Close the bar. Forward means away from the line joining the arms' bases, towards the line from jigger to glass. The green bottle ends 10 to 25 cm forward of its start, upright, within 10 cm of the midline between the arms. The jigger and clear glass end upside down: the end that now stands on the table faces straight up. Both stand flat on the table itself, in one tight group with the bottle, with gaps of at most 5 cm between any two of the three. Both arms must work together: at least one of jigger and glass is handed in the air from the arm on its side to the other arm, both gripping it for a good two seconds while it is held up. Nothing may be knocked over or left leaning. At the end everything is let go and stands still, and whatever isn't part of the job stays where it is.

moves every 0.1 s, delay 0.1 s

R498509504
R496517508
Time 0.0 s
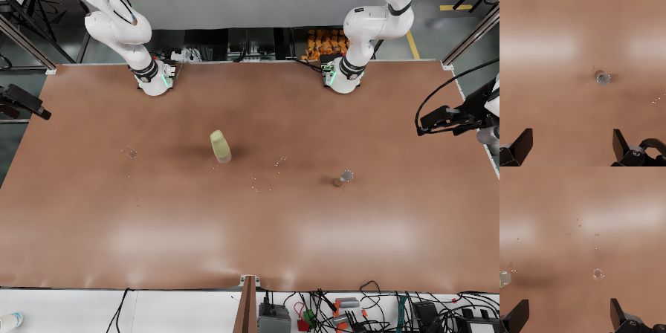C570 R359613325505600498401505510089e363566443 L621622316500600503400500501089e625568431

R492535516500499500500
R488549523499498501500
R484565534499497501500
R481574542499496502500
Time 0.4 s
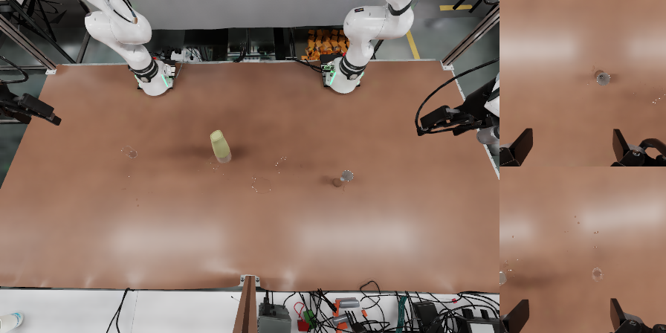C570 R357626327505600500401505509089e363566446 L621622316500600503400500501089e625568431

R480581546499495502500
R480583547499495503500
R481584545499495503500
R481584542498494504500
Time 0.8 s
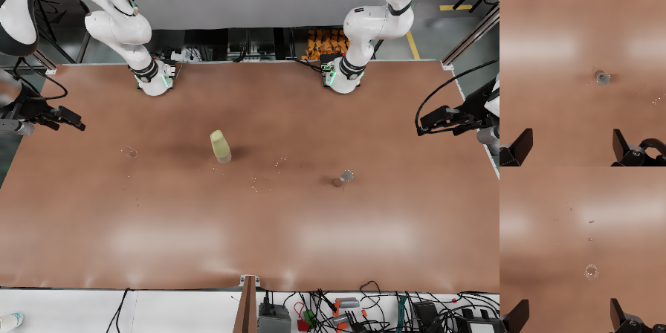C570 R352651337504600502400504506089e363565453 L621622316500600503400500501089e625568431

R482584538498494504500
R483583535498494503500
R485583531499495503500
R486583528499496503500
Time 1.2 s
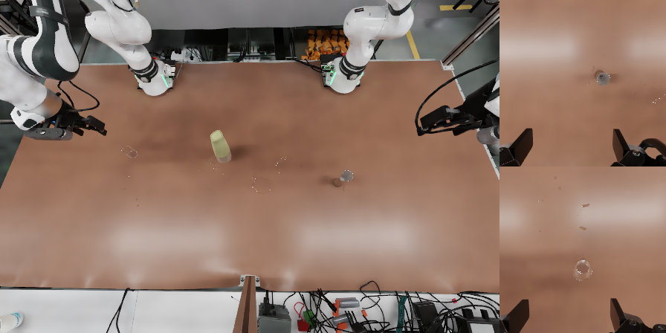C570 R348678347502600501400502501089e363565455 L621622316500600503400500501089e625568431

R487579520499497502500
R489575514
R490563508
R491553504
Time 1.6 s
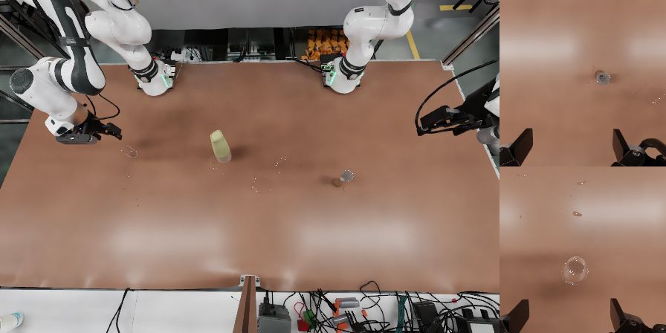C570 R347701353501600501400501500089e362566448 L621622316500600503400500501089e625568431

R492538500
R494528499
R494515498
R495506499
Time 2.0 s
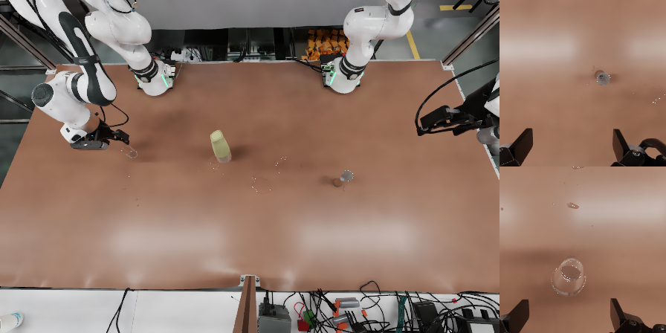C570 R346712353501600502400501500089e360567440 L621622316500600503400500501089e625568431

R495500499
R495497499
R495497499
R495497499
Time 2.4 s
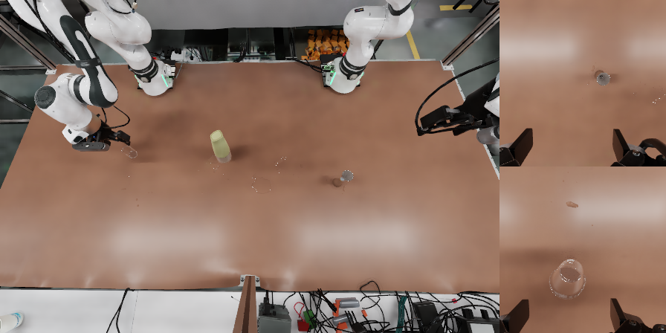C570 R346712353501600502400501499089e360567438 L621622316500600503400500501089e625568431

R496497499
R498498500
R499498500
R500498500
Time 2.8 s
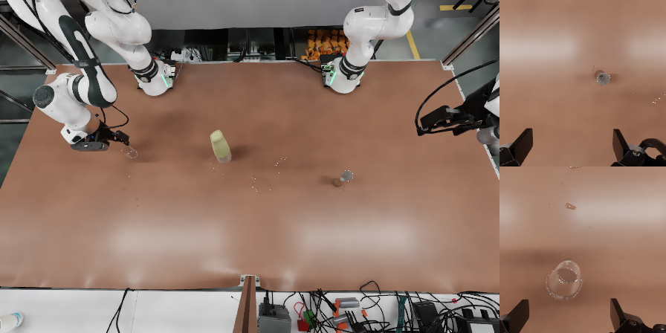C570 R345712353500600501400500499089e360567438 L621622316500600503400500501089e625568431

R500498501
R500498501
R500498501
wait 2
R500500502
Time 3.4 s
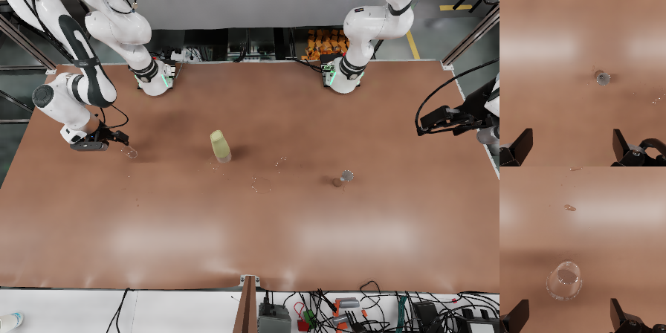C570 R345712353500600500400500499089e360567439 L621622316500600503400500501089e625568431

R501501502
R501501502
R500500502
hold
hold
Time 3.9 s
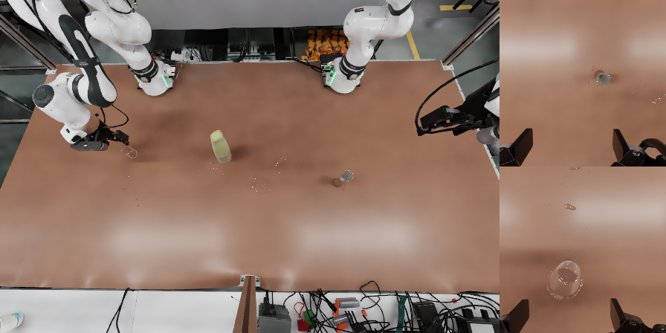C570 R345712353500600500400500499089e360567438 L621622316500600503400500501089e625568431

hold
R505504498
R511508495
R511521494
R511534493
R509541493
R507544494
R506538493
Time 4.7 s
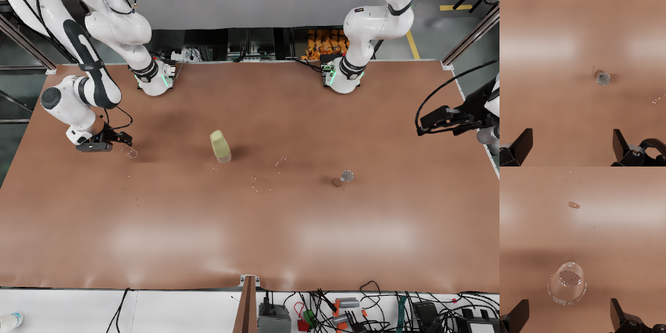C570 R346718353500600500400500497089e360568434 L621622316500600503400500501089e625568431

R506530492
R506520491
R506513490
R506508489
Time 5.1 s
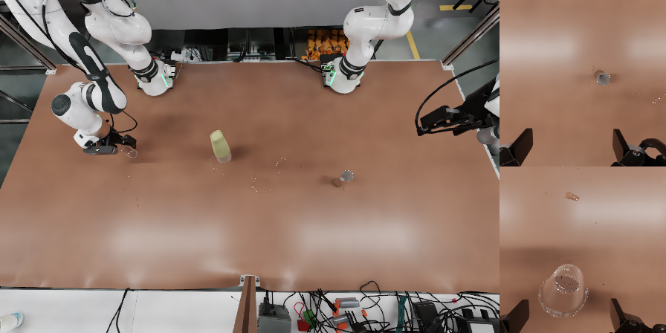C570 R346724354500600501400500497089e359570428 L621622316500600503400500501089e625568431

R506507489
R506507489
R506507490
R506507491
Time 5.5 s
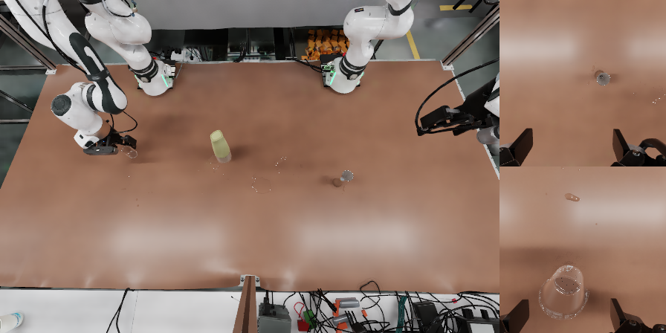C570 R346724353500600500400500497089e359570427 L621622316500600503400500501089e625568431

R505507493
R503506496
R501503498
hold
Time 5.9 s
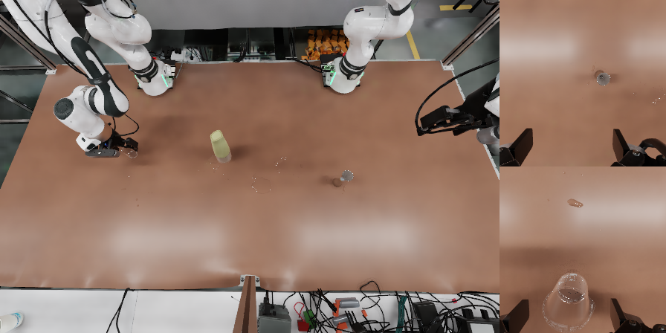C570 R348726351500600501400500498089e359571425 L621622316500600503400500501089e625568431

R500498501
R500497501
R500497502
R500497502
R500497502
R500497502
R500497502
R500497502
R500497502
R500498502
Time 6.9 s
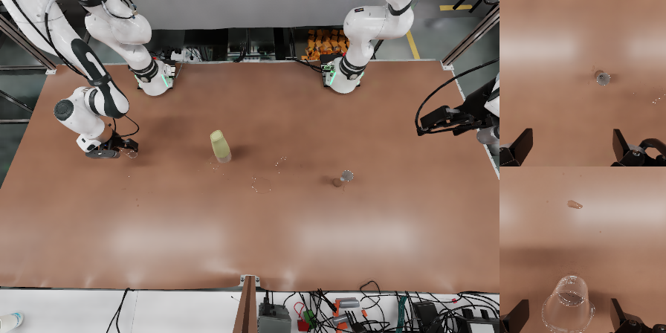C570 R348726351500600501400500499089e359571424 L621622316500600503400500501089e625568431

R500499503
R500500504
R500500504
R500500503
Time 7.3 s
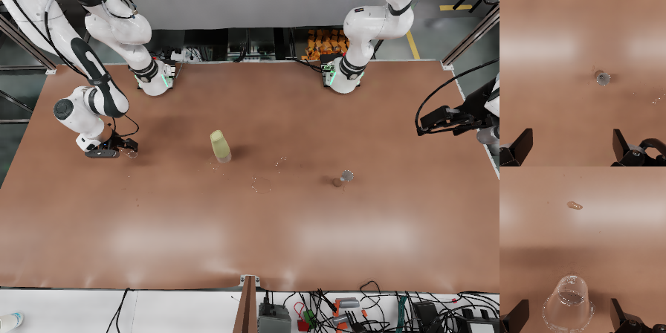C570 R348726351500600500400500499089e359571425 L621622316500600503400500501089e625568431

hold
hold
hold
hold
R499500500500500500460
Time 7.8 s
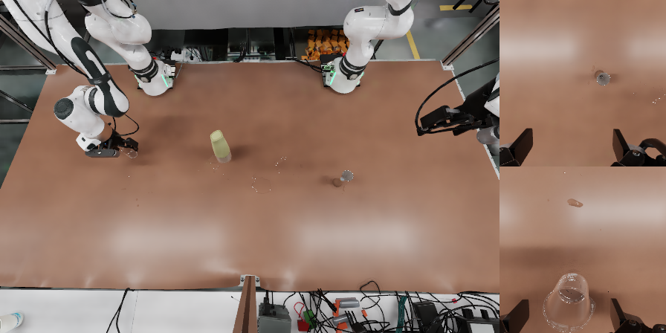C570 R348726352500600500400500499089e359571425 L621622316500600503400500501089e625568431

R499500500500500500460
R499500500500500500460
R499500500500500500460
R499500500500500500460 L500499500
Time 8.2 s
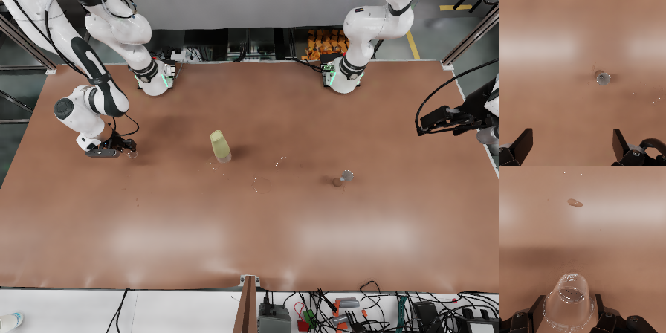C570 R348726352500600500400500499052e359571425 L621622316500600503400500501089e625568431

R499500500500500500460
R499501500500500500460
R499501500500500500460
R500491500 L494502500500500502500
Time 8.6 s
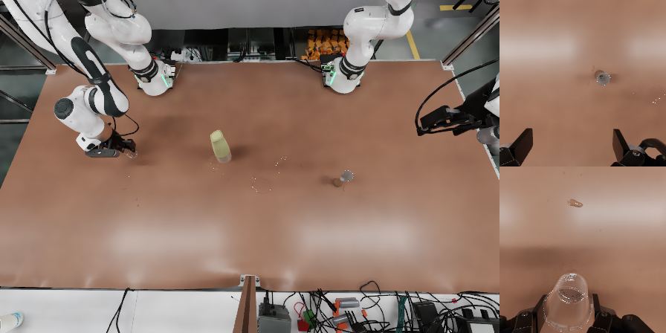C570 R348726352500600500400500499052e359571426 L621622316500600503400500501089e625568431

R500482499 L487506500500500503500
R505464497 L474511499500500507500
R509447496 L461517499500500511500
R521431490500500497490 L450521498499499516500
R532422485500500494490 L444524498499498519500
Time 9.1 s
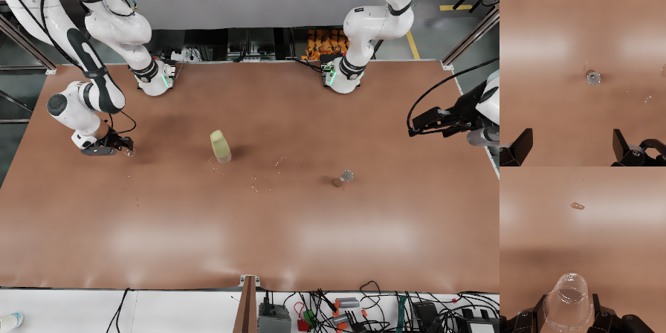C570 R349715351501600501400501499052e361568434 L612626316491600503400491502089e625568431

R545422480499500488490 L443523499499498522500
R553426477499499483490 L443522501500498524500
R558436474500498479490 L445519502500498525500
R560444472500497477490 L446517502499499526500
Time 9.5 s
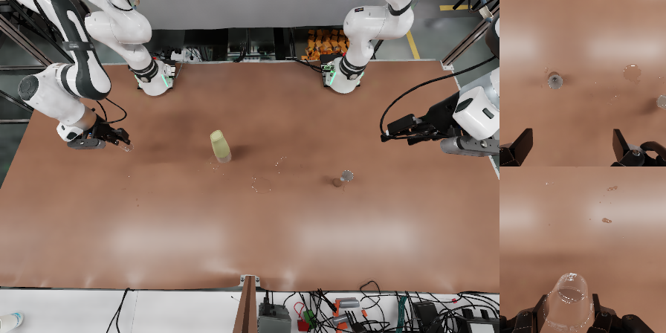C570 R364692347517599500401517501052e362566448 L595633315468595503405468499089e625568431

R561452469501497475490 L448516502498500526500
R562457468501498473490 L449515502498500526500
R562461467501498472490 L449514502498500526500
R562466466501498471490 L449513502498499527500
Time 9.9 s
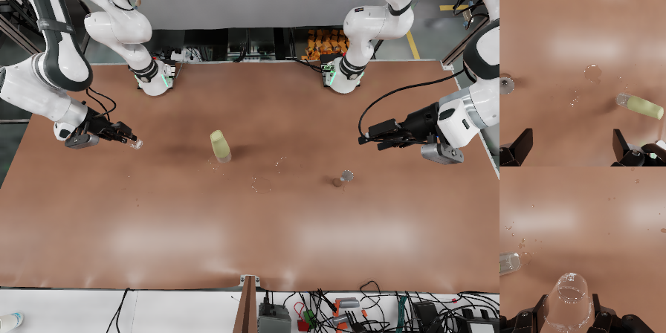C570 R384676341543590499410544500052e363565449 L579637315444583503417444499089e625568431

R563471464501498471490 L449513501498499527500
R564475463501497471490 L450513500498499527500
R565479463501497471490 L450513499498499527500
R566481463501497471490 L449512498498499527500
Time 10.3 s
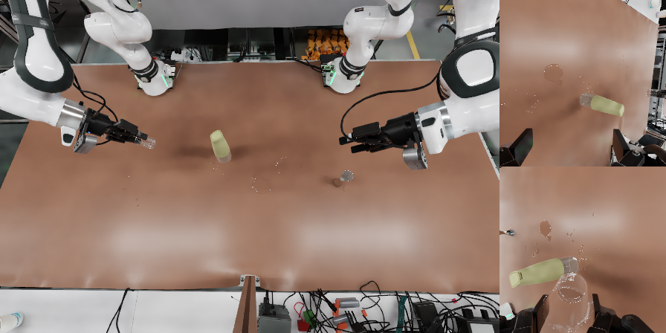C570 R404665335570572499428570500052e363566443 L563641315423564502436423498089e624569429

R567483464501498471490 L448511497498499526500
R568484465501498471490 L448511497498499526500
R571486466501498471490 L447510497498498525500
R573488466501498472490 L446510497498498525500
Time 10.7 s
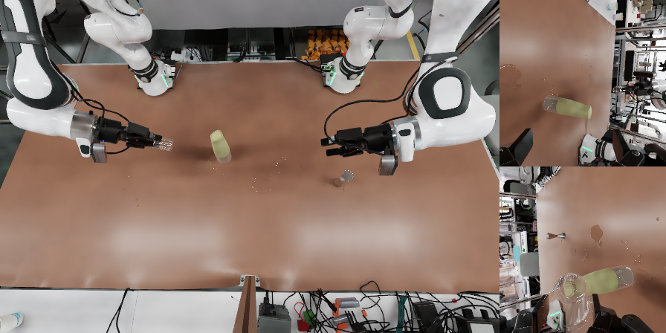C570 R425656328589546500454589500052e364568433 L548644315408540501460408498089e623571424

R576490467501498473490 L444509497498498524500
R578492468501498474490 L443508497498499524500
R580494469500498476490 L441506497498499523500
R582496470500498478490 L440504498498500522500
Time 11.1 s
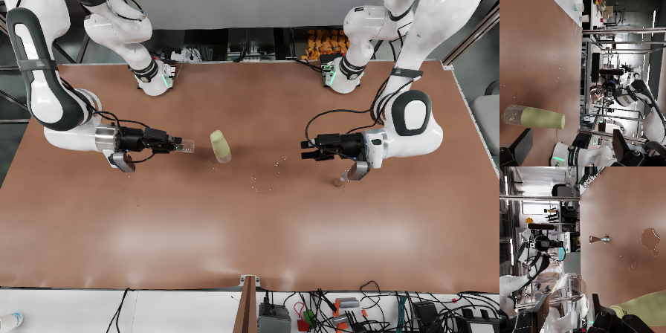C570 R448650322598520500480598500052e368573422 L530647315402517499483402498089e620575416

R584498472500498481490 L438503496499500518500
R586499473500498484490 L436500494499500514500
R581501476500499490490 L439498492498500510500
R575504477500500495490 L443498490498499506500
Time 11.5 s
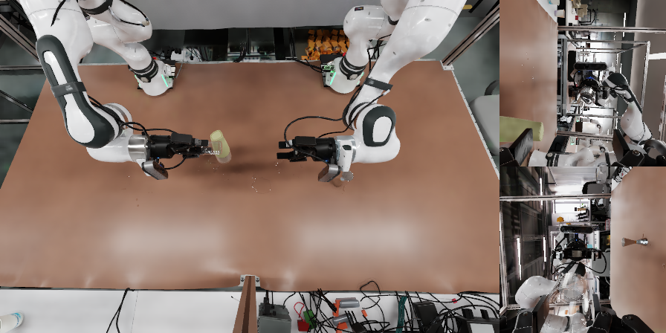C570 R472646319600501502498600500052e373578412 L512648317400502500498400498089e615579409

R563507479 L452498489498498503500
R553508481 L460498489498498502500
R539509483 L470497490498498501500
R529511483 L478497490
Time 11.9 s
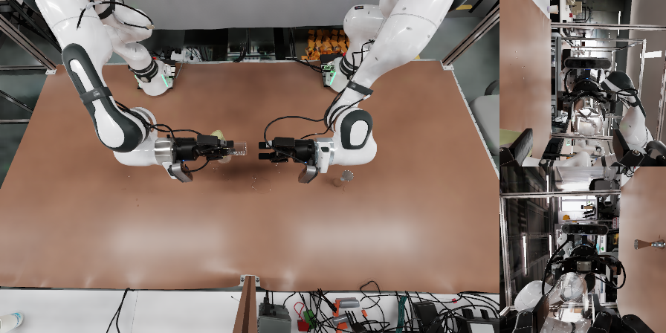C570 R489645318600500503500600499052e378582408 L499648316400501501499400499089e611583406

R518512484 L487498491
R511512484 L492498491
R507512485 L495498492
R506512486 L496498492
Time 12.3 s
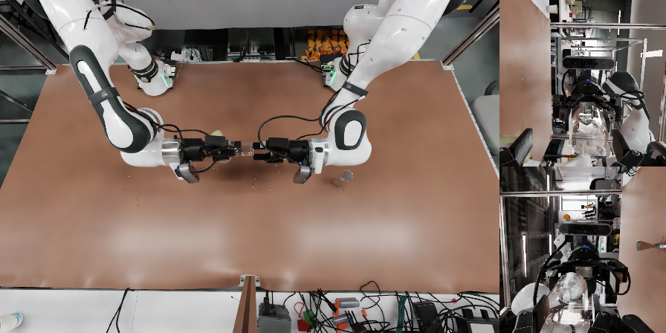C570 R492645317600500503500600498052e380584407 L497648316400501501499400499089e610583405

R506512486 L496498493
R506512487 L496498493
R506510488 L496499494
R506507492 L496499496
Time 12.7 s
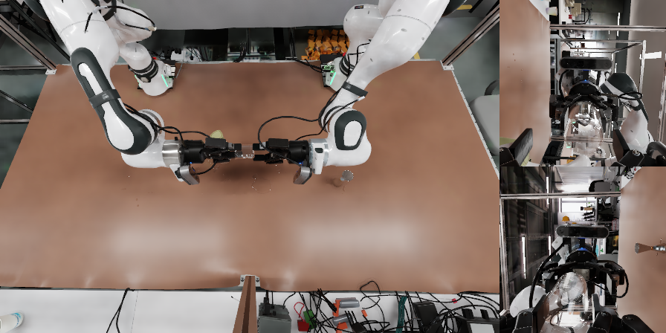C570 R493647315600501502500600499052e380585405 L496648314400501499499400499089e610584405

R504504495 L498500498
R502500498
R500498501
R498497502
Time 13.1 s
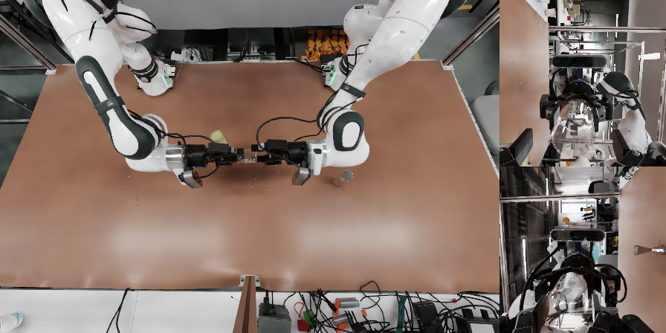C570 R494649313600500501500600500052e381587403 L496648314400500499500400500089e610584404

R498497503
R498498503
R498498503
R498498503
R498499503
R498500503
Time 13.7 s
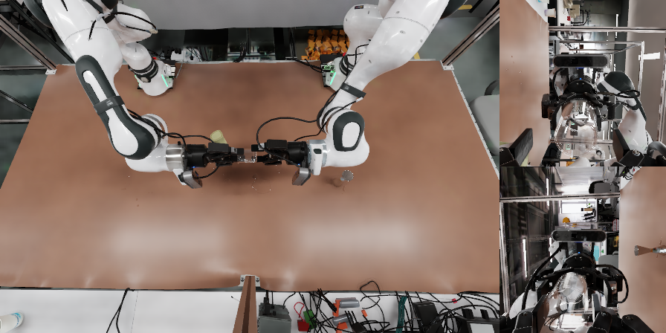C570 R494648313600500501500600500052e381587403 L496648314400500499500400500089e610584404

R498501503
R498502504
R498502504
R498502503
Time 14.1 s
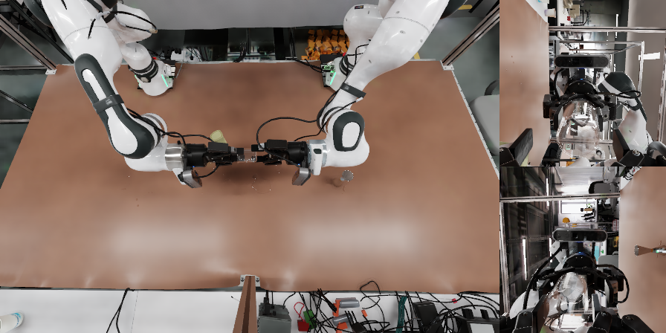C570 R494648313600500501500600500052e381586404 L496648314400500499500400500089e610584404

R499501501
hold
hold
hold
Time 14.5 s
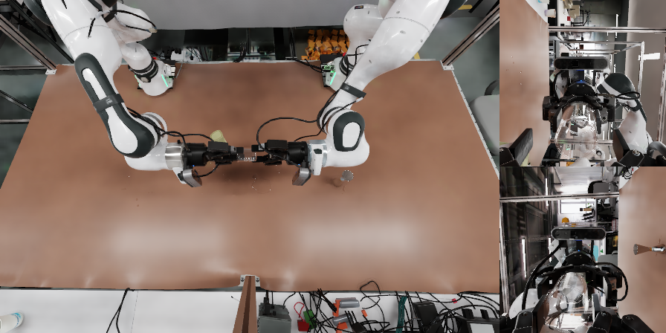C570 R494648314600500501500600501052e381586404 L496648313400500499500400500089e610584404

L500499501500500500460
L500499501500500500460
L500499501500500500460
L500499501500500500460
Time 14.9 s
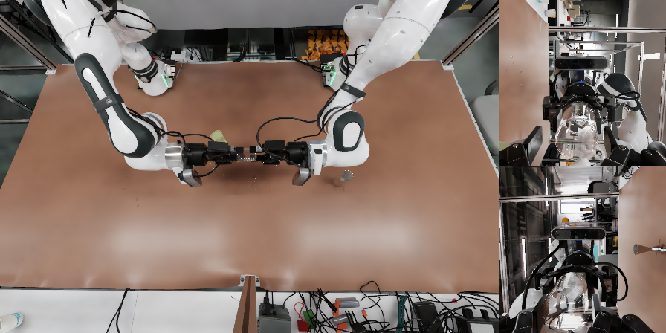C570 R494648314600500501500600501052e381586404 L496648313400500499500400500056e610584404

L500499501500500500460
L500500502500500500460
R501498501 L500501502500500500460
R501498501 L500501502500500500460
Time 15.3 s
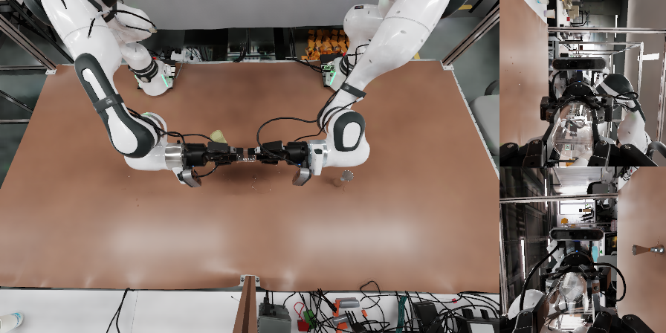C570 R493648313600501501499600501052e381586404 L496648313400500498500400500044e610584404

R501498501 L500501502500500500460
R501498501 L500501502
R501498501 L500501502
R501498501 L500501502
R501498501 L500501502
R501498501 L500501502
R501498501 L500501502
R501498501 L500501502
R501498500 L500501502
R501498500 L500501502
R501498500 L500501502
R500498500 L500501502
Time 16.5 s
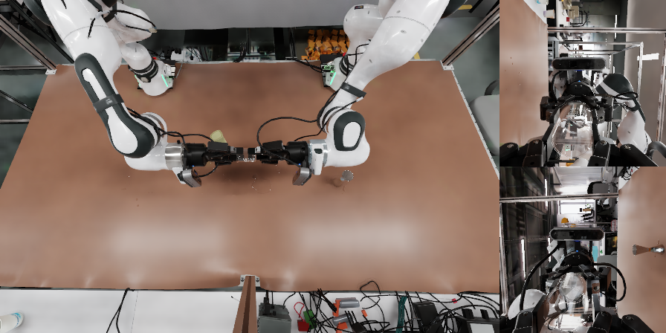C570 R494648313600501501499600500052e381586404 L496647313400500498500400500044e610584404

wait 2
L499502500
L499502500
L499502500
L499502500
L499502500
L500502500
L500502500
L500502500
L500502500
L500502500
L500502500
L500502500
L500502500
L500502500
R500499499500500500538 L500503500
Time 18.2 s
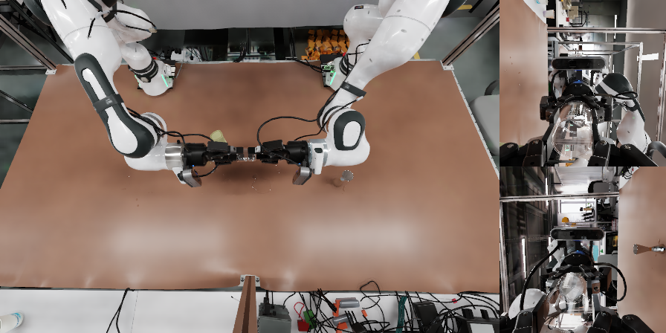C570 R494648314600500502500600500052e381586404 L496647314400499498501400500044e610584405

R500499499500500500538 L500503500
R500500499500500500538 L500503500
R499502498500500500530 L500502500
R491507498501501501518 L509503498500501498490
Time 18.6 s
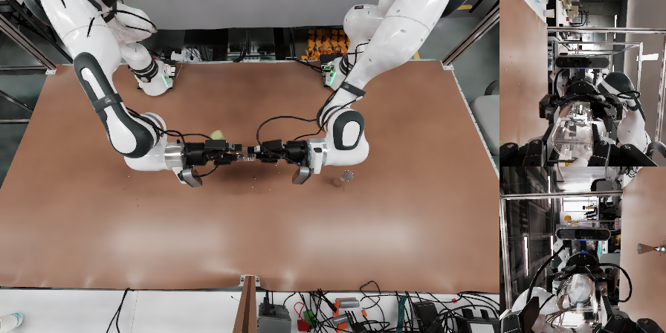C570 R494645313600499503501600499084e381586404 L496648315400499498501400499044e610584405

R484511500502501502506 L518503496
R473512503501500505500 L527512494499500490490
R463512507500499508500 L534523495499501482490
R457512513498496516500 L533535495500501472490
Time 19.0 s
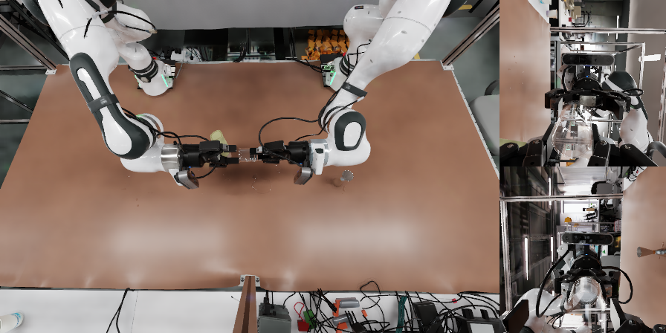C570 R490646311600500502500600498090e379585405 L500653314400506498494400500044e611583405

R455512519497494523500 L526537495501501467490
R459510523496493527500 L515535495501500464490
R464509525496494529500 L506534495501499462490
R469512525495495531500 L500532493501499462490
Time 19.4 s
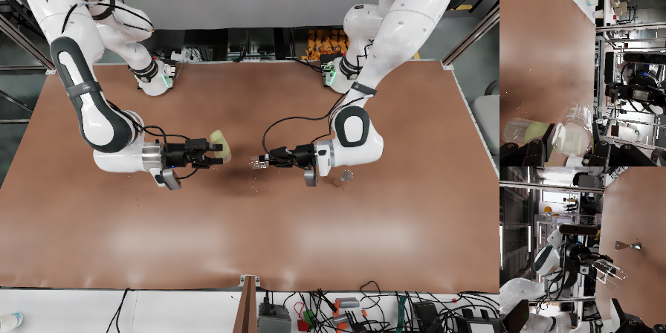C570 R477646313597521509480597490090e376581409 L507668314408540500460408500044e609582408

R472515525495496532500 L497530490500499462490
R474517525495496532500 L496530486500498463490
R475518524494496531500 L496531483499498463490
R476519524494495530500 L495534480499498463490
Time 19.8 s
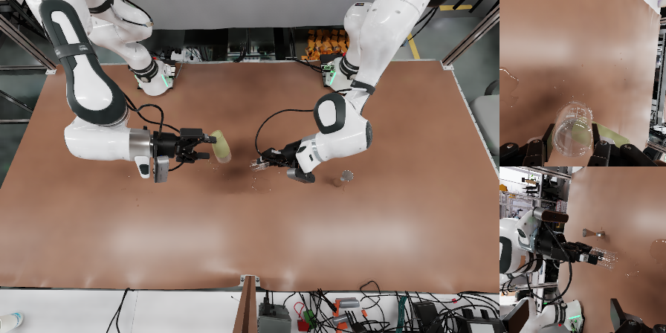C570 R470646319586549512454586480090e375576417 L508679317431573502427431500044e602582410

R477519524494495530500 L493538478499498463490
R478519525494496530500 L491543476499497463490
R479517524493496530500 L490546476499498463490
R481516525492496530500 L490550475499498462490
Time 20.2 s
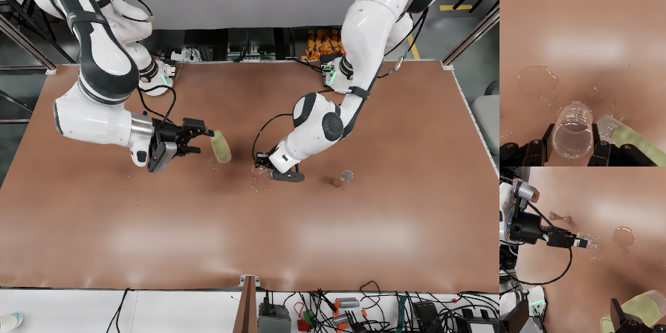C570 R464649325567573514433568470090e376573424 L508691317463593502407463500044e592588409

R482516525492495529500 L491553474498498462490
R484517526492495529500 L490556474497498469490
R485518527492495529500 L490558474496498477490
R487520530492495529500 L492553475495498486490
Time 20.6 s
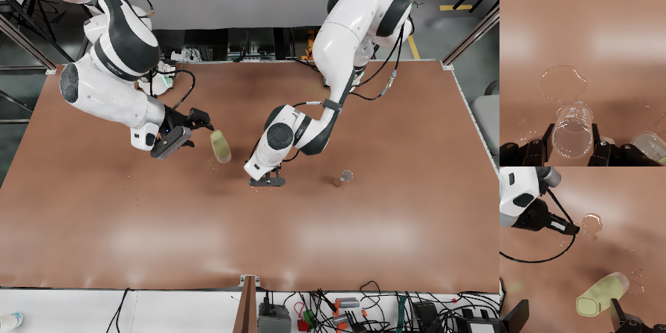C570 R460651331543590510419543460090e377571429 L506708316492600505400492500044e580602405

R489521532492495529500 L496546477495498491490
R491525535493494528500 L499533479495498494490
R493527537493494528500 L498522479494498495490
R498533535494495523500 L497514481494498496490
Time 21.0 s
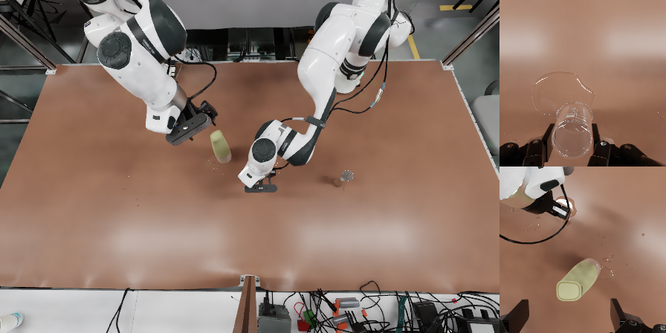C570 R459656339515599504414516452090e379570432 L506724315497600505400497500044e575612401

R502537532495497518500 L496511482494498497490
R504538524497498511500 L496509482494498497490
R505538516498499507500 L496508483495498497490
R505533507498500504500 L496509483495498497490
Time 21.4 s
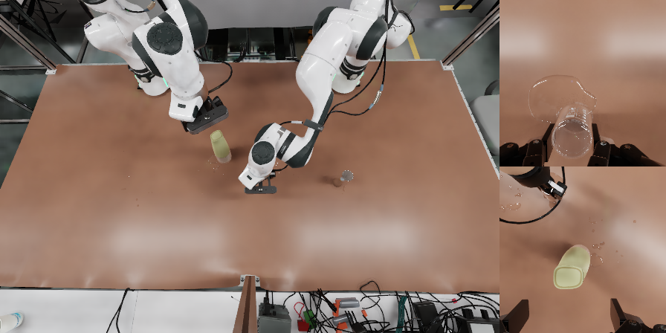C570 R461663347502600502414503449090e381571433 L506726315497600505400497500044e574614401

R505529502498500503500 L496511483495498497490
R504522500 L496511483495498497490
R503516500 L496511483495499497490
R502512501 L496511483495499497490
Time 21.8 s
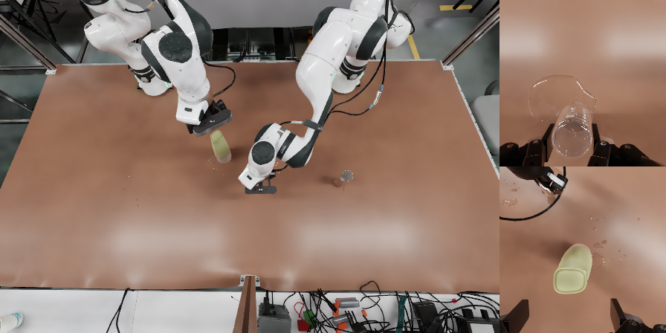C570 R462668347501600502414502449090e382571432 L506726315497600505400497500044e574614401

R501510501 L496511483495499497490
R501509501 L496511483495499497490
R501509502 L496511483495499497490
R501508502 L496511483495499497490
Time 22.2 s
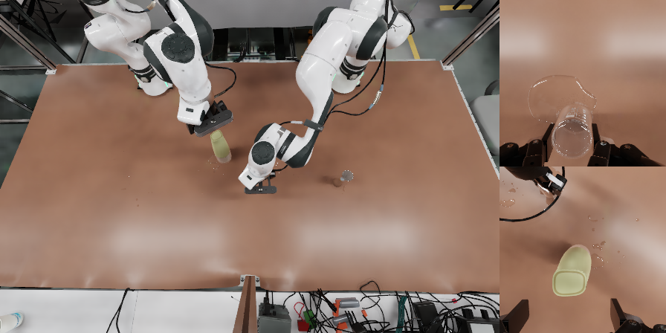C570 R462669348500600501414500449090e383571432 L506726315497600505400497500044e574614401

R500505501 L496511483495499497490
L496511483495499497490
L496511483495499497490
R499498499 L496511483495499497490
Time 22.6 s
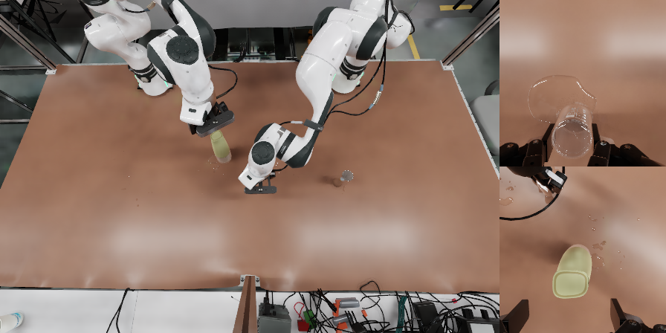C570 R462671348499600500414500449090e383571432 L506726315497600505400497500044e574614401

R499498499 L496511483495499497490
R499498499 L496511483495499497490
R499498499 L496511483495499497490
R499498499 L496511483495499497490
R499498499 L496511483495499497490
R499498499 L496511483495499497490
R499498499 L496511483495499497490
L496511483495499497490
L496511483495499497490
L496511483495499497490
L497511483495499497490
L497511483495499497490
L497511483495499497490
L497511483495499497490
L497511483495499497490
L497511483495499497490
L499505491495499497540
L501499500495499497540
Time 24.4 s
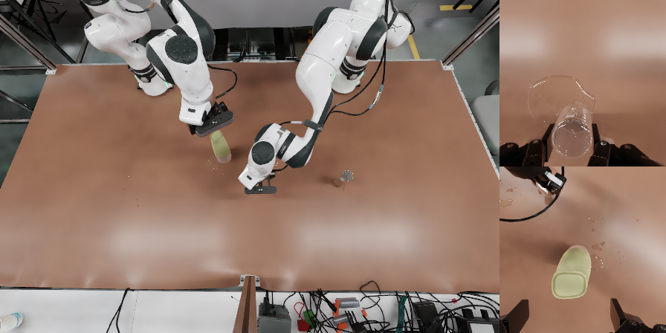C570 R462670347499600500414500449090e383571432 L506726315497600505400497500044e574614401

L501499500495499497540
L501498500495499497538
L503485498496498497525
L505473496496498497512
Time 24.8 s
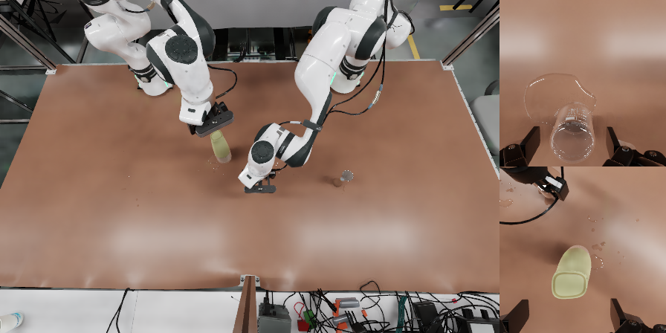C570 R462670347499600500414500449090e383571432 L506729316497600504400497500088e574613401

R502502500 L516456495496498497500
R504505498 L527443495496498496500
R504511498501497500500 L548435497497498496500
R505517498501496500500 L565432499498499496500
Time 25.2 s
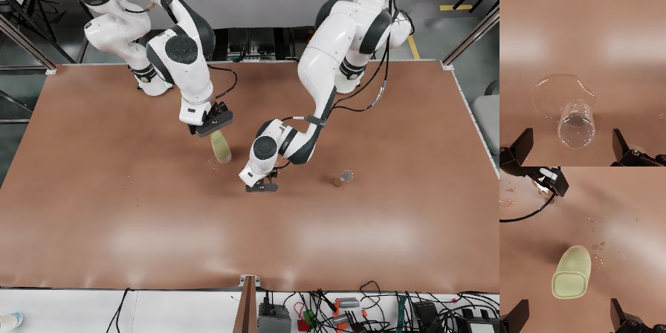C570 R462671347499600500414500449090e383572431 L509718314497600502400497499088e577607403

R505523497501495500500 L579437501498499496500
R505528497500495500500 L587443503499500496500
R505530497500496499500 L591451505499500497500
R505531497499497499500 L591457505
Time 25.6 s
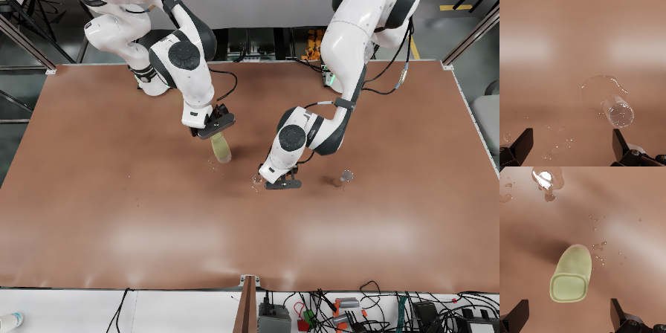C570 R462675347499600501416500446090e384572430 L530702313498600502400498498088e588592408

R504530498 L591463504
R504529498 L591467503498501498500
R504526498 L591471501497501498500
R504523498 L590475500497501498500
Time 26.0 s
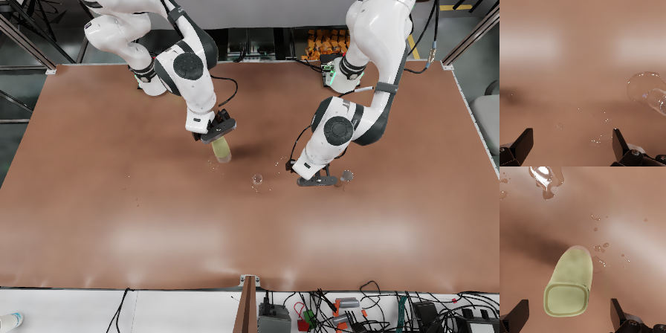C570 R462682347499600501416500446090e385573428 L557695315498600503400498499088e600581414

R504519498 L590480499497500498500
R504515498 L590485498497500498500
R504512498 L583493497496500498500
R504509498 L576499497496500498500
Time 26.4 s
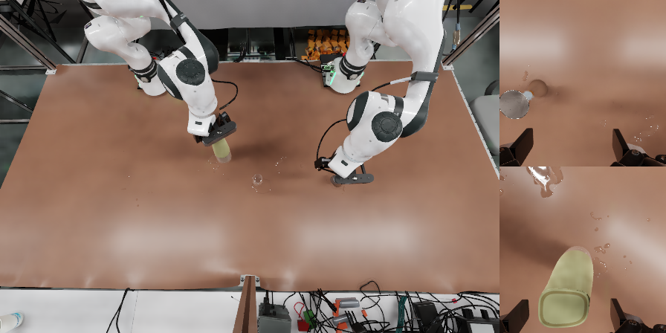C570 R462685347499600502416500445090e386574427 L583692315498600503400499498088e609575418

R504508498 L559507496497501498500
R504508498 L545512496497501498500
R504508498 L528511494497501498500
R503507499 L516510493497500498500
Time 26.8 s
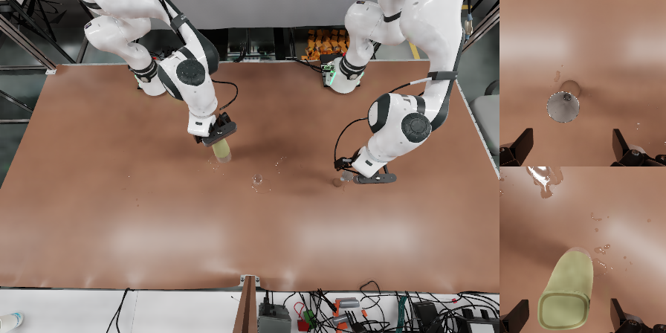C570 R463686347499600501416500445090e386574427 L598698317499600503400499499088e613574419

R503506500 L509504491497500499500
R502503500 L506499488497500499500
L505496487
L504494486
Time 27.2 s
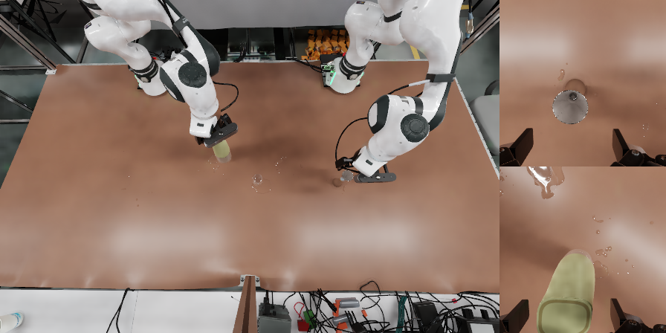C570 R463688347500600501417500444090e387574426 L599700318499600502400499499088e614574419

R500498500 L504494486
R500498500 L504494487
R500498500 L505494488
R500498500 L504495490
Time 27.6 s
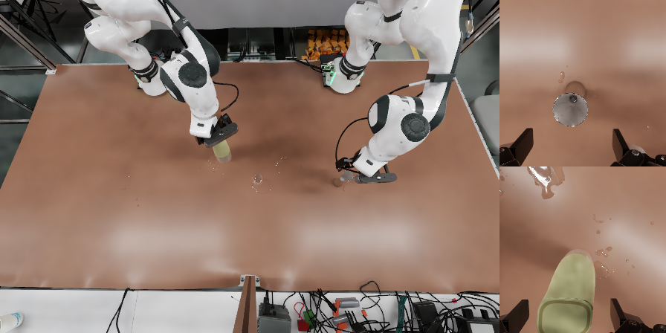C570 R464688347500600500417500444090e387575426 L599699316499600501400499499088e614574419

R500498500 L503496492
R500498500 L502499495
R500498500 L501501498
R500498500 L501503500
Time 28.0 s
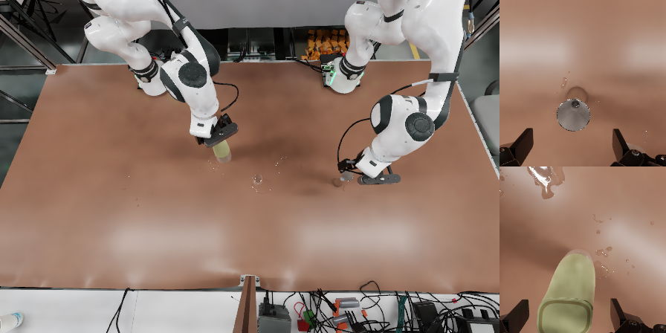C570 R464688347500600500417500444090e387575426 L600698314499600499400499498088e614574418

R500498500 L501503501
R500498500 L501502501
hold
hold
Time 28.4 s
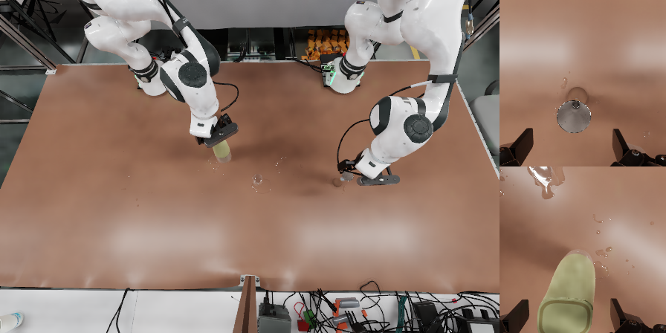C570 R464687347500600500417500444090e387574426 L600699314499600500400499499088e613574418

hold
hold
hold
hold
R499500501500500500460 L500503499
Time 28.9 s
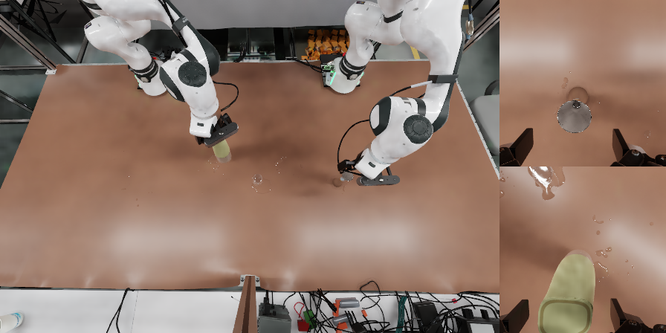C570 R464687347500600500417500444090e387574426 L600699314500600500400500499088e613575418

R499500501500500500460 L501507497
R499500501500500500460 L501515496
R499500501501500500460 L501522496
R499500501501500500460 L500528495
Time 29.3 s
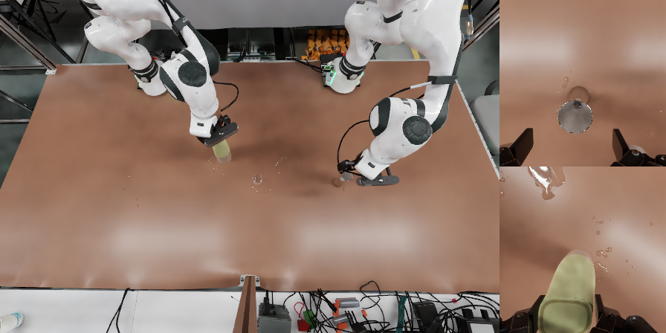C570 R464687347500600500417500444054e387574426 L601701314500600501400500499088e613575416

R499500501501500500460 L499531494
R499500501501500500460 L497529495
R499500501501500500460 L496526496
R500493500 L494519496499499503500
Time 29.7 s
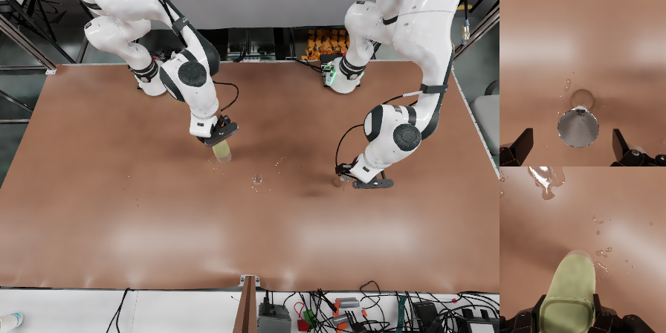C570 R464687347500600500417500444054e387574426 L602709314503600501400503500088e611578413

R501485498 L493514497499499504500
R508473489 L493508497498499504500
R516461478 L493504496498499504500
R529458461 L493503496498499504500
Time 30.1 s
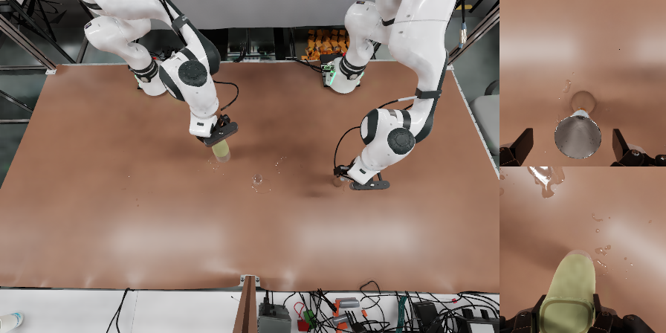C570 R464683346499600501417500444054e387575425 L602712314504600501400504500088e609579411

R539461448 L493502497498499504500
R547475436 L493502497498499504500
R553490429 L493502497499499504500
R551507431 L495503498499499504500
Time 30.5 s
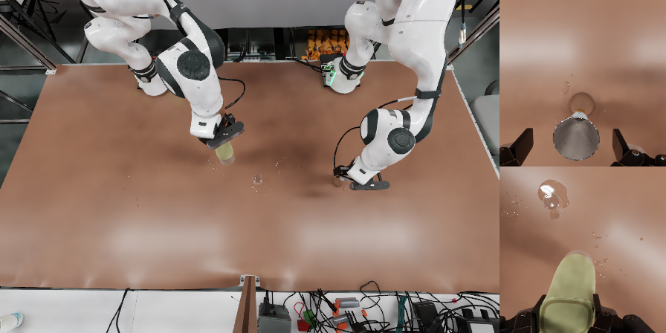C570 R472670334500600501417501445054e392581419 L601712313502600501400502500088e610579411

R549519437 L497503499
R538528452 L499502500
R529532465
R518529477
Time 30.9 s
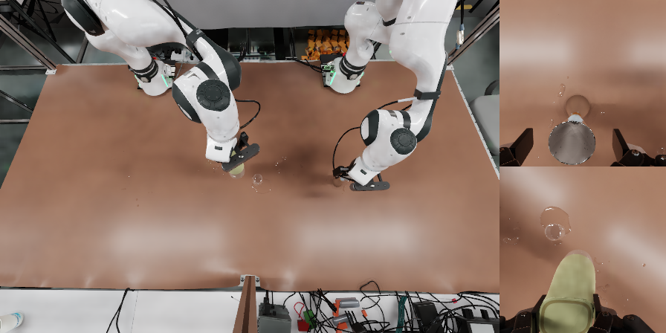C570 R483677320500600503417502445054e400594406 L601712313500600500400500499088e610579411

R511523486
R507516490497500501490
R506511491496500500490
R506509491496500500490
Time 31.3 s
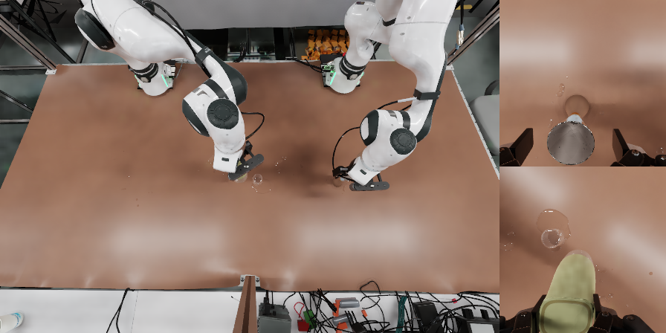C570 R484684319499600504417502444054e403599403 L600712313500600500400500499088e610579411

R506509491496500500490
R504510492497500500490
R504510492497500500490
R504508492496500500490
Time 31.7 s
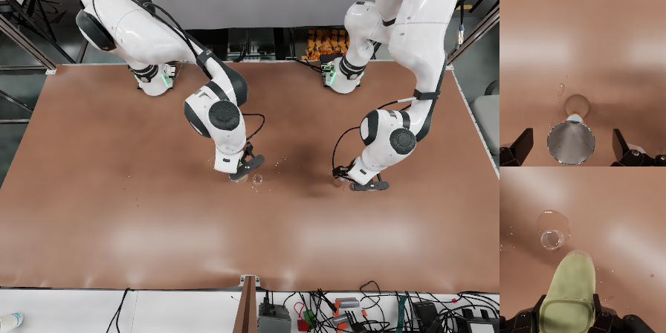C570 R484686319500600504417502444054e403600402 L600713313500600500400500499088e610579411

R504506492496500500490
R504504492496500500490
R503504493497500500490
R503504493497500500490
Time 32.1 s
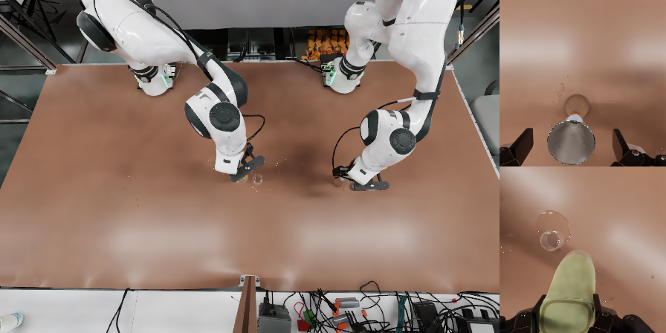C570 R485686318500600503417502444054e404600402 L600713313500600500400500499088e610579411

R503504494
R502503496
R501501498
hold
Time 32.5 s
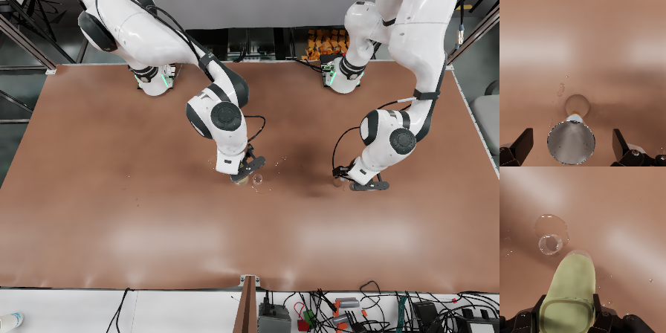C570 R485687317500600501417500444054e404601402 L600713313500600500400500499088e610579411

R501501498
R501501498
R501501498
R501501498
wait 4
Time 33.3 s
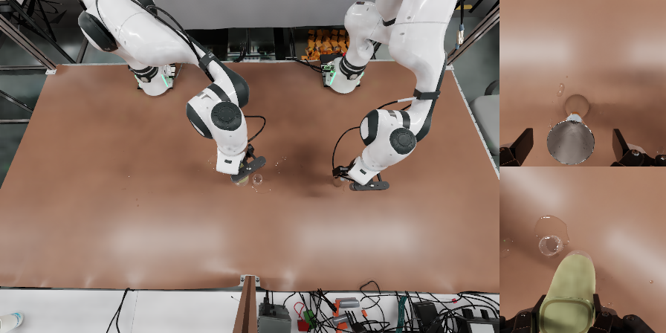C570 R486687317500600501417500444054e404601402 L600712313499600500400499499088e610579411

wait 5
R500500500500501500536 L501500499500500500460
R499500500500501500536 L501500499500500500460
R499500501500500500536 L501500500500500500460
R499500501500500500529 L500500500500500500460
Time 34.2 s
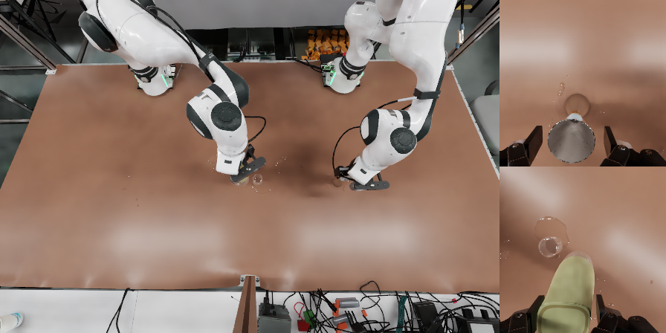C570 R485687316500600500417500445073e404601402 L601712313500600500400500499056e610579411

R501499503500500500517 L500500500500500500460
R501498503500499500505 L500500500500500500460
R501498503 L500500500500500500460
R500498503 L500500500500500500460
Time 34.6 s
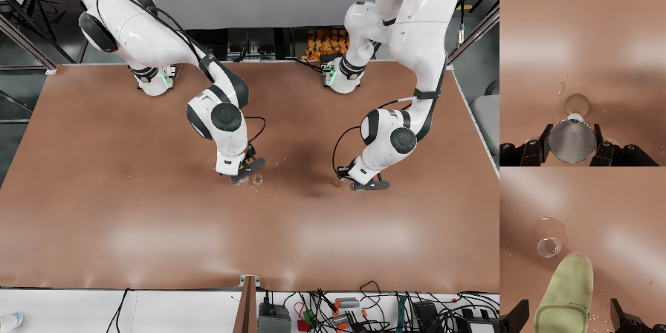C570 R486687316500600500417500445090e404601402 L601712313500600500400500499049e610579411

R499490503 L499491500
R499482502 L499482500
R495466505 L497464501
R490452509 L496448504501500501490
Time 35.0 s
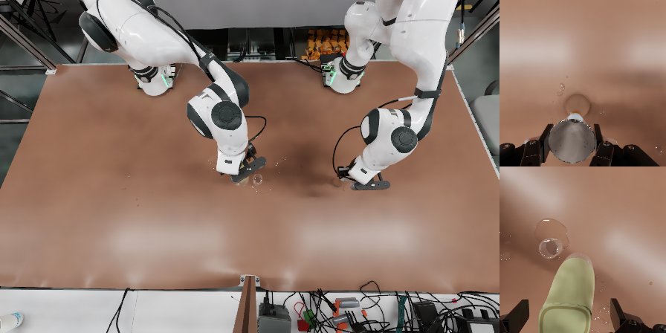C570 R486685316501600499417500445090e404600403 L600710313499600499400499499049e611578413

R486447514504502492500 L490432508501500508490
R484448517507505483500 L485422510501500515490
R482457521511507475500 L478422513500500523490
R478467523513507470500 L474426515500500528490
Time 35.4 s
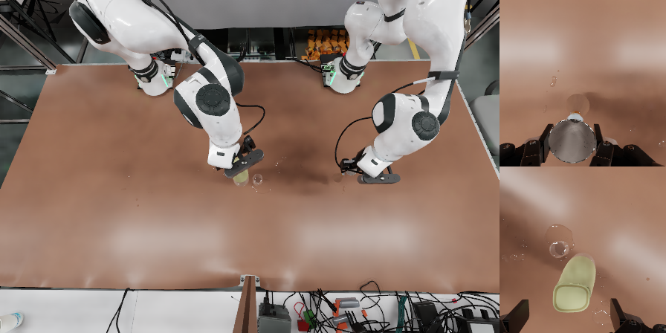C570 R486669316513599502415512449090e398593405 L594690315486599500401486499049e616572422

R477475525513507468500 L470436518500500530490
R478480527512508468500 L465445521500500531490
R480483529511508468500 L460454523501500532490
R482483529510509468500 L456459524501500533490
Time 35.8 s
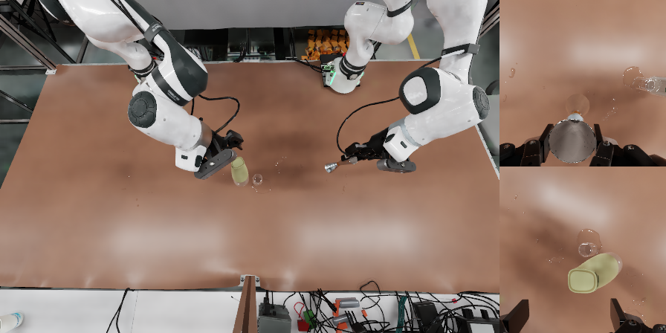C570 R481661319545588511421546460090e386583410 L583671320453588499412453499049e623568431

R483484529509509468500 L454464524501500533490
R483484528509510468500 L453467523500500533490
R482484527509510469500 L451470523500500533490
R482484526509510469500 L450471522500501534490
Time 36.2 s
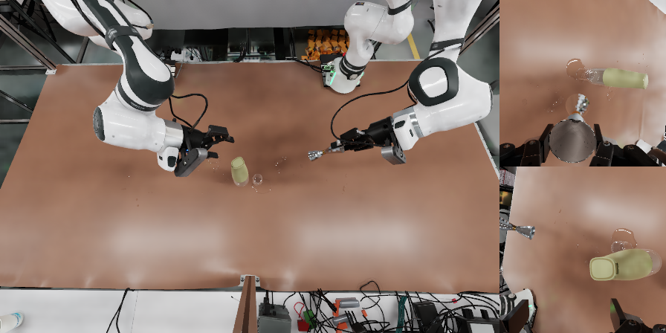C570 R478656324573566515438574473090e377577415 L568661326425566498434425499049e625567436

R483483527509510469500 L448474522500501534490
R484482529509510469500 L446476521500501533490
R487481531509510468500 L442480519501500532490
R490481532508511468500 L438483517501500531490
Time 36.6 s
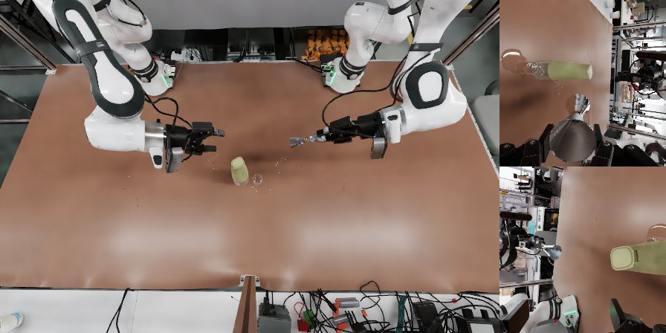C570 R475652328592538512464592488090e373574419 L551652333406534498466406501049e624567436

R502483531508511468500 L431489514501501529490
R513486529508511469500 L426494511501502527490
R528490523506509477500 L427499507502502519490
R539494517503506485500 L430503503502502512490
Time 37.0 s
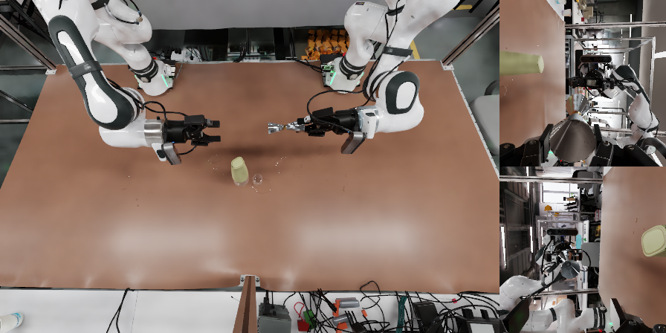C570 R479648336600507505493600499090e372574420 L530646339400505497495400501049e621568433

R542496509501504492500 L440504499502502506490
R541496503500503495500 L448501494501502503490
R532498496499504497500 L461502490
R524497492499504498500 L469504488
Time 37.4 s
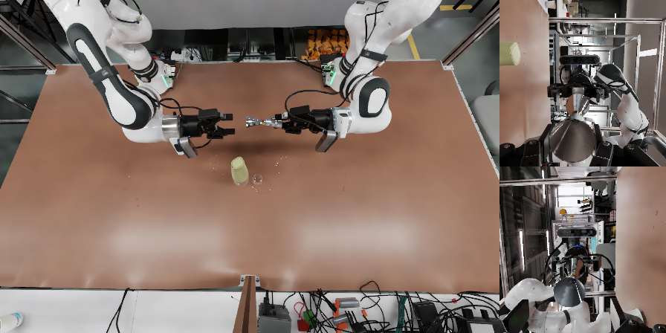C570 R491647341600502505498600501090e374575419 L515646342400499498501400501049e616569429

R514498490499504498500 L479506488
R507499490499504498500 L486507488
R503499490499504498500 L490507489
R502499491499504498500 L491507489
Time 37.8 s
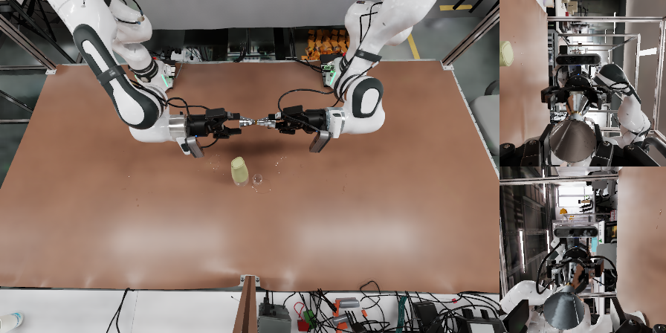C570 R494647340600501505498600501090e375575418 L512646341400499499501400501049e614570428

R502499492499504498500 L492506490
R502499493499504498500 L494504493
R501499495499503499500 L497502495
R501500497 L500499498
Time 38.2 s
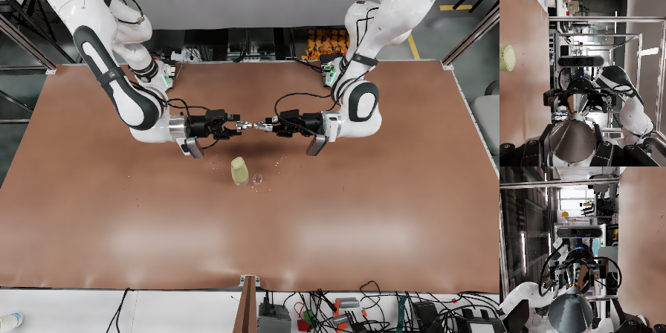C570 R494647339600500502500600501090e375576417 L509648339400500499500400501049e612571425

L503497500
L503496501
L503497503
L502497504
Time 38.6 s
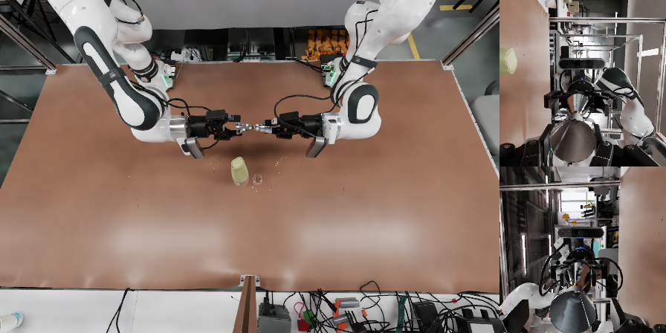C570 R494647338600500502500600500090e375576417 L510648338400500499500400500049e612572425

L501497504
L501497504
L502497504
L502497503
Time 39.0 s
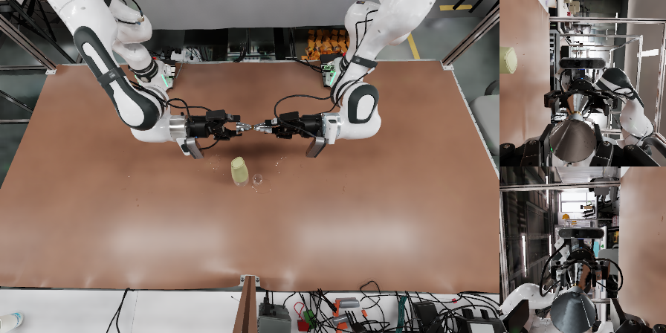C570 R494647338600500501500600500090e375576417 L509648338400500499500400500049e612572425

L502497503
L502498503
L502499503
L502500503
L502501503
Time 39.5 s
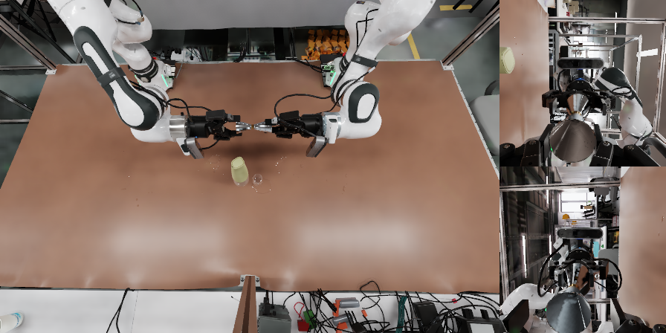C570 R494647338600500501500600500090e375576417 L509647338400499499501400500049e612571425

L502501503
L501501502
hold
hold
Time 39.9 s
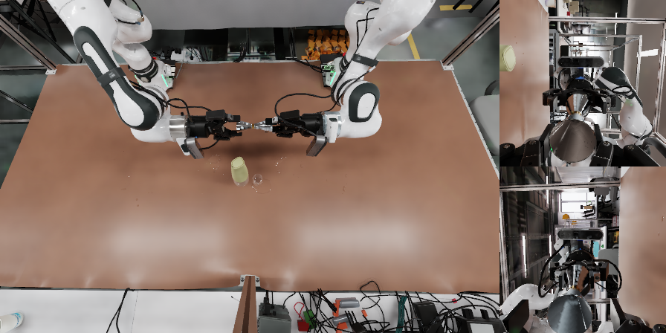C570 R494647338600500501500600500090e375576417 L510647339400500499500400499049e612571425

hold
hold
R500500501500500500460
R500500501500500500460
R500500501500500500460
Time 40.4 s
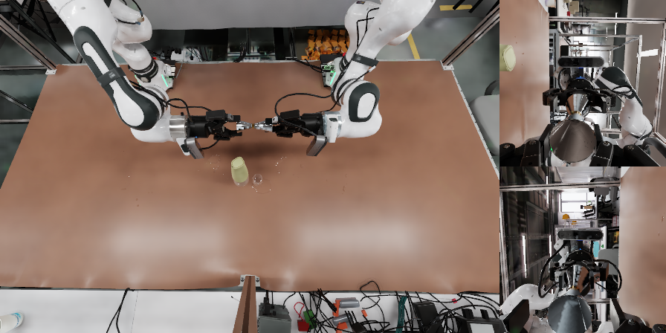C570 R494647338600500501500600500074e375576417 L510647339400500499500400499049e612571426

R500500501500500500460
R500500500500500500460
R500500501500500500460
R500499501500499500460
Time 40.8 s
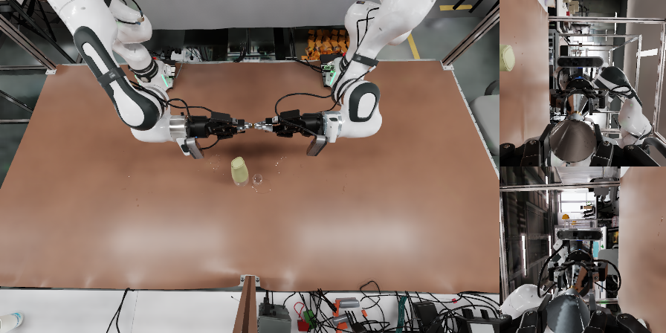C570 R494647338600500501500600500045e375576417 L510647339400499499501400500049e612571426

R500499501500499500460
R500499501500499500460 L500501500500500499540
L500501500500500499540
L501501500500500499540
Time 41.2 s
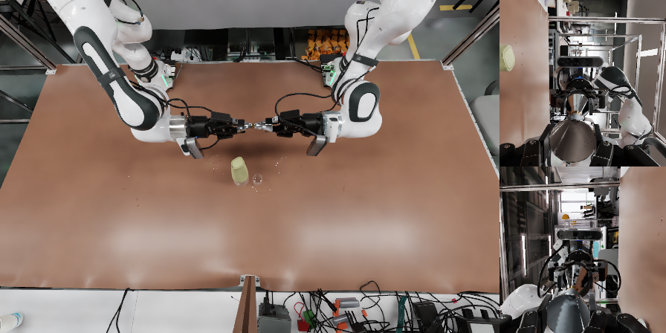C570 R494647338600500501500600500045e375576417 L510647339400499499501400500056e612571426

L501501500500500499533
R493498501 L506501500500500499520
R486497500 L511501500500500499507
R486503500500499508490 L523501500
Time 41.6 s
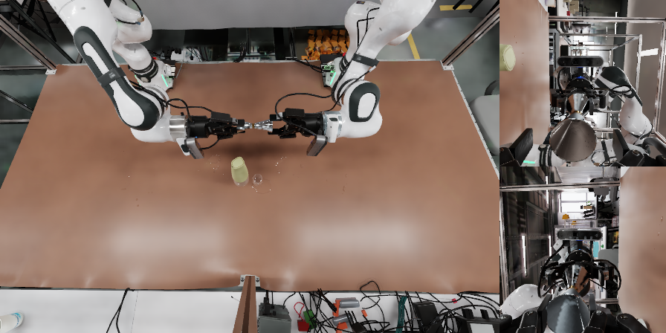C570 R494647338600500501500600500045e375576417 L511647339400500499500400500089e613571426

R487509499500500516490 L533500500
R495516499494499526490 L545499502
R504517499487498533490 L552498504
R510514500480496535490 L556497505
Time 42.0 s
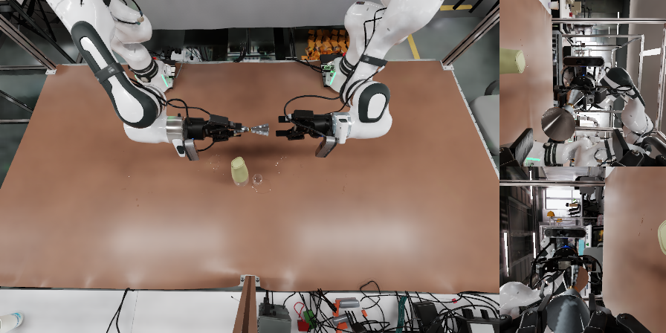C570 R491654337598520504480598494045e375575419 L521648338400501499499400501089e616570427

R513511500475493534490 L556496506
R511511500473490532490 L555496506
R508512498473488531490 L554496506
R505514495474485530490 L549496505
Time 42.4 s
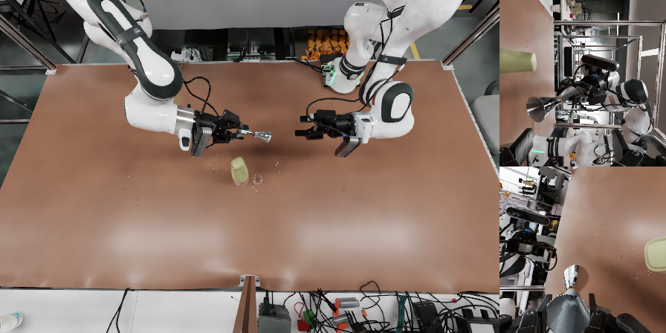C570 R495659338584554504451580465045e379574423 L538648338400501499499400500089e621569429

R505514493475483529490 L545496505
R505514492477480528490 L537496504
R506516490478479527490 L530497504
R507518489480476526490 L521497504
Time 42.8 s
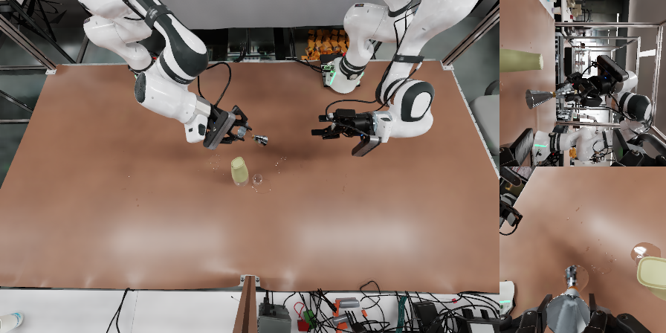C570 R496663338562578502441548435045e383575423 L551648339400501499499400500089e624569429

R508519490482474526490 L515497503
R507519490485471526490 L509496503
R507518490487470526490 L505496503
R507518489489469525490 L503496503
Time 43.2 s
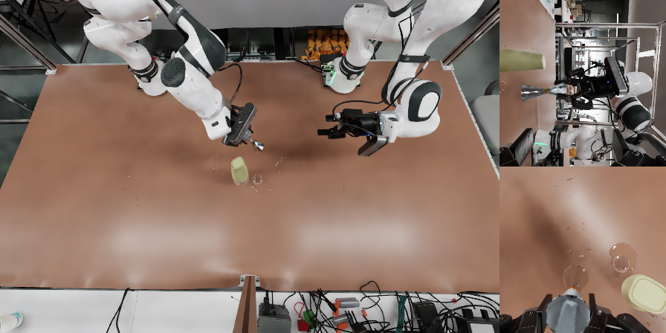C570 R496669338538593501455519413045e389579418 L554648339400501499499400500089e625568430

R508518489490467524490 L502496503
R508519489492464523490 L502496503
R508520489493463523490 L502497502
R509522488495461519490 L502498502
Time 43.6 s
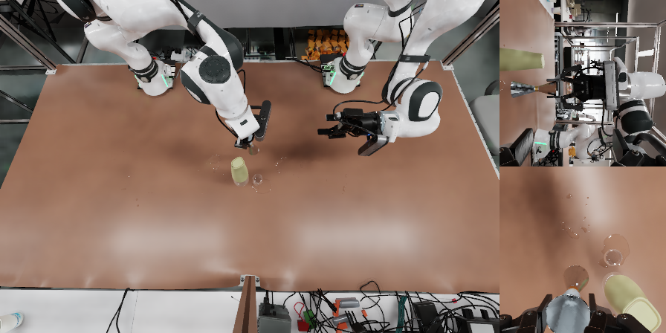C570 R497674337513599501486503401045e397587412 L554647339400500499500400500089e625568430

R509524488496459516490 L502499501
R509533487498460510490
R508540487498462506490
R506551488499474503490
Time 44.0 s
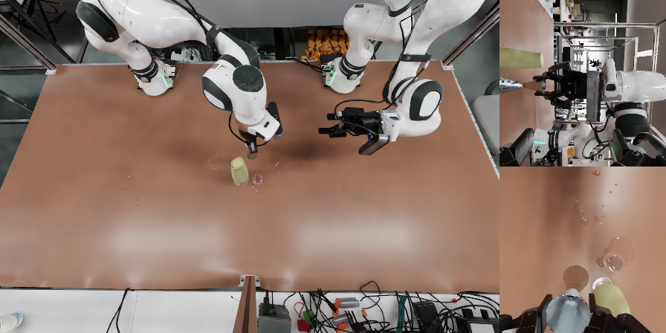C570 R499683335501600501526500404045e405597407 L555647340400500499500400500089e626568430

R505558489499485501490
R505555491499493500490
R502550492499496500490
R500540494499497500490
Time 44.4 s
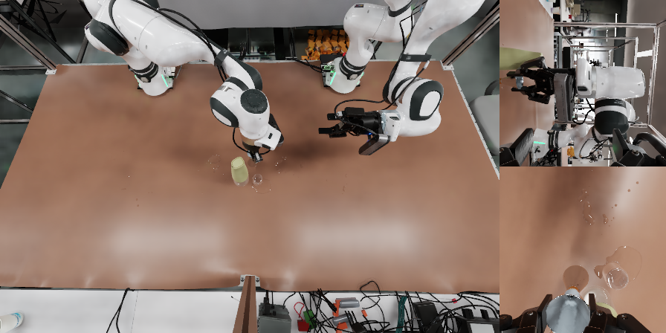C570 R500701333500600501537501407045e408604403 L555647340400500499500400500089e626568430

R498531495
R498523496
R498518497
R498514499498498501490
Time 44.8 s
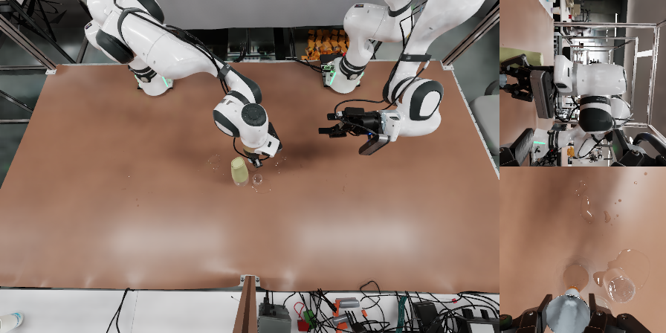C570 R500710332500600502537502407045e409608400 L555647340400500499500400500089e626568430

R498511499498498501490
R498509499498498501490
R498508499498498501490
R498506499498498501490
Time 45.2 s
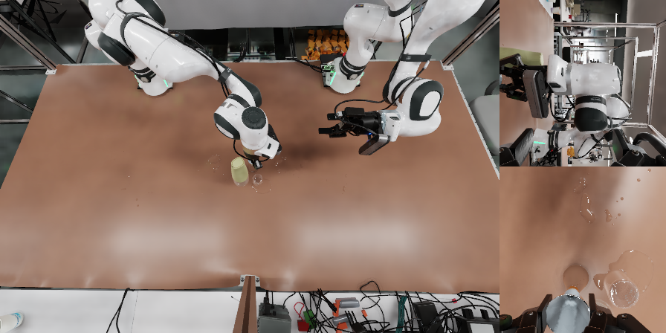C570 R500712332500600502537502407045e409609400 L555647340400500499500400500089e626568430

R498504499498498501490
R497503499497498501490
R498503499497498501490
R497503500
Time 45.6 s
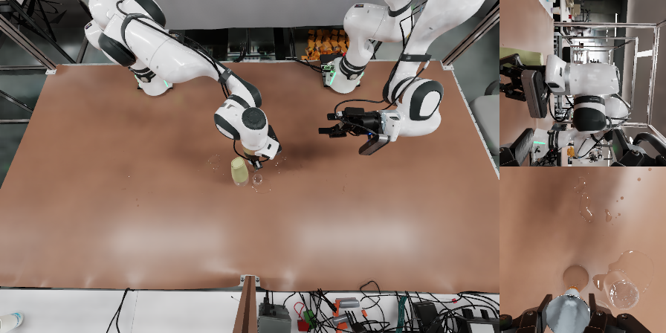C570 R501713331500600501538501408045e409610400 L555647340400500499500400500089e626568430

R497503501
R496503502
R496502501
R496502501
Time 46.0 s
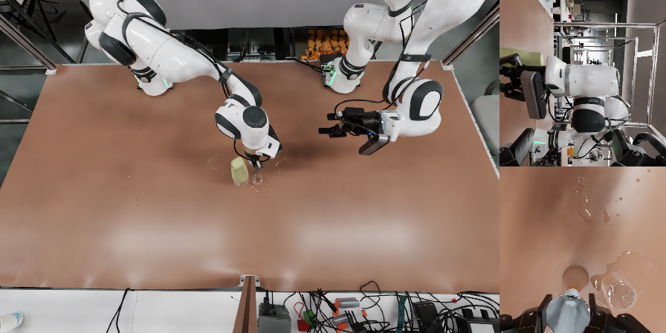C570 R501713331500600500539500408045e410609400 L555647340400500499500400500089e626568430

R496502501
R496502501
R498501500501500501540
R500500500501500501540
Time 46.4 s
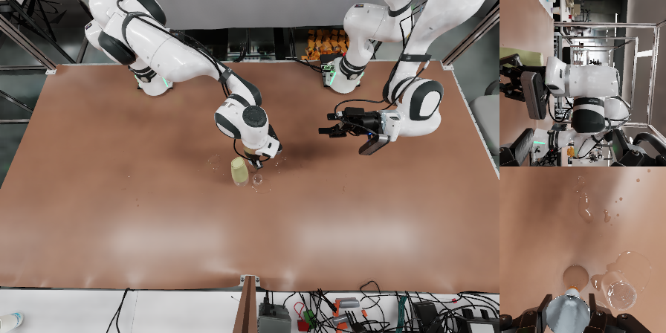C570 R501713331500600500539499408045e410609400 L555647340400500499500400500089e626568430

R500500500501500501540
R501499500501501501538
R503489500501501500525
R504480500501501500513
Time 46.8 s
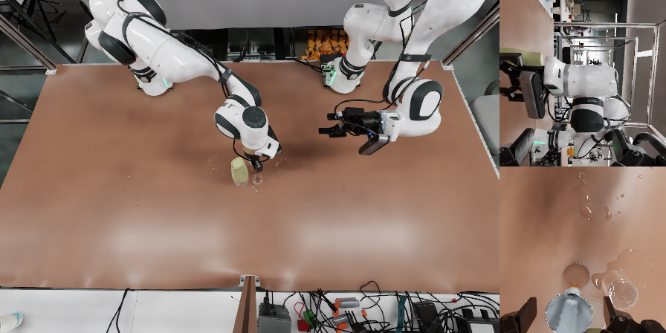C570 R500714331499600499539500408089e410609401 L555647340400500499500400500089e626568430

R505462501
R505446502
R509427504
R513415507
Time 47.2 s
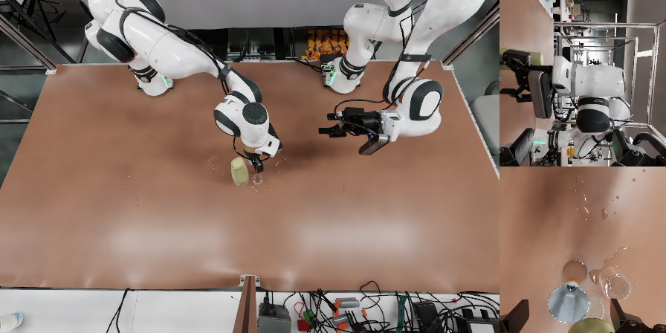C570 R500705330499600498539499408090e409606402 L555647340400500499500400500089e626568430

R517417510
R521423512503501499500
R522440513504501498500
R523453513504501498500
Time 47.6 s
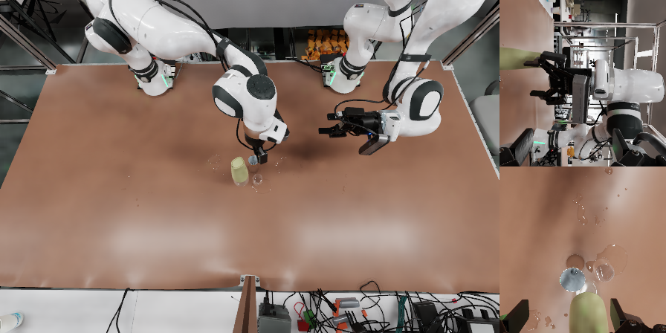C570 R503682331497600496540497408090e410603406 L555647340400500499500400500089e626568430

R521468511505501498500
R519477509505502497500
R516487506505502497500
R512494504505502497500
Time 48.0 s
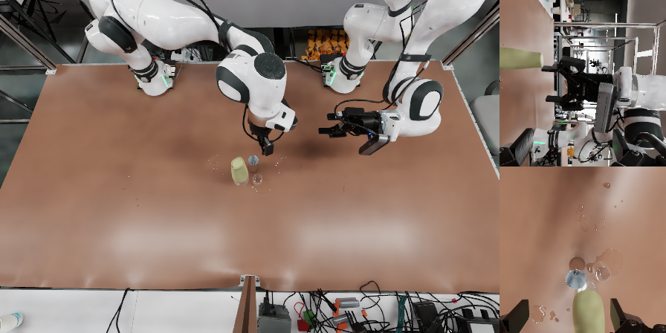C570 R507673334497600495540497409090e412603407 L555647340400500499500400500089e626568430

R509497503505502498500
R508497504505502498500
R507495504505502498500
R507494505505502498500
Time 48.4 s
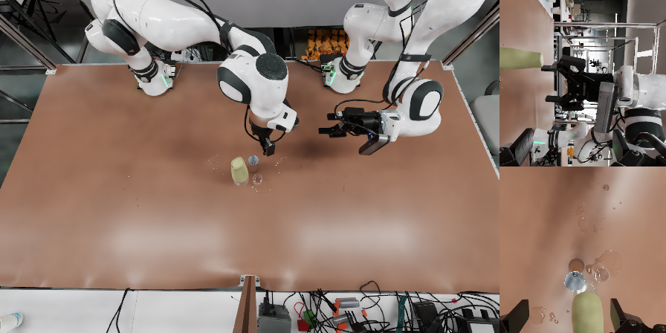C570 R507674334497600497540498408090e413605407 L555647340400500499500400500089e626568430

R508493503504502497500
R508492500502501496500
R506491498501501497500
R503491498
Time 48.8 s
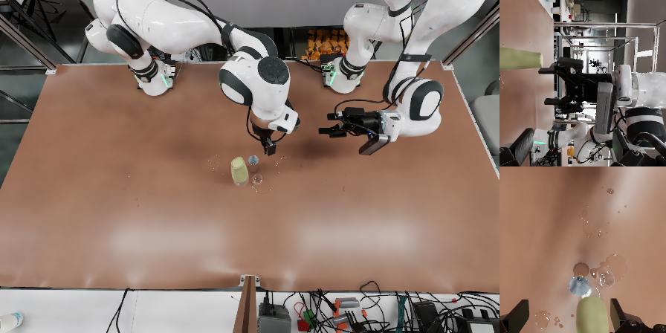C570 R509674335498600500539501408090e414608406 L555647340400500499500400500089e626568430

R501493498
R500497499
hold
R499502500
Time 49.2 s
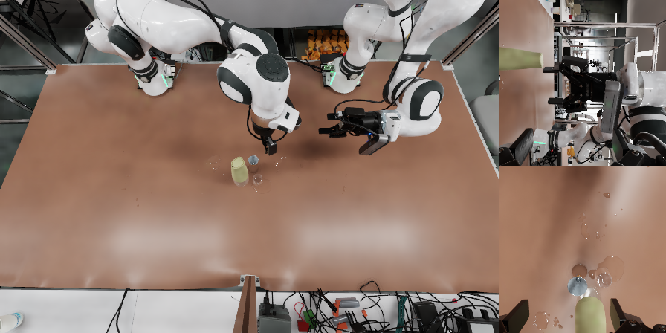C570 R509672334499600500539501408090e415608406 L555647340400500499500400500089e626568430

R499502500
hold
hold
hold
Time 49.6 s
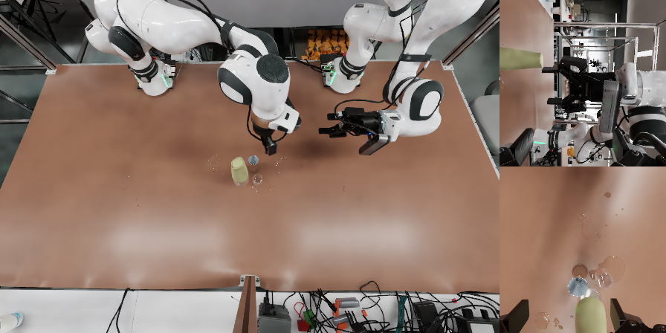C570 R509673335499600501539501408090e415608406 L555647340400500499500400500089e626568430

hold
hold
hold
hold
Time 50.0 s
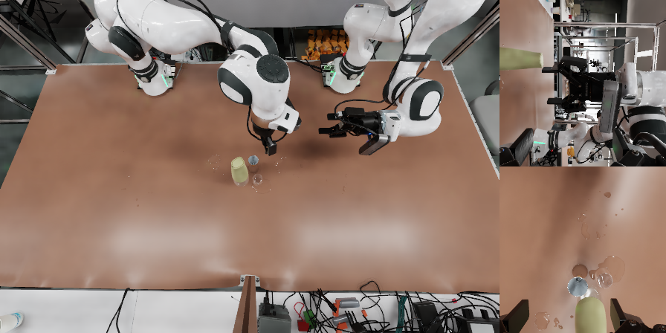C570 R509673334499600501539501408090e415608406 L555647340400500499500400500089e626568430

hold
hold
hold
hold
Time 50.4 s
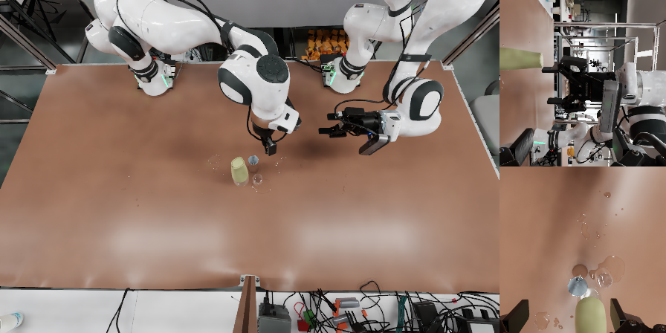C570 R509673334499600501539501408090e415608406 L555647340400500499500400500089e626568430

hold
hold
hold
hold
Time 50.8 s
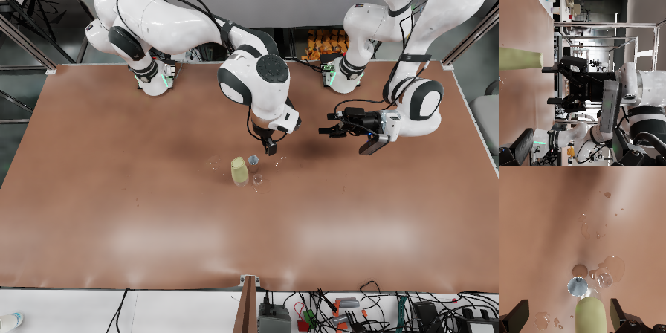C570 R509673334499600501539501408090e415608406 L555647340400500499500400500089e626568430

done
